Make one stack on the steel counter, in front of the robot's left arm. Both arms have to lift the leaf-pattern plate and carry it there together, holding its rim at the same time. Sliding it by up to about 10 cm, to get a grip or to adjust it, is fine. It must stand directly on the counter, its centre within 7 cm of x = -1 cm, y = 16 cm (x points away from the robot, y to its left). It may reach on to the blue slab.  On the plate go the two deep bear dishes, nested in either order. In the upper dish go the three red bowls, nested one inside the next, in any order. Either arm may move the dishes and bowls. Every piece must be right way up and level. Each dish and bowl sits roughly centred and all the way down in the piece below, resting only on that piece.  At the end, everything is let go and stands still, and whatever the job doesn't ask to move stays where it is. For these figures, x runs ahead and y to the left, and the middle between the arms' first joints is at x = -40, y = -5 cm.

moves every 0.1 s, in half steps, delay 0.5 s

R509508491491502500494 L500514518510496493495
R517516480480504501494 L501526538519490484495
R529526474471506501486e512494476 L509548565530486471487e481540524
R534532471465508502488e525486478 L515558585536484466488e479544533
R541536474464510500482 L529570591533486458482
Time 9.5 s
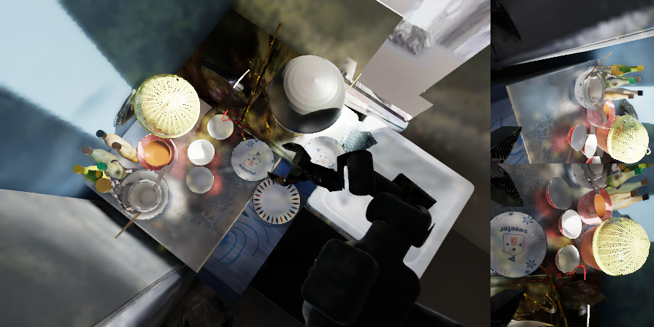C580 R519785309430560539548500587108e634767259 L456780184449555566580502560108e565748113

R540534473462512501487 L541568596528488454486
R541536470462510501482e538474482 L552562597524492454482e484544551
R543538469462510501487e556460496 L559556593518494457487e484532540
R546542467461510498482 L573558584511500456482
R542540465460510501488 L581552582509504457487
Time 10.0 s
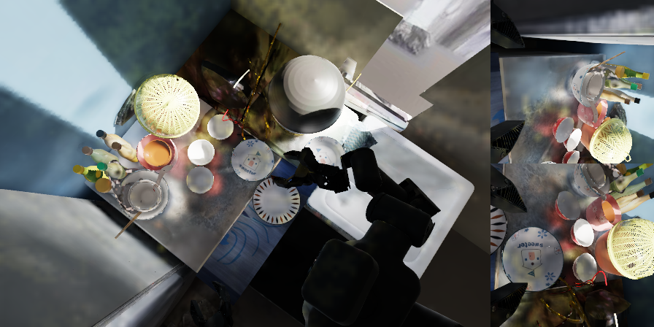C580 R525791301429566525552524582092e637766254 L459793200454552572568467566093e562756120

R538536469462510501482e538464491 L586544575506506459481e479518515
R539536466460510501487e544460498 L594542568503508458487e479516511
R542540463460508501482 L603540559499514460481
R541538465462510500488 L609536554498516461487
R541536465462510500482 L611526549496518462481e481514515
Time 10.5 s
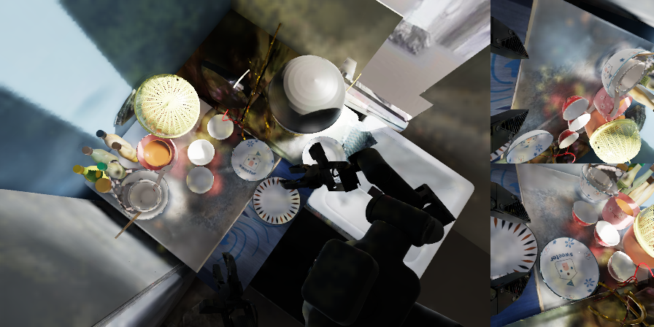C580 R534799291429570506556552564067e644760249 L475808222473556578544435562068e559765132

R541536465461508502487e529468503 L616524541492520463487e478512509
R537534467465508502485e527470509 L600520527492520471485
R534532471470508498490 L587514520494518476491
R518518482484504499494 L546508510498510488494e483502489
R507508496 L516502505e486498482
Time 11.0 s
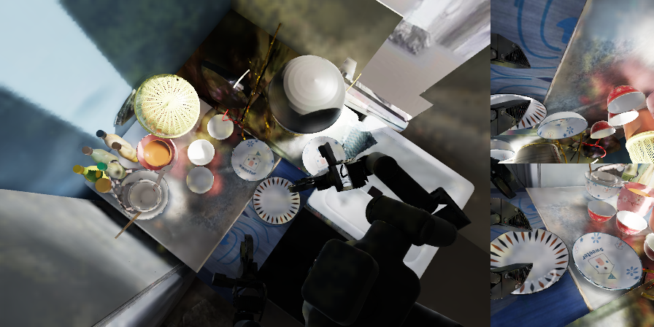C580 R543807282427567487559571537043e651753247 L502817237503562578524423559043e555769137

hold
hold
hold
hold
L506514512
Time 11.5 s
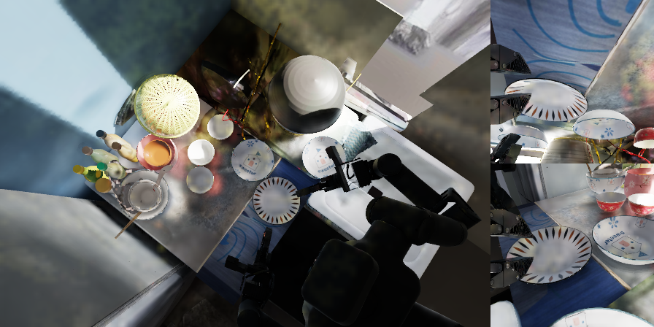C580 R548812277425563477559578520029e654749247 L518820241522563574518423561028e551771138

L512530523
L517538536e483504498
L518542543e471506492
Re506492512 L518538536
Re506490512 L515528533
L507512521500500500472e473504491
L503502510500500500472e467500476
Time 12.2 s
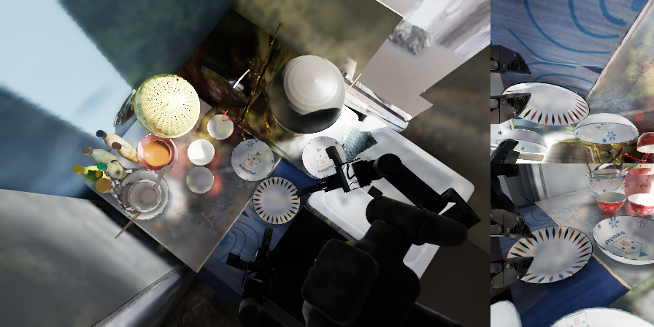C580 R549812277425563477559578520029e654749247 L520825245522563575518422560028e550772138

L502504499500502500481
L503502501
L502504499e473498478
L502504499e466496473
R498520496 L484506486
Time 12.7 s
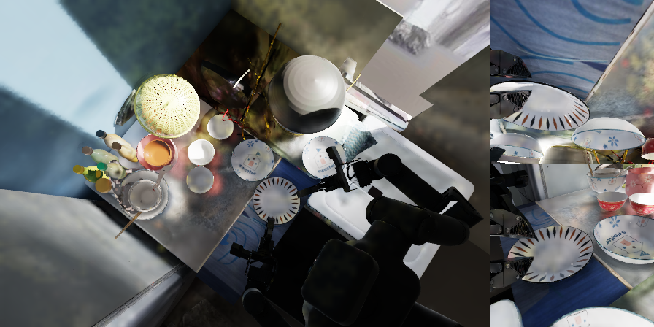C580 R549813276426563477559578520029e655748248 L522831251522563574518422560003e544773137

R495540494 L467504476
R491554491e486518503 L449504468
R490560489496500500500e485518506 L442506467e446490465
R495538494 L460506480e457492473
R495510498 L480506492
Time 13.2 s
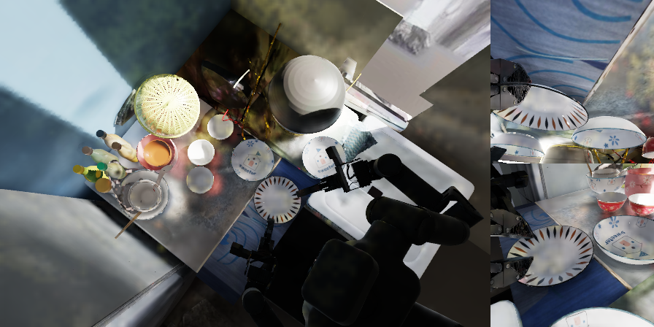C580 R549814276426563477560578521029e655749248 L522830251524562575518422559003e538772133

L495504498
L495504498
L495504498
L495504498
L495504498
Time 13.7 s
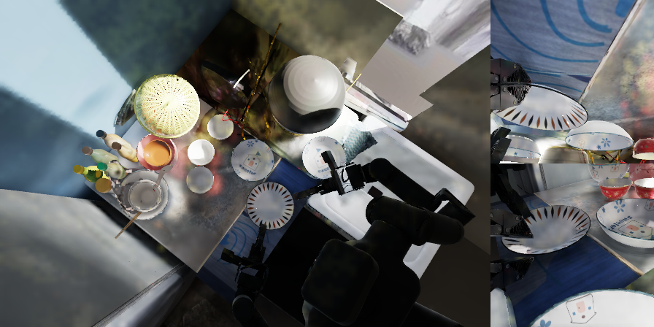C580 R548824275426563476560578519029e652751248 L514830246523562575518422559003e532772129

L496504497
hold
hold
hold
R494520497
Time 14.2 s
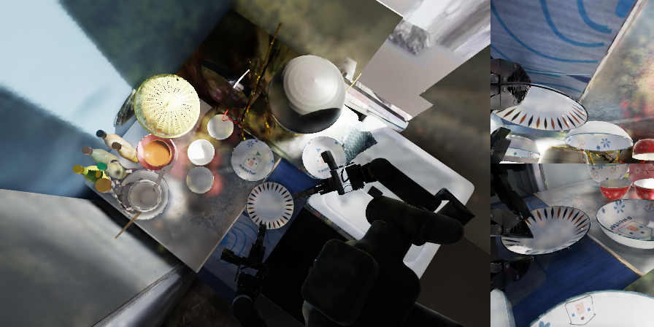C580 R547824275426563476560578519029e652752248 L514831246523562575518422560003e531771129

R485538492
R471538488
R464530487
R476514492501500502471e494506510
R492504497501500502471e505494513
R503502496502498499481
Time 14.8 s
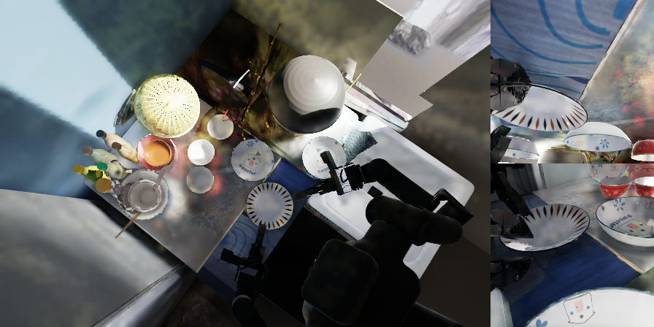C580 R546828274426563476560578519029e651753249 L514831246523562575518422560003e530771128

R505506497 Le489496492
R505506497 Le489496492
R505506497
R505486497 L500478500
R505468497 L500460500
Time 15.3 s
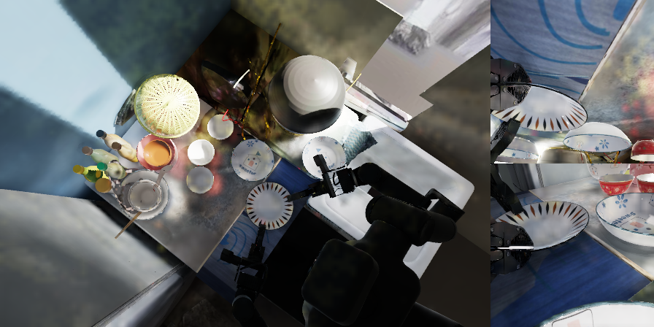C580 R541831273425562477559579519005e649756249 L513831246523563575518422560003e530771128

R494448492e515482503 L491442496
R484440486e514484502 L480434488
R475444477 L469438480
R471452474 L466444477
R481472485 L477466487
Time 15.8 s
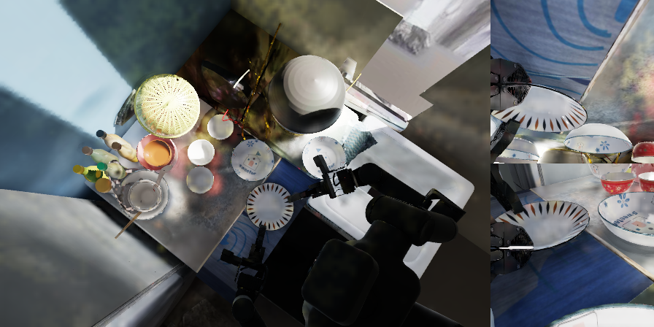C580 R541829272426563477560578519005e649755249 L514829245523564574518423561003e529770126

R492490497 L490482498
R499498503 L497490504
R499496503 L496490505
R500496504 L496490505
R500496504 L496490505
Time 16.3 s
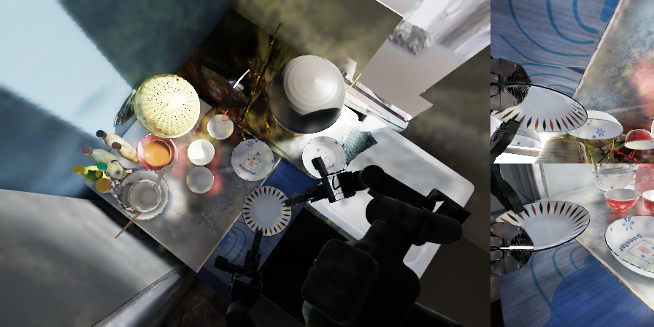C580 R536818267426563476560578520005e651753248 L509817240523563574518423561003e527768122

R499498503 L497492504
L497494504
L497496504
L499496503
hold
hold
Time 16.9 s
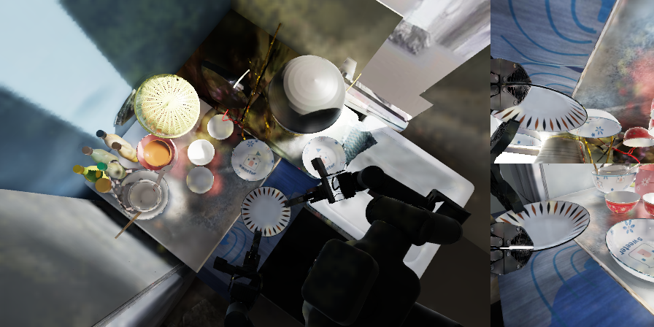C580 R536817267426563476559578520005e650754249 L509817240523563574518422561003e526767121

R474502493500494500496 L478498489500494500497
R448502486500488500496 L458498475500486500497
R416500476500480500496 L435500457500480500498
R398500472500476500496 L421500448500476500498
R385498469501474502496 L413502446498474501498
R382498469501474502496 L412502444498474501498
R380498468503472501496 L412502444500474500498
R381498467503472501496 L415504445499474498498
R381498467503472501496 L416504447499474498498
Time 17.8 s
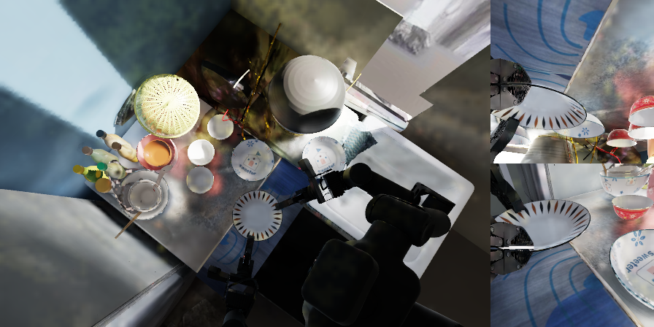C580 R522817262429563468557578526005e639762257 L497816233514563577511422562003e528765117

R383496466503474501496 L417504448500476500498
R387498468503474501496 L421506451500476500498
R390502469501474502496 L424508454499476498498
R413522475501480502496 L440528463499482498498
R434540482503486501496e414472533 L457548473500486500498
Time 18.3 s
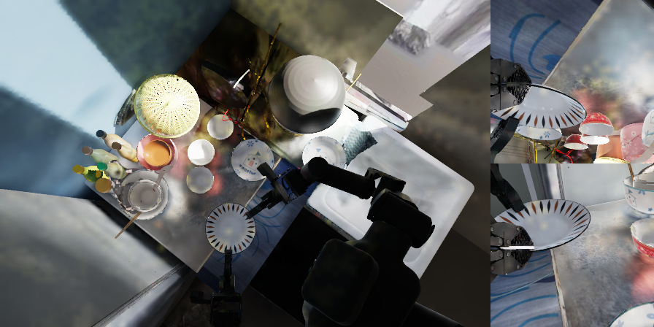C580 R493818254438562453550578537005e610772272 L475816220496563578497422563003e529761112

R469550491503492501496e455478530 L481558485499492498498
R490552498 L498560496
R503544501 L504550500
R503534501 L506540499
R500518500 L504522498
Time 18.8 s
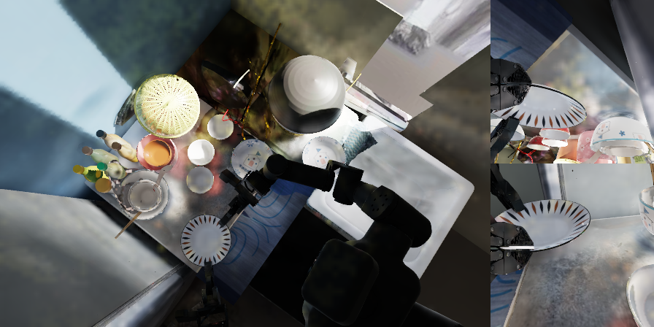C580 R469822247446562442542579545005e582772280 L458820210482563576487422561003e529760112

R500506500e497494511 L504512498
Re497494511 L504508498
R503504501 L506508499
R503504501 L506508499
R503502501 L506508499
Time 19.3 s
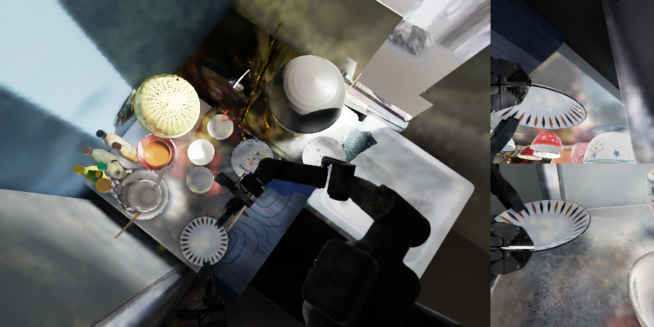C580 R468831246447562442541579546005e577769283 L457829210482563576486422561003e528762114

L505508497
R502502499 L504506498
R502502499 L504506498
L504504498
L504504498
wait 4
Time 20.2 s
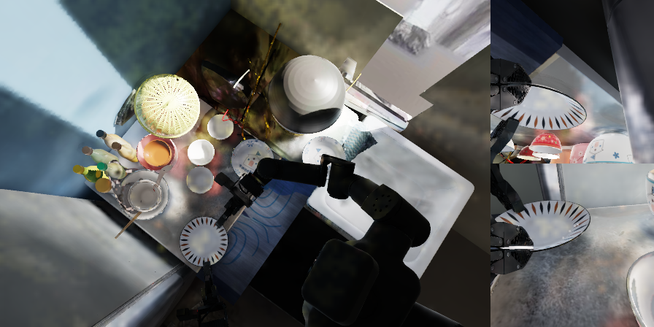C580 R468831246447562442541578547005e577769284 L457830210482563575485422561003e528763114

R502502499499500498516 L500502500500500500518
R502502499499500498516 L500502500500500500518
R501500502500500500515 L498494501502500499516
R500492500500500500507 L499488503503500501507
R509478509 L503478487
R519468519e524490528 L504466473
R535458538500508500500e557498527 L508454460
R546454550503518496500 L512444453501504502500
R563446560500538491500 L519430450498506501500
R578446568500550487500 L521420449496506500500
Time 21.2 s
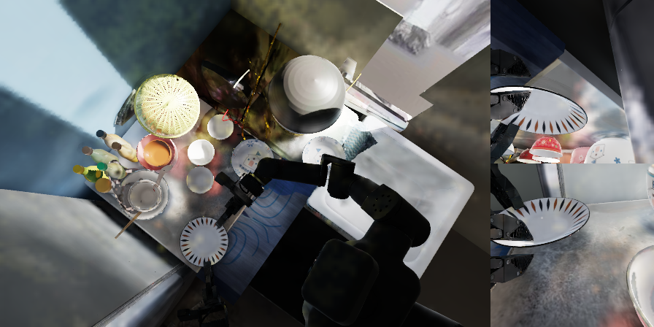C580 R469831248448564443543577547021e580769284 L458830208482564575484423562021e529761113

R590460570500554487500 L525414449496508502506
R594474573502556486500 L525414449496508502506
R597490574502554486500 L524426454496506502505
R597500574502554486500 L520434460496506502500
R597506578501554484505e578492419 L511460478
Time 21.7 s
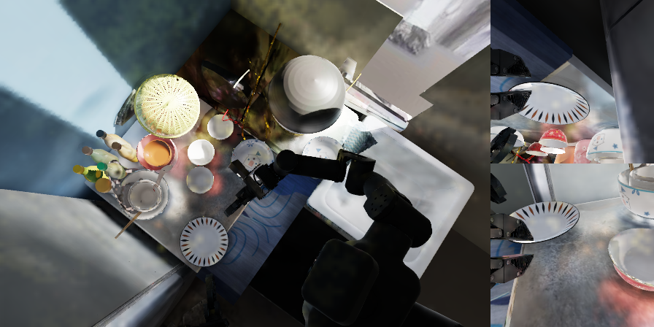C580 R482819263441569458558573537021e599769284 L462816196485565574485424563021e534752104

R595506575501554484505e562492416 L503484496
R595504579502556486505 L501494506
R594504577502554486500 L501492506
R584504567501548488500 L500492504
R570504556502540490500 L500492504
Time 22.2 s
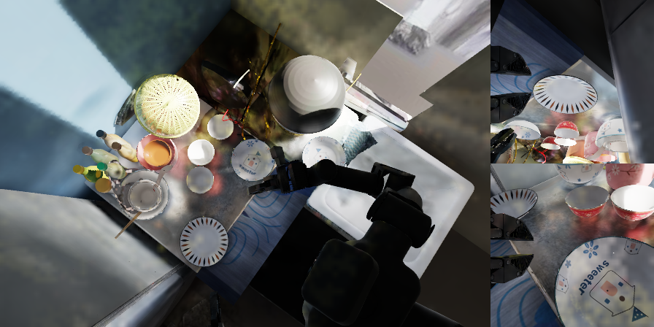C580 R506817284439578491578562505022e626768271 L468800184488568573488426566027e538740097

R538502530500522496500 L500494504
R509498509498508501500 L500496504
hold
R497496499
R497496499
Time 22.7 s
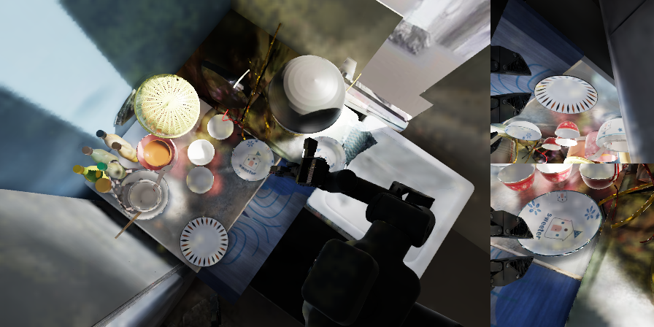C580 R528819303452586519581552471027e635767256 L468800185488567573488426566027e538739096

hold
hold
hold
R490514503
R482528505
R474540507
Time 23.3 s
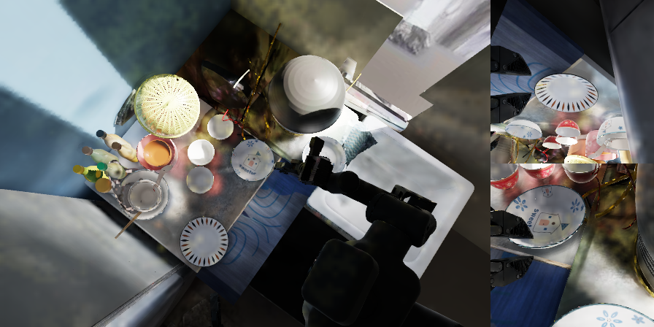C580 R530819304453586520580552468027e635767253 L468799185488567573489426566027e538739096

R471546508e480510526
R472542508e484508531
R480534508
R487518505500498500473
R495506503502498499473
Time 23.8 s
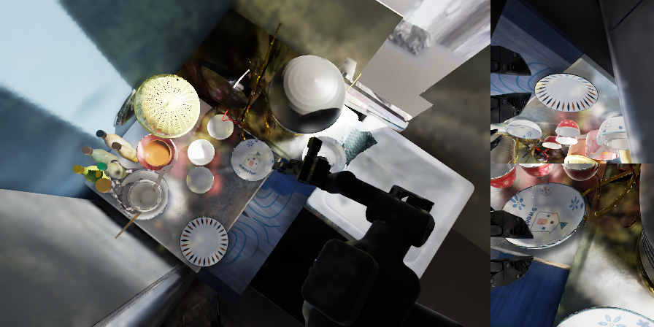C580 R527824305452586520579552468027e633768254 L468799185488567573489426566027e538739096

R497500499502498499482
R501504497
R501504497e505496513
R501504497e506496515
R497486495
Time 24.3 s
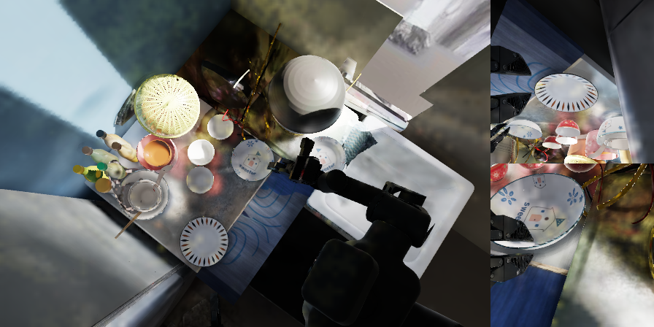C580 R522830306452585520579552468003e630769258 L468799185488567573489426566027e538739096

R495470491
R487442484499494503498
R479422481500490504498
R479422486504490503498
R477426487504490503498
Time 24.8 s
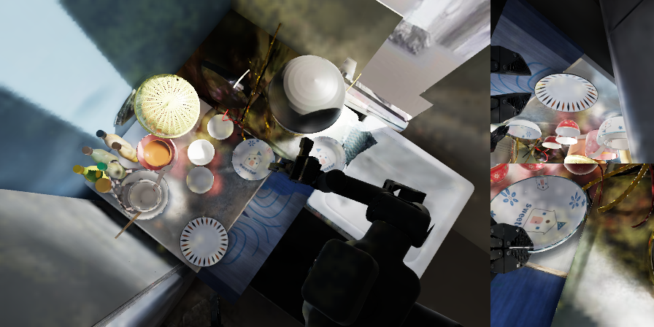C580 R523830306453586520580551468002e631769260 L468799185488567573489426566027e538739096

R483454493502494504498
R487478500
R495494503
R495494503
R495494503
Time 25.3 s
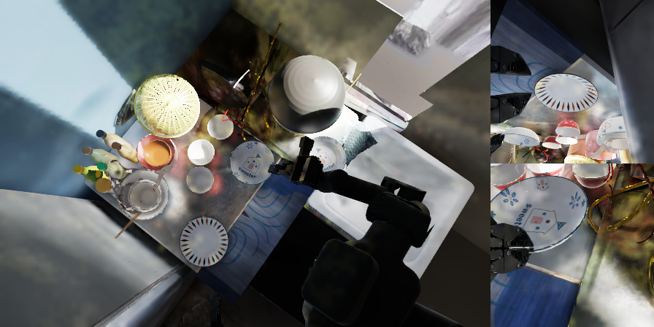C580 R521815301453587516582550472002e630769262 L468799185488567573489426566027e538739096

R495494503
R495494503
R496496502
hold
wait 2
R482500473501494502498
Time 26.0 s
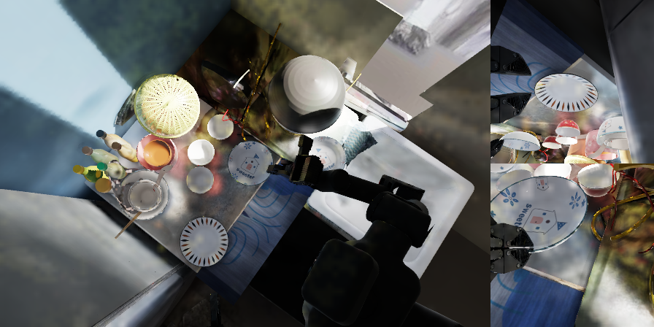C580 R520813301452586516582551473002e629769263 L468799185488567573489426566027e538739096

R463504447501486502498
R442506413498478501498
R432508403499476498498
R425508395498474501498
R424508393498472501498e444518509
R425510395500472500498e438516512
R426508396500474500498
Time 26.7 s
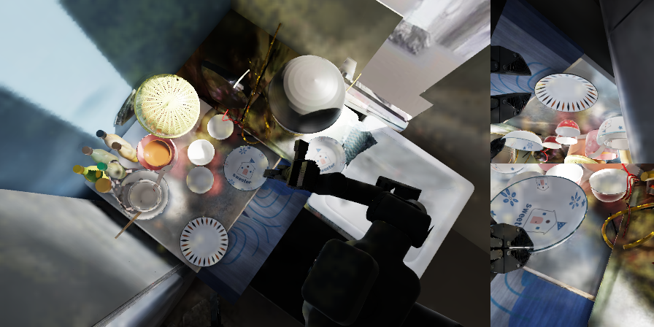C580 R513813292450585513583552481002e625771262 L468799185488567573489426566027e538739096

R426508396498474501498
R424508393498472501498
R426508396500472500498e419506513
R426506396500474500498e414502517
R438520415500480500498
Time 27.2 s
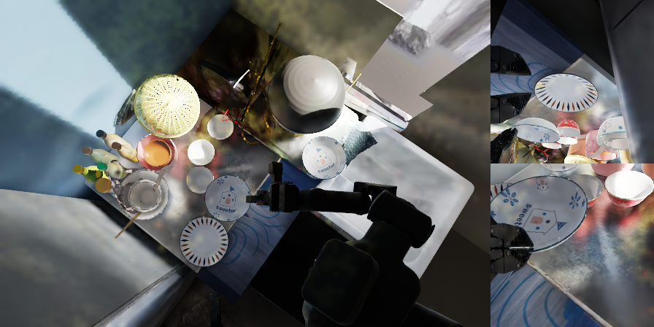C580 R495816267448585501585552501002e610775263 L468799185488567573489426566027e538739096

R448534430500486500498
R474544459500494500498
R489542479e487496523
R502528495e494494528
R503512501
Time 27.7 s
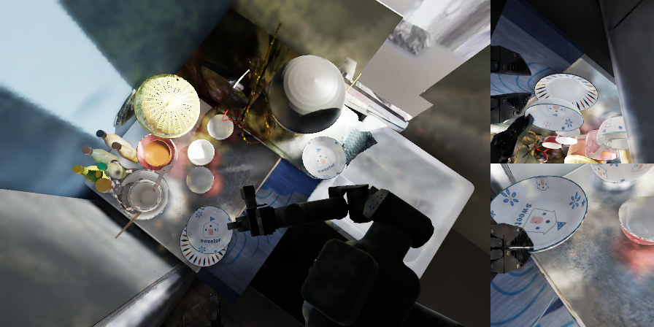C580 R477818242449585489583553520002e594777263 L468799185488567573489426566027e538739096

hold
hold
hold
R499510498
R496518497
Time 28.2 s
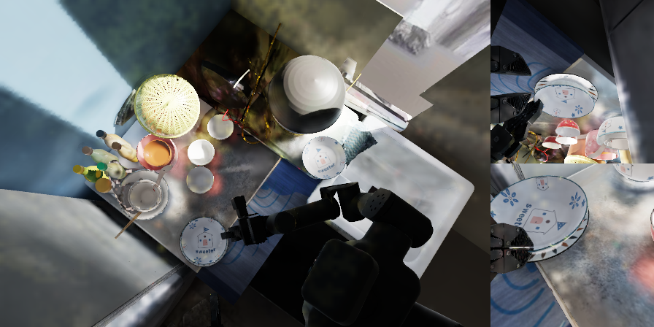C580 R473826236449585487582553523002e588777265 L468799185488567573489426566027e538739096

R499512498499500498516
R500502500499500498516e491494525
R504500500501500497513e491492531
R505498502504500498505
R516482501
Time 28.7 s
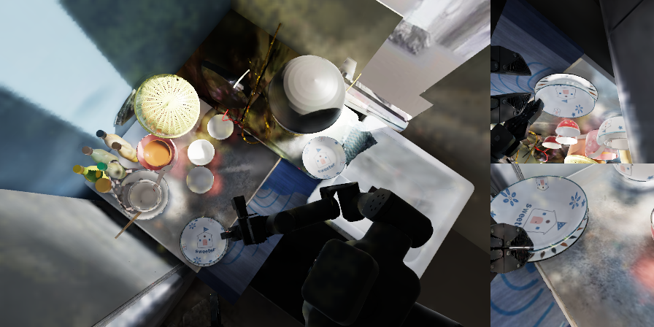C580 R473827236449585487582553522002e588777265 L468799185488567573489426566027e538739096

R526468507
R547458521e535492538
R566452531e551488550
R588456549
R600460559
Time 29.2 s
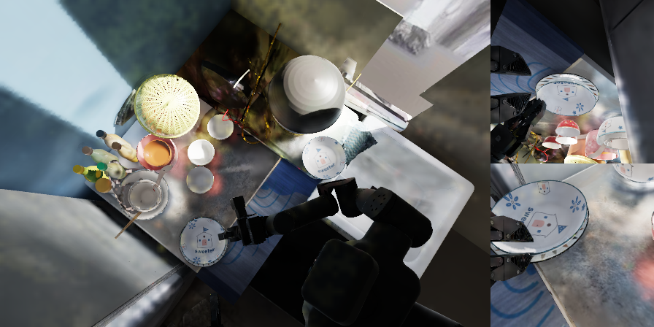C580 R473825236449585487582553522017e588776270 L468799185488567573489426566027e538739096

R609480572
R610492574
R612506577
R613512579
R616516580503500496505e616390550
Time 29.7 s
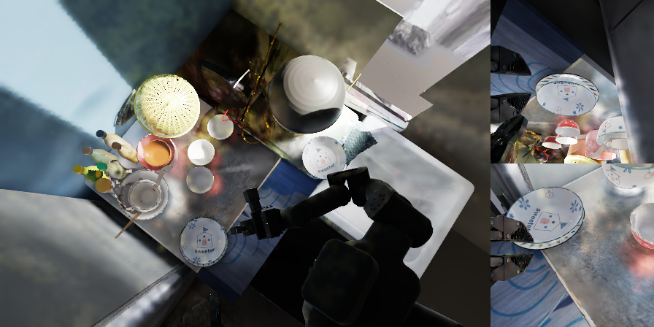C580 R490812245448585487582553522017e602770281 L468799185488567573489426566027e538739096

R616516577502502495505e604368550
R621518573501506493500
R622516574503508494500
R628516569503510492500
R632518560502508490500
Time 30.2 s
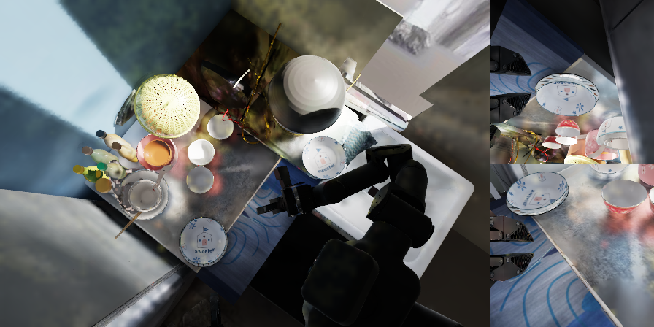C580 R515810265447584487581555521018e627748298 L468799185488567573489426566027e538739096

R648518572505512488500e379292549
R655514591508518489500e436350502
R641508585506522490500
R628506569503522492500
R626506565502522495505
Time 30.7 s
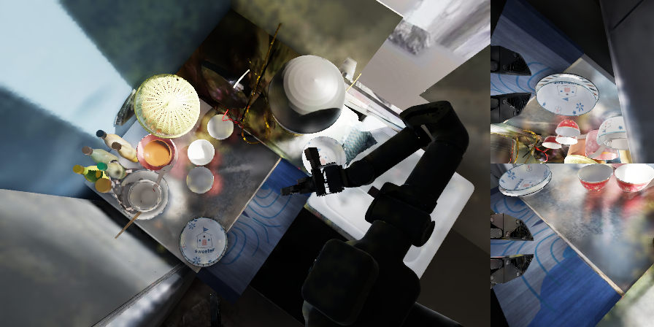C580 R539811279444582488581557513021e632705315 L468799185488567573489426566027e538739096

R626506565500522496505
R628506564499522494500
R628504564501522493500e521482485
R612504555502520495500e528490485
R595504548501518497500
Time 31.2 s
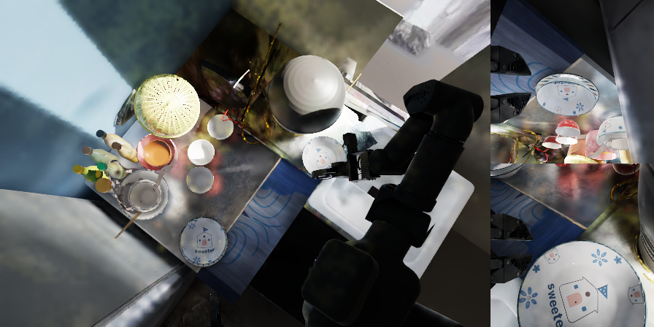C580 R571812298446584501584554499022e619676317 L468799185488567573489426566027e538739096

R556504525499510498500
R525504509
R505502497
R505502497
R504502498
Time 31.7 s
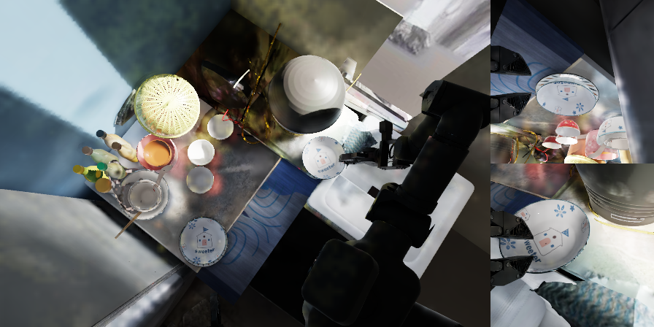C580 R598813313448585511583553484026e621671314 L468799185488567573489426566027e538739096

R504502498
R504502498
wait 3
R512508485
R522514468
R507532478
R487548496
R472548508
R473540509e530538498
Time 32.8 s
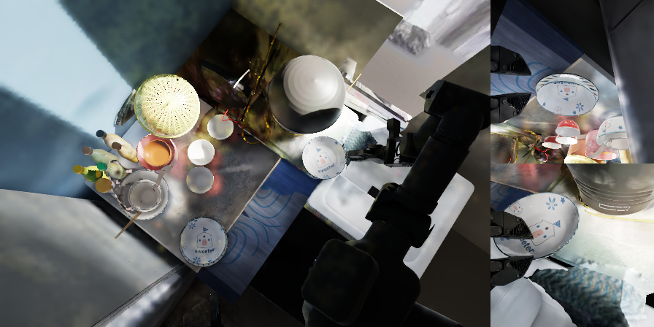C580 R601814313449585511583552482026e623673314 L468799185488567573489426566027e538739096

R482522509503498501474e522520495
R488506508503500501474
R497500506502500499483
R502502504
R503502505
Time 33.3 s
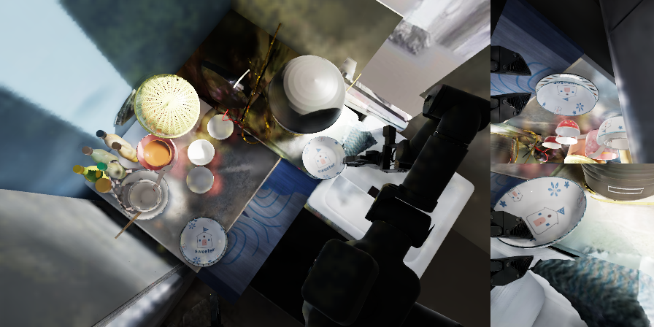C580 R600824310450586510584551482026e627681316 L468799185488567573489426566027e538739096

R503502505
R496480500
R487458496502498499498
R472438490503494501498
R459430485503492501498e484432477
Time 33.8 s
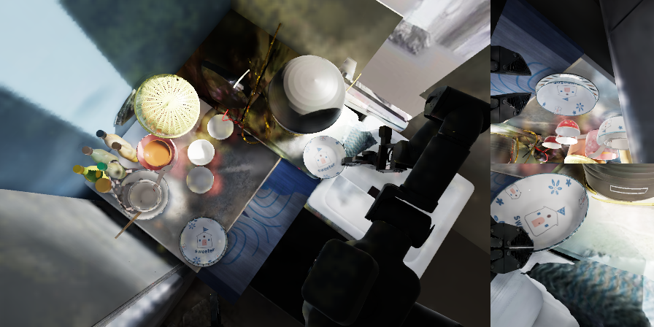C580 R598825310449585511584552482003e628681315 L468799185488567573489426566027e538739096

R469456493e495458482
R485482501
R494496501
R494498501
R495498503
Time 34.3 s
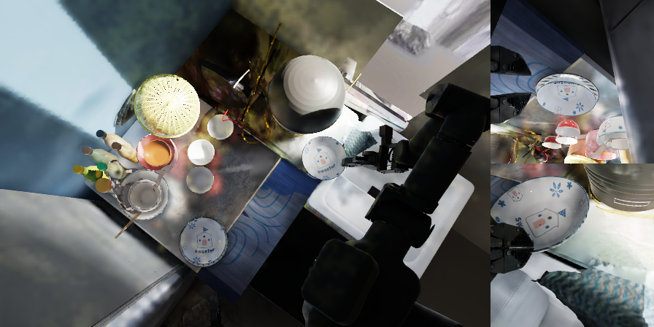C580 R594815307451586509585550485002e626675314 L468799185488567573489426566027e538739096

R495496503
R494498501
R496498500
hold
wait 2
R471500488500496500498
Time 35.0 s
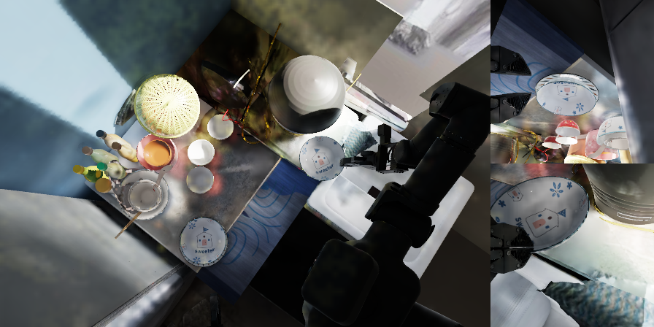C580 R593813307450586510585551485003e625670312 L468799185488567573489426566027e538739096

R442500476500490500498
R404498462501482502498
R385498456500478500498
R370496448500476500498
R368496449501476502498
R367494447499476503498
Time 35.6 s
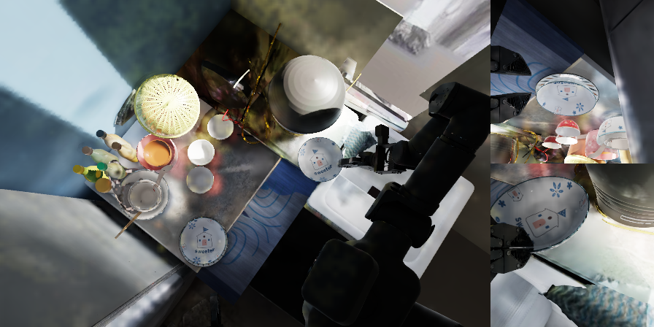C580 R587813305450586508585551488003e625672313 L468799185488567573489426566027e538739096

R370496445498478501498
R370494441499480503498
R372494436497482504498
R375496432497488504498
R373494433497492504498
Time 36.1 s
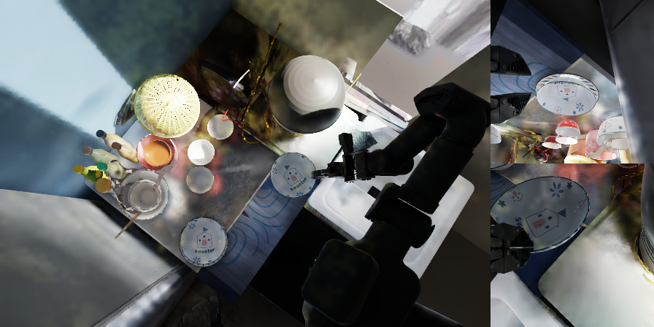C580 R558813292452588498588548507002e628687315 L468799185488567573489426566027e538739096

R372492427496494505498
R372490422497494506498
R379492414497494504498
R384492411
R386492410e379592427
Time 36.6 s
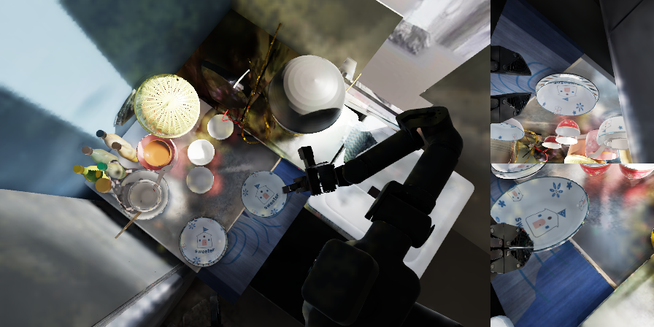C580 R529814277456589491587545520002e631728309 L468799185488567573489426566027e538739096

R387494412e380572425
R390496408
R392496409
R409514428
R427534441
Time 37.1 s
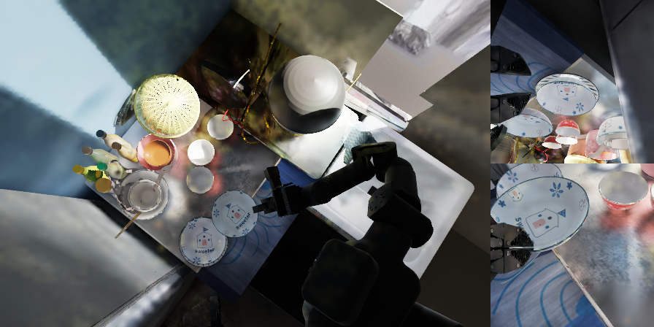C580 R500813258454588490585547523002e608763293 L468799185488567573489426566027e538739096

R461546468
R483546484
R496530497e494496510
R502510495e495494512
hold
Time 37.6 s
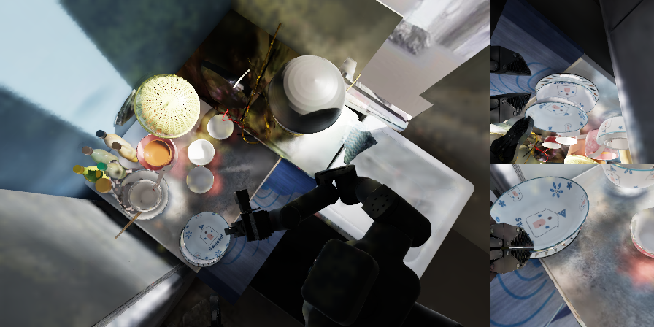C580 R475816239454588489585548523003e584772278 L468799185488567573489426566027e538739096

hold
R500498496
hold
hold
hold
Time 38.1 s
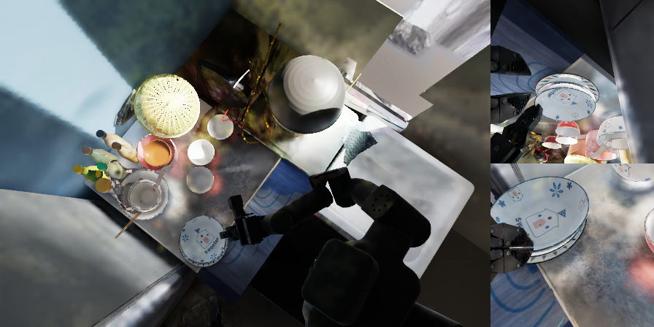C580 R473822238454588489585547523003e580772277 L468799185488567573489426566027e538739096

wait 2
R502506499
R503510501
R503510501500500500516
R504506503500500500516
R504500503500500500513e494492519
R505498502500500500505e491490522
R513480507
R524468508
R518462538501504497500
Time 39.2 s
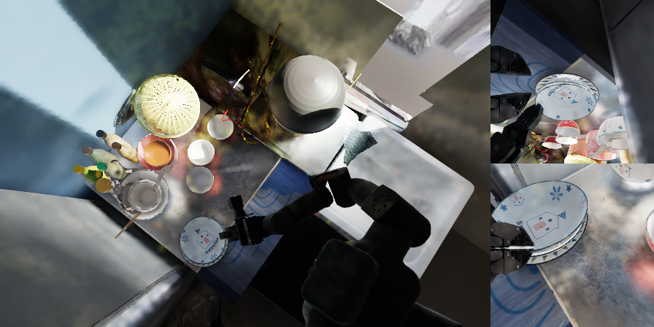C580 R473822237453588488584548523013e580772277 L468799185488567573489426566027e538739096

R508464568502510495500
R491474604502516495500
R480486623502520495500e493470551
R477502638503522492507e490468550
R474508637503520494507
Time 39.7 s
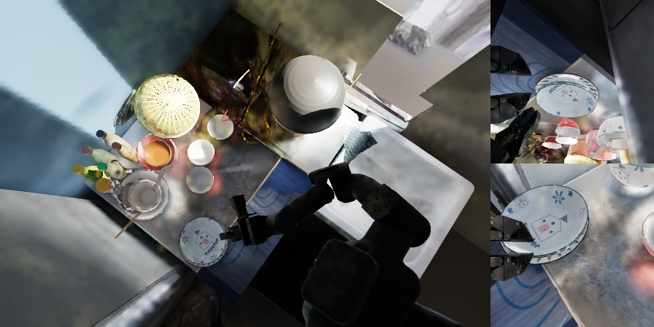C580 R476816239453588488585548522017e580770283 L468799185488567573489426566027e538739096

R476514636503520494507
R477516634503520492500
R481516616503516492500
R483512599503514494500
R493510556503508496500
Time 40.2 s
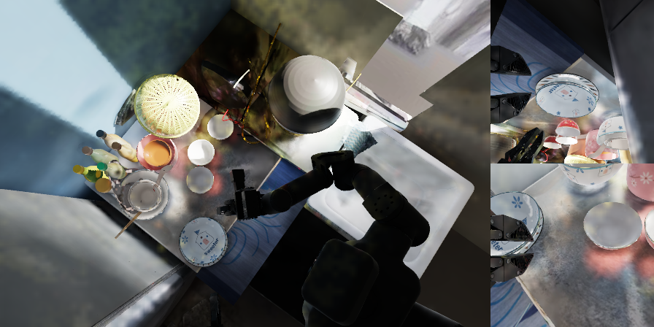C580 R471812267456590495589544508022e579764292 L468799185488567573489426566027e538739096

R499504521
R505506502
R505506502
R504506500
R504506500
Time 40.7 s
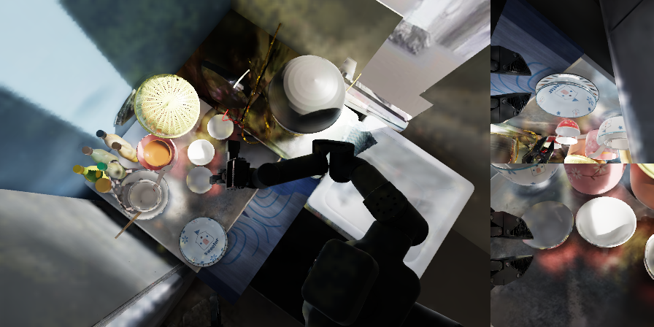C580 R466815292460592503592540496025e576760297 L468799185488567573489426566027e538739096

R505506502
R503504501
hold
hold
hold
hold
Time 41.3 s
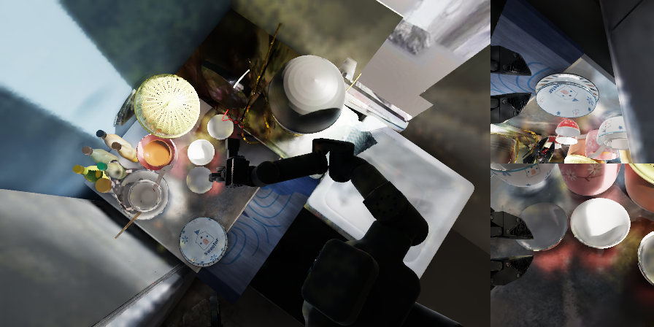C580 R467815292460592502592540497025e575760297 L468799185488567573489426566027e538739096

R495516498
R487530497
R483542498
R479546499
R483542502
R486534503
R490516503500500500474
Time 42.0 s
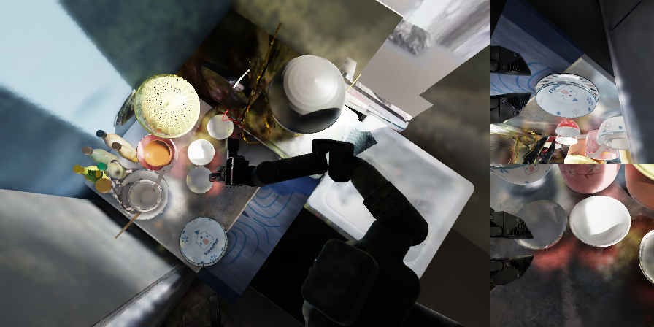C580 R466819292461592502592539497025e575760296 L468799185488567573489426566027e538739096

R495504503500500500474
R495498503501500502483
hold
hold
hold
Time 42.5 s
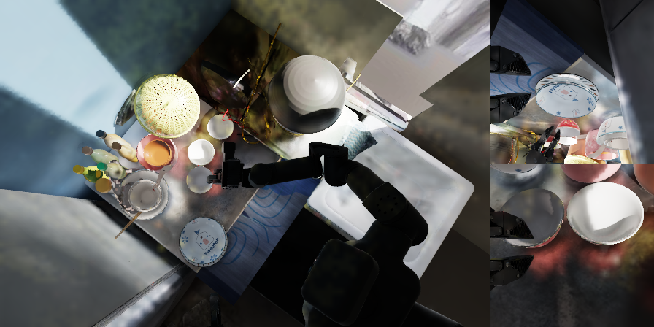C580 R463828292461592502592539497017e571761294 L468799185488567573489426566027e538739096

R501488497
R501472493
R498448483500496500496
R497432477501494502496
R493430477500494504496
R493436479500494504496
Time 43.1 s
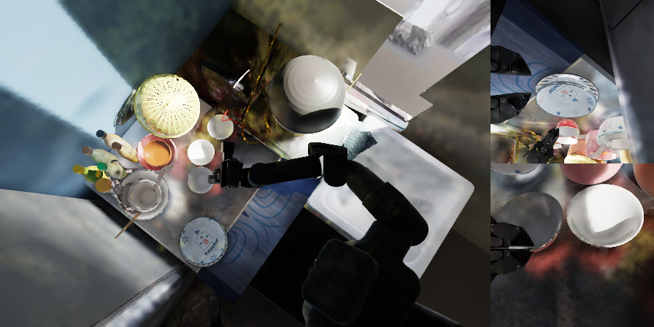C580 R462827292461592502592539497004e571760294 L468799185488567573489426566027e538739096

R494460492e497486515
R492480502e496488513
R497492506
R497492504
R495492503
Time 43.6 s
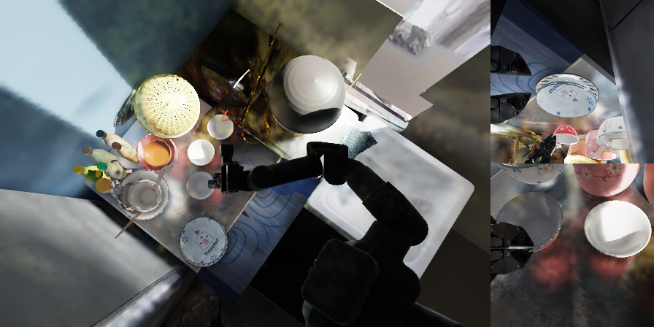C580 R463815285462592500592538503004e571759295 L468799185488567573489426566027e538739096

R496494505
R496494502
R498496501
hold
hold
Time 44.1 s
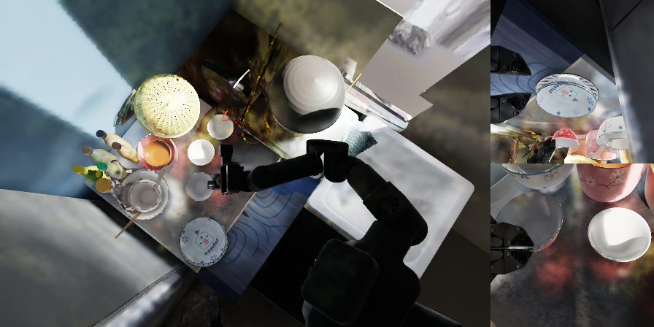C580 R463813285461592500592539503004e571758297 L468799185488567573489426566027e538739096

hold
hold
R501498472500496500496
R503496445500492500496
R505496401500486500496
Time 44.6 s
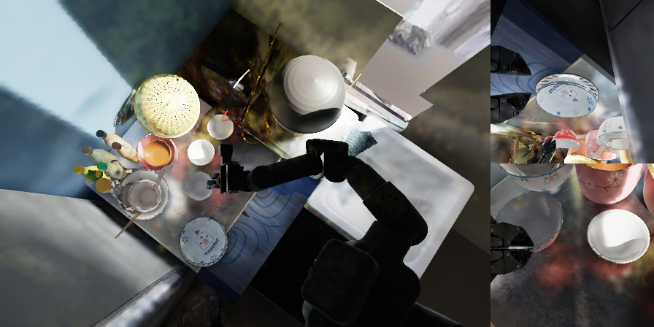C580 R462813285461592500592539503004e570759296 L468799185488567573489426566027e538739096

R509496378499484498496
R509496365497480499497
R508494368500480500496e472504476
R510498371500482500496e466498477
R509498374500480500496
R505526405500486500496
R504550435500492500496
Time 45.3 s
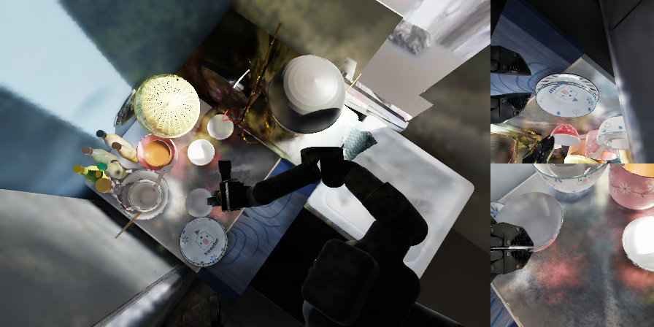C580 R463810263461592495591540512004e567761291 L468799185488567573489426566027e538739096

R509562469e494504489
R507554483e496498500
R502528499
R503510501
hold
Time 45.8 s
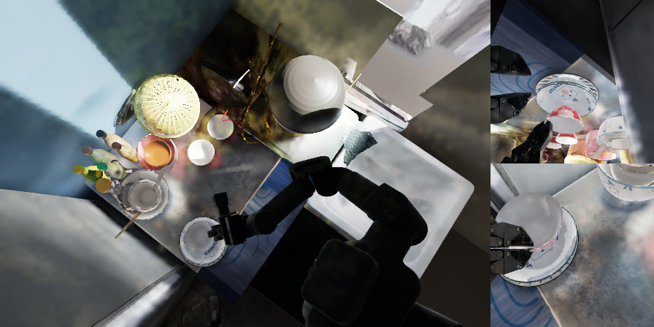C580 R464814237461592491589540523004e562762285 L468799185488567573489426566027e538739096

hold
R499510498
R497518499
R499512498500500500515
R502504495500498500515
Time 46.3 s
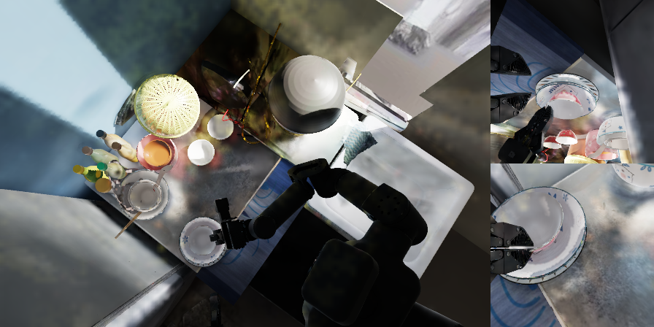C580 R465820235462592490589540524004e561762283 L468799185488567573489426566027e538739096

R503498494500498500512e488486511
R503496494e485484515
R509476504
R516462505
R517458534500504500500
R512458563500510500500
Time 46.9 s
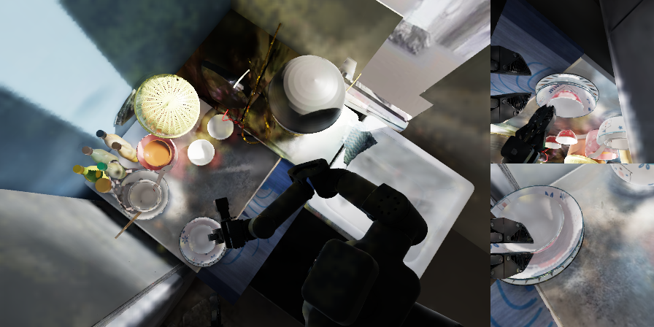C580 R465822235461592490589540523016e561762284 L468799185488567573489426566027e538739096

R507470600502516499500e524472555
R501480619500520500500e528470558
R497492634502522499500
R499500633502522499500
R500506631500520500506
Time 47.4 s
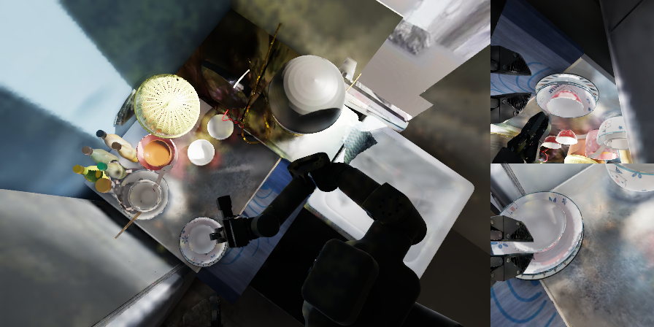C580 R468813241461592492589540521017e562758291 L468799185488567573489426566027e538739096

R502510630500520500506
R503512631502520499506
R502512630502520499500
R500510631502520499500
R502510630500520500500
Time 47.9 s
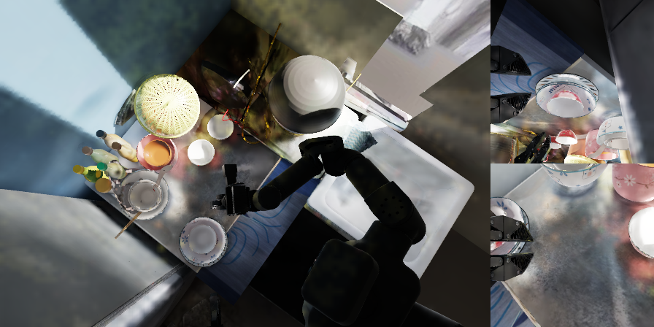C580 R467811273460592498592540504019e570753302 L468799185488567573489426566027e538739096

R503508615500518500500
R503508602502516499500
R501506554502506499500e498504496
R502502517e499508494
R503506492
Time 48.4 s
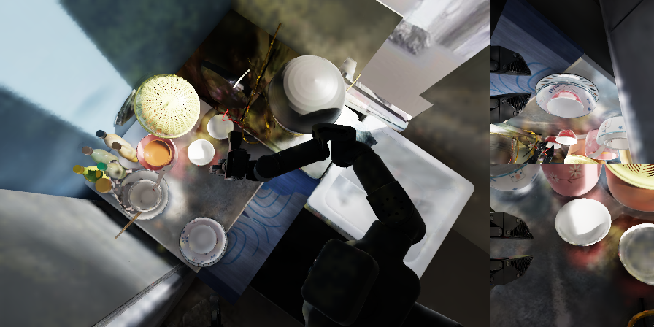C580 R467813305461592506591540487024e575749308 L468799185488567573489426566027e538739096

R503508494
R502506495
R502506495
R503504496
R502504499
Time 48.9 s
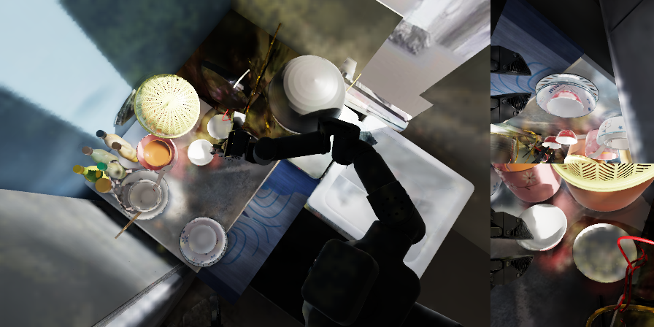C580 R467814319461592510590540481024e576747309 L468799185488567573489426566027e538739096

hold
hold
hold
hold
R493516499
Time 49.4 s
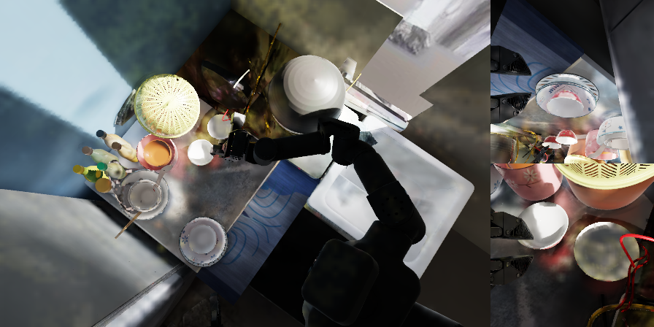C580 R467814318461592509590540482024e575748309 L468799185488567573489426566027e538739096

R487530500
R484544499
R481548503
R484542504
R484534504
R490518503500502500475
R496504502500502500475
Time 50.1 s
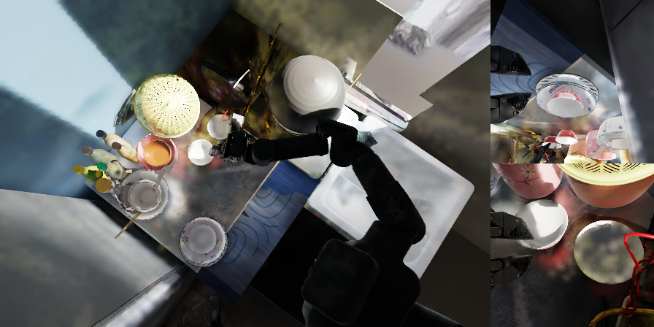C580 R465820318461592509590540482024e573749307 L468799185488567573489426566027e538739096

R497498504500500500484
hold
hold
hold
R503484496
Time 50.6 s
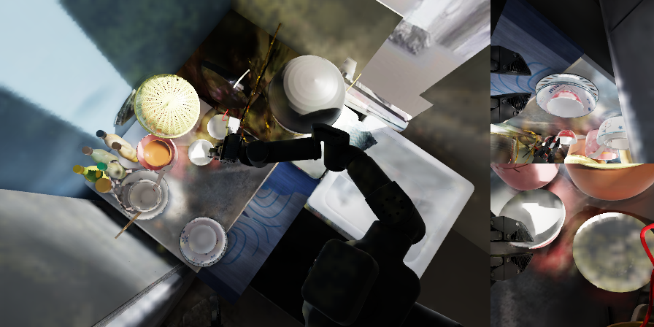C580 R462827318461592509590540482004e569750304 L468799185488567573489426566027e538739096

R503466492
R498438483499496503497
R494418476499494503497
R492416480502494504497e506494508
R492422480502494504497e505496504
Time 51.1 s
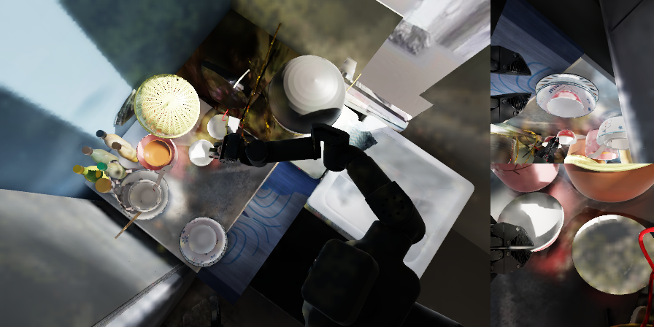C580 R463826318462592509590539482004e569750305 L468799185488567573489426566027e538739096

R495456487
R494482497
R497492506
R497494506
R497494506
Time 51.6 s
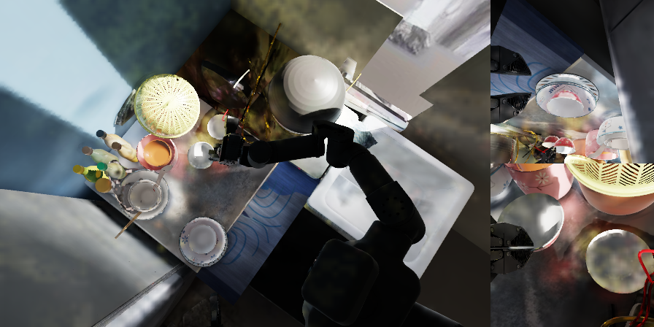C580 R463810312462592507591538486004e571748307 L468799185488567573489426566027e538739096

R497492506
R497494504
R497496504
R498498501
hold
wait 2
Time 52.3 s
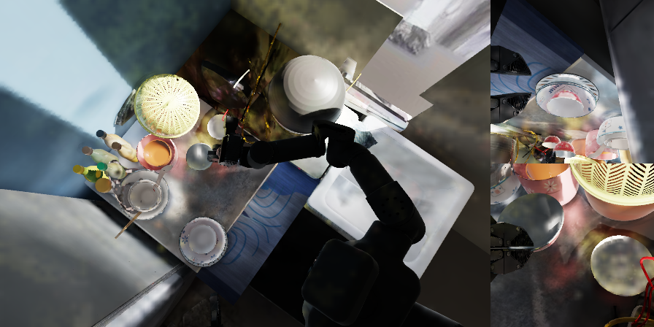C580 R463808312462592507591539486004e572748307 L468799185488567573489426566027e538739096

R501498468500494500497
R503496436500488500497
R505500396498482501497
R506502377498480501497
R507500366497478499497
R507500366499478498497
R507498366500478500497
R509500365498478501497
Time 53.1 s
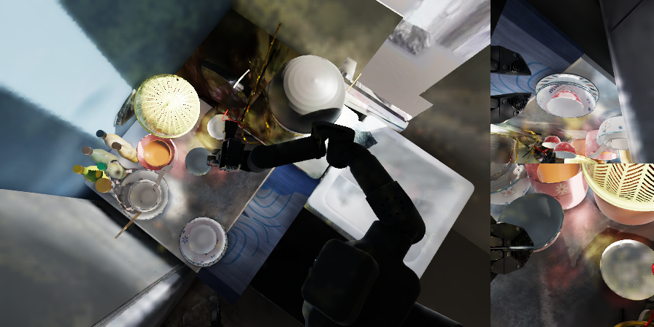C580 R463807302460592505591540493004e571749306 L468799185488567573489426566027e538739096

R509500365498478501497
R510498367499478498497
R509502369499478498497e461504468
R505508376498480501497e459500469
R504532412501486502497
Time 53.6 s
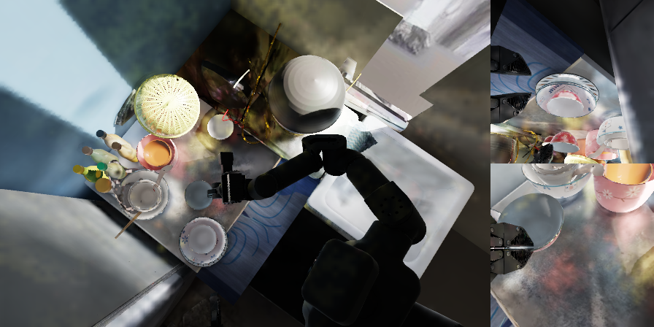C580 R464805270459591497591541510004e567754299 L468799185488567573489426566027e538739096

R504558442500492500497
R507564474
R510554484
R504530491
R505514493e496496502
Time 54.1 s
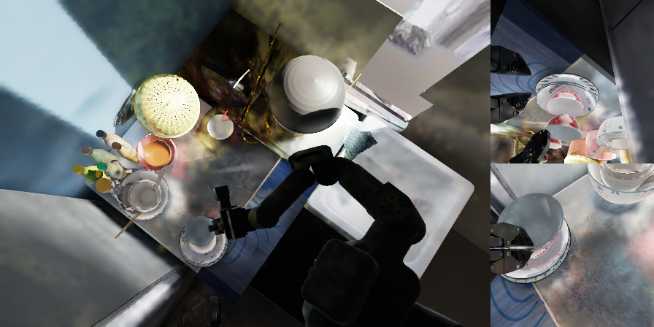C580 R465807240459591490587542525004e561756292 L468799185488567573489426566027e538739096

R503502494e496494505
hold
hold
hold
hold
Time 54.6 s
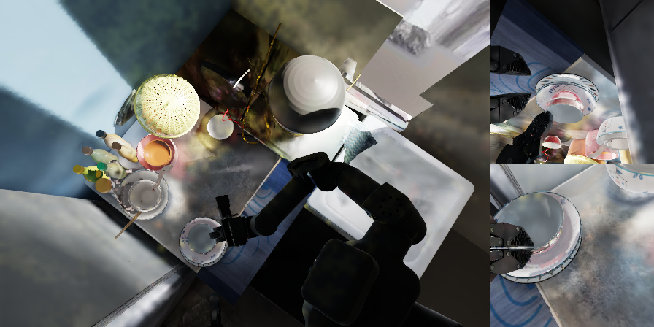C580 R465817237460591489588541525004e560759289 L468799185488567573489426566027e538739096

R501510497
R497516499
R499512498500500500515
R500504496500500500515
R503498496500500500512
R504496495499500498505e491488509
R512478501e494484519
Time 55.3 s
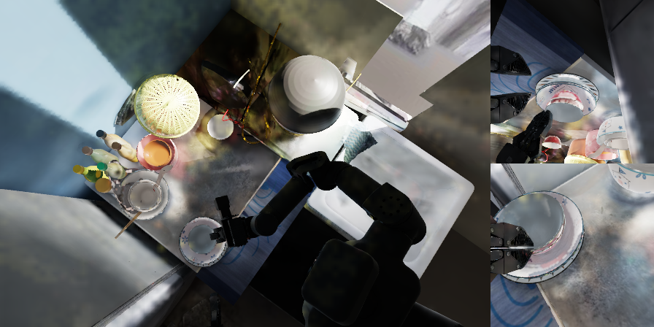C580 R465819237460591490588541525004e560758289 L468799185488567573489426566027e538739096

R515460508
R520454539501510502500
R521456568500520500500
R520472604500532500500
R516482622500538500500
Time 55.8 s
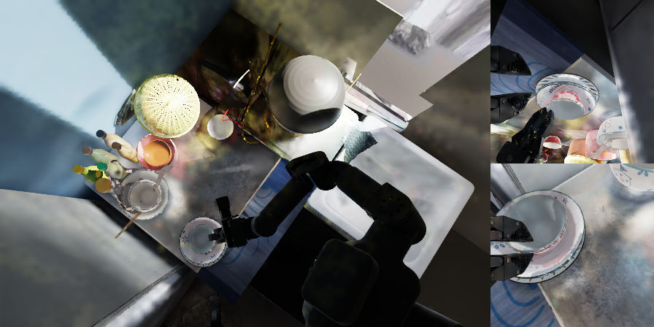C580 R466817236461591489588541525017e560757290 L468799185488567573489426566027e538739096

R521500631499540498500e543486539
R520506629499540498500
R521510631501542497505
R519512632500542500505
R521516631499542498505
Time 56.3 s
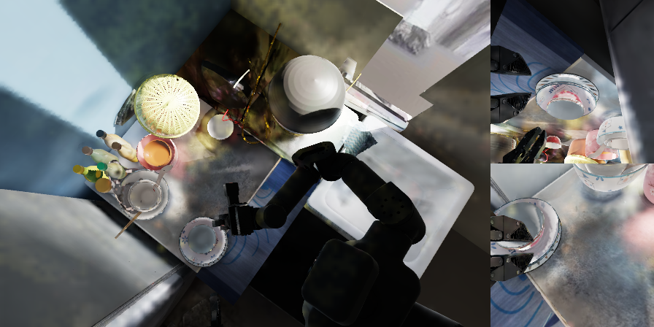C580 R471808256459591498591541506018e566754298 L468799185488567573489426566027e538739096

R523518632499542498500
R521516631499540498500
R523518632499542498500
R521514633499542498500
R522516630499542498500
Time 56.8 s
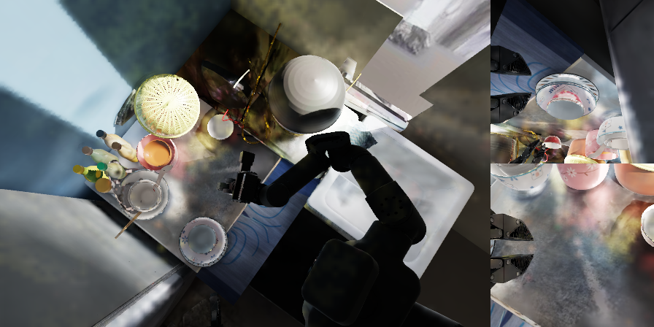C580 R475810289462591513587540473022e575752304 L468799185488567573489426566027e538739096

R520512620502538499500
R516508604500534500500
R507504557499518498500
R503500519500506500500
hold
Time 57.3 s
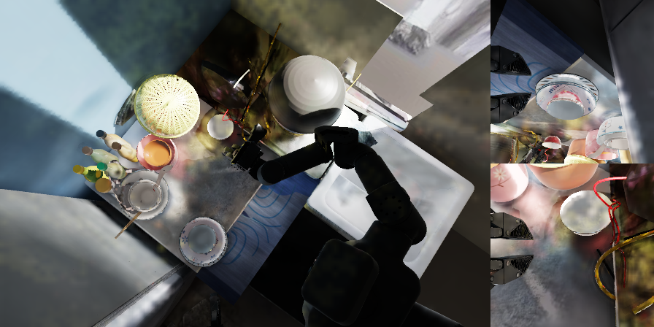C580 R480813323469592525572540443023e577751307 L468799185488567573489426566027e538739096

R501504497
R502504499
hold
hold
hold
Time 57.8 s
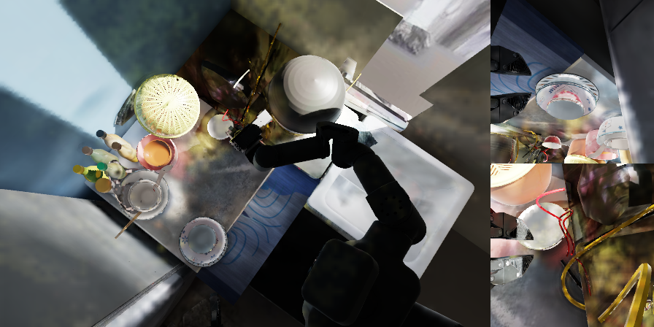C580 R482814336473592530563540433023e576750307 L468799185488567573489426566027e538739096

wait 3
R494516505
R489530510
R487544509
R483548511
R487544509
R488538508
R493520504499498498476
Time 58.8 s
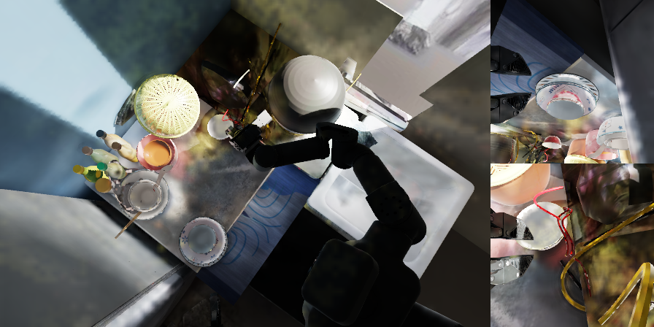C580 R481817337473592530562540433023e575751306 L468799185488567573489426566027e538739096

R496506497499498498476
R496500497500498500485
R496502497
R496502497
R497502495
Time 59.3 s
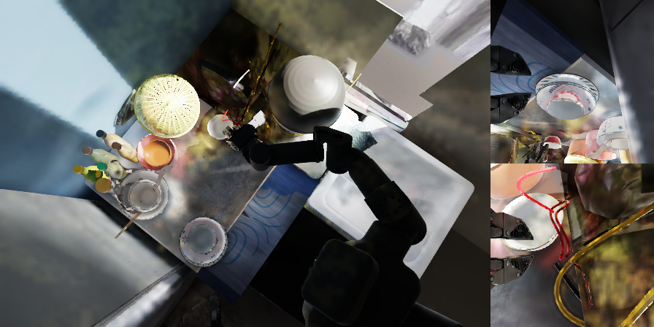C580 R479827340474592530562540433016e572753303 L468799185488567573489426566027e538739096

R497488481498494501496
R497474468498492501496
R495468451501486502496
R495470437503480501496
R496454437502476499496
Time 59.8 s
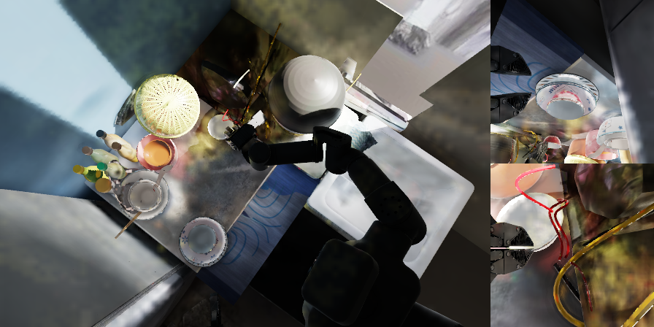C580 R478827340474592530562540433004e572753303 L468799185488567573489426566027e538739096

R498432449503474501496e523490518
R494416471502478504496e521482523
R495418478502480504496
R496448493502488504496
R495476503
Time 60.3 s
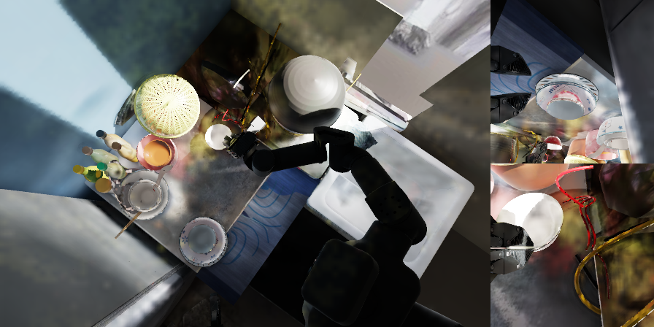C580 R478821325471593524573537443004e575752305 L468799185488567573489426566027e538739096

R497494504
R495494503
R496494502
R497494504
R497496504
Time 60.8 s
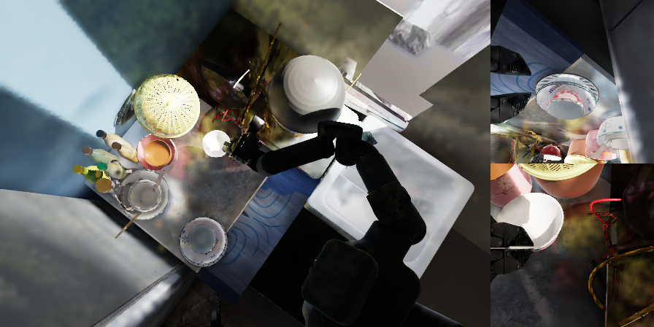C580 R478807320467592520579539453004e579749309 L468799185488567573489426566027e538739096

R497498504
hold
hold
R493496465500490500496
R488496429500480500496
R482496388500468500496
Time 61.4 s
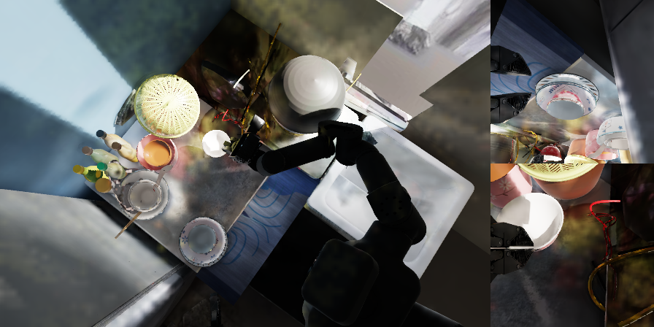C580 R478806320466592520579539453004e579749309 L468799185488567573489426566027e538739096

R481496368500462500496
R481496359500460500496
R480496362500462500496
R480496362500462500496
R482494361498460501496e460498483
R482494361498460501496e454496481
R479492364501460502496
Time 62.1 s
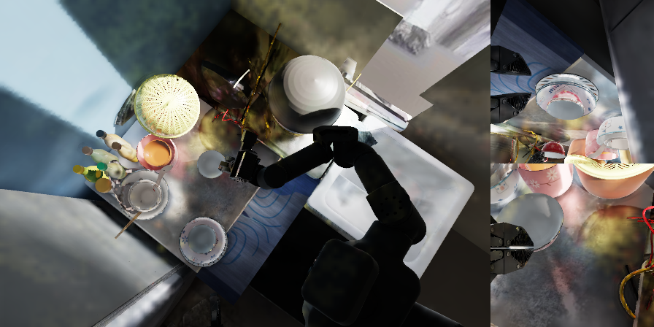C580 R473805294462592511588540476004e575750306 L468799185488567573489426566027e538739096

R481496363501460502496
R481500368500462500496
R486530404500476500496
R491556435500488500496
R503568467
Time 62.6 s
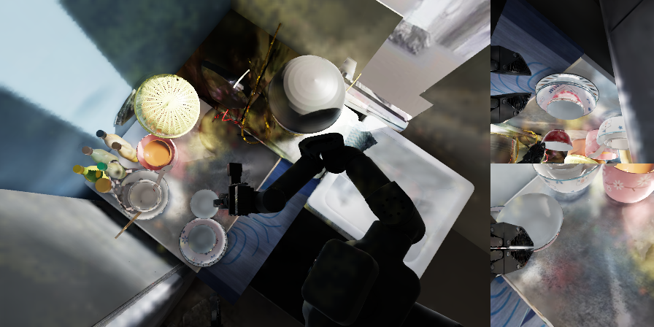C580 R468803260459591497591541507004e566752301 L468799185488567573489426566027e538739096

R506558481e498508488
R503534494e497500499
R504512498
hold
hold
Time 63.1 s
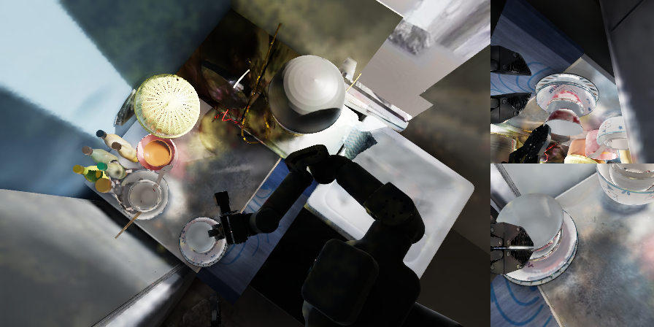C580 R465811238460591489588541525004e558753293 L468799185488567573489426566027e538739096

hold
hold
R500508500
R498514501
R500512500500500500514
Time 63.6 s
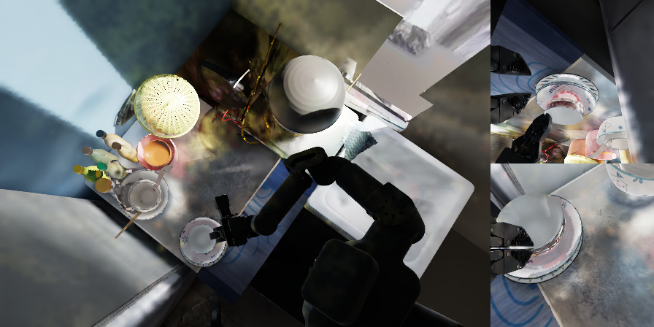C580 R465815237461591489588541525004e558754292 L468799185488567573489426566027e538739096

R503506496500498500514
R504500498500498500512
R505496497502498499505
R512482501
R515468503
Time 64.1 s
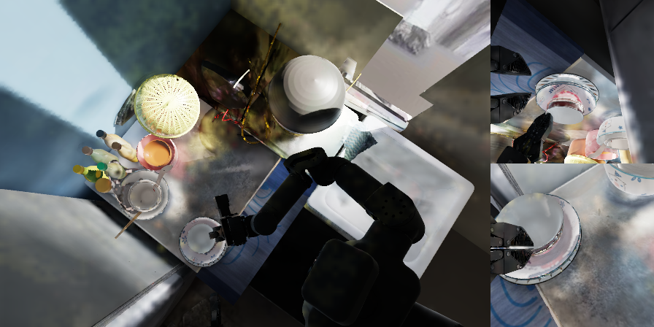C580 R465816238460591490588541524005e557754292 L468799185488567573489426566027e538739096

R523456510e506478529
R531448513e509474534
R550442519500500500507
R566440522500500500507
R559446523500500500509
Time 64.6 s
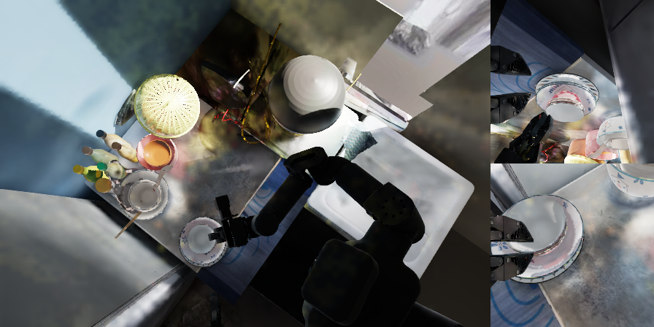C580 R467813237460591490588541526017e558753294 L468799185488567573489426566027e538739096

R550454519500500500506
R529474512e508474525
R509492504e497480515
hold
hold
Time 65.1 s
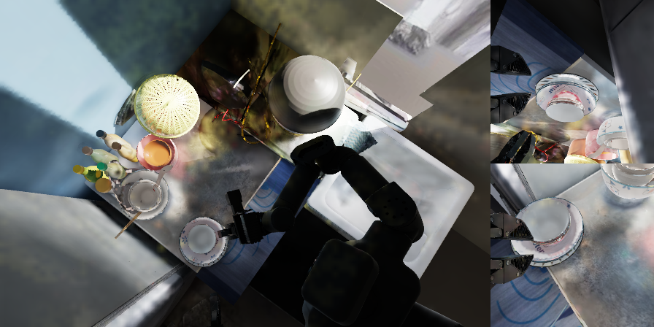C580 R479799241461591489588541525024e562748302 L468799185488567573489426566027e538739096

R503504501
R503502501
hold
hold
hold
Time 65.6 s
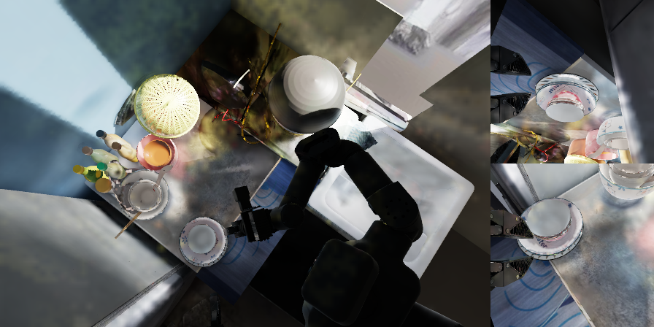C580 R482795243460591490587541525027e564745306 L468799185488567573489426566027e538739096

hold
hold
hold
hold
hold
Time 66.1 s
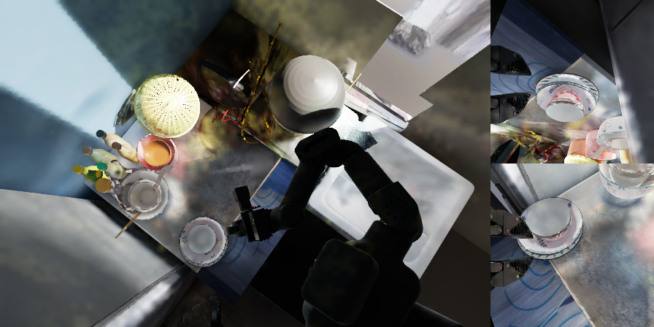C580 R482795243460591490588541525027e564745306 L468799185488567573489426566027e538739096

hold
hold
hold
hold
hold
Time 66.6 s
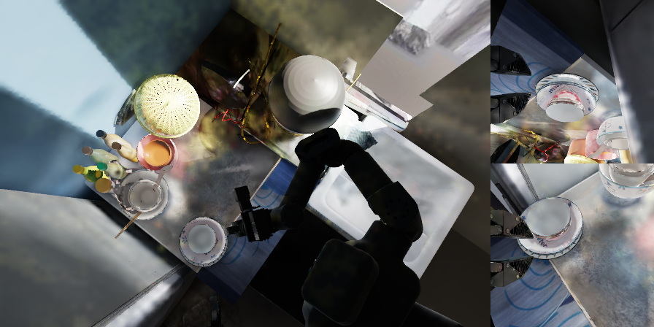C580 R482795243460591490588541525027e564745306 L468799185488567573489426566027e538739096

done
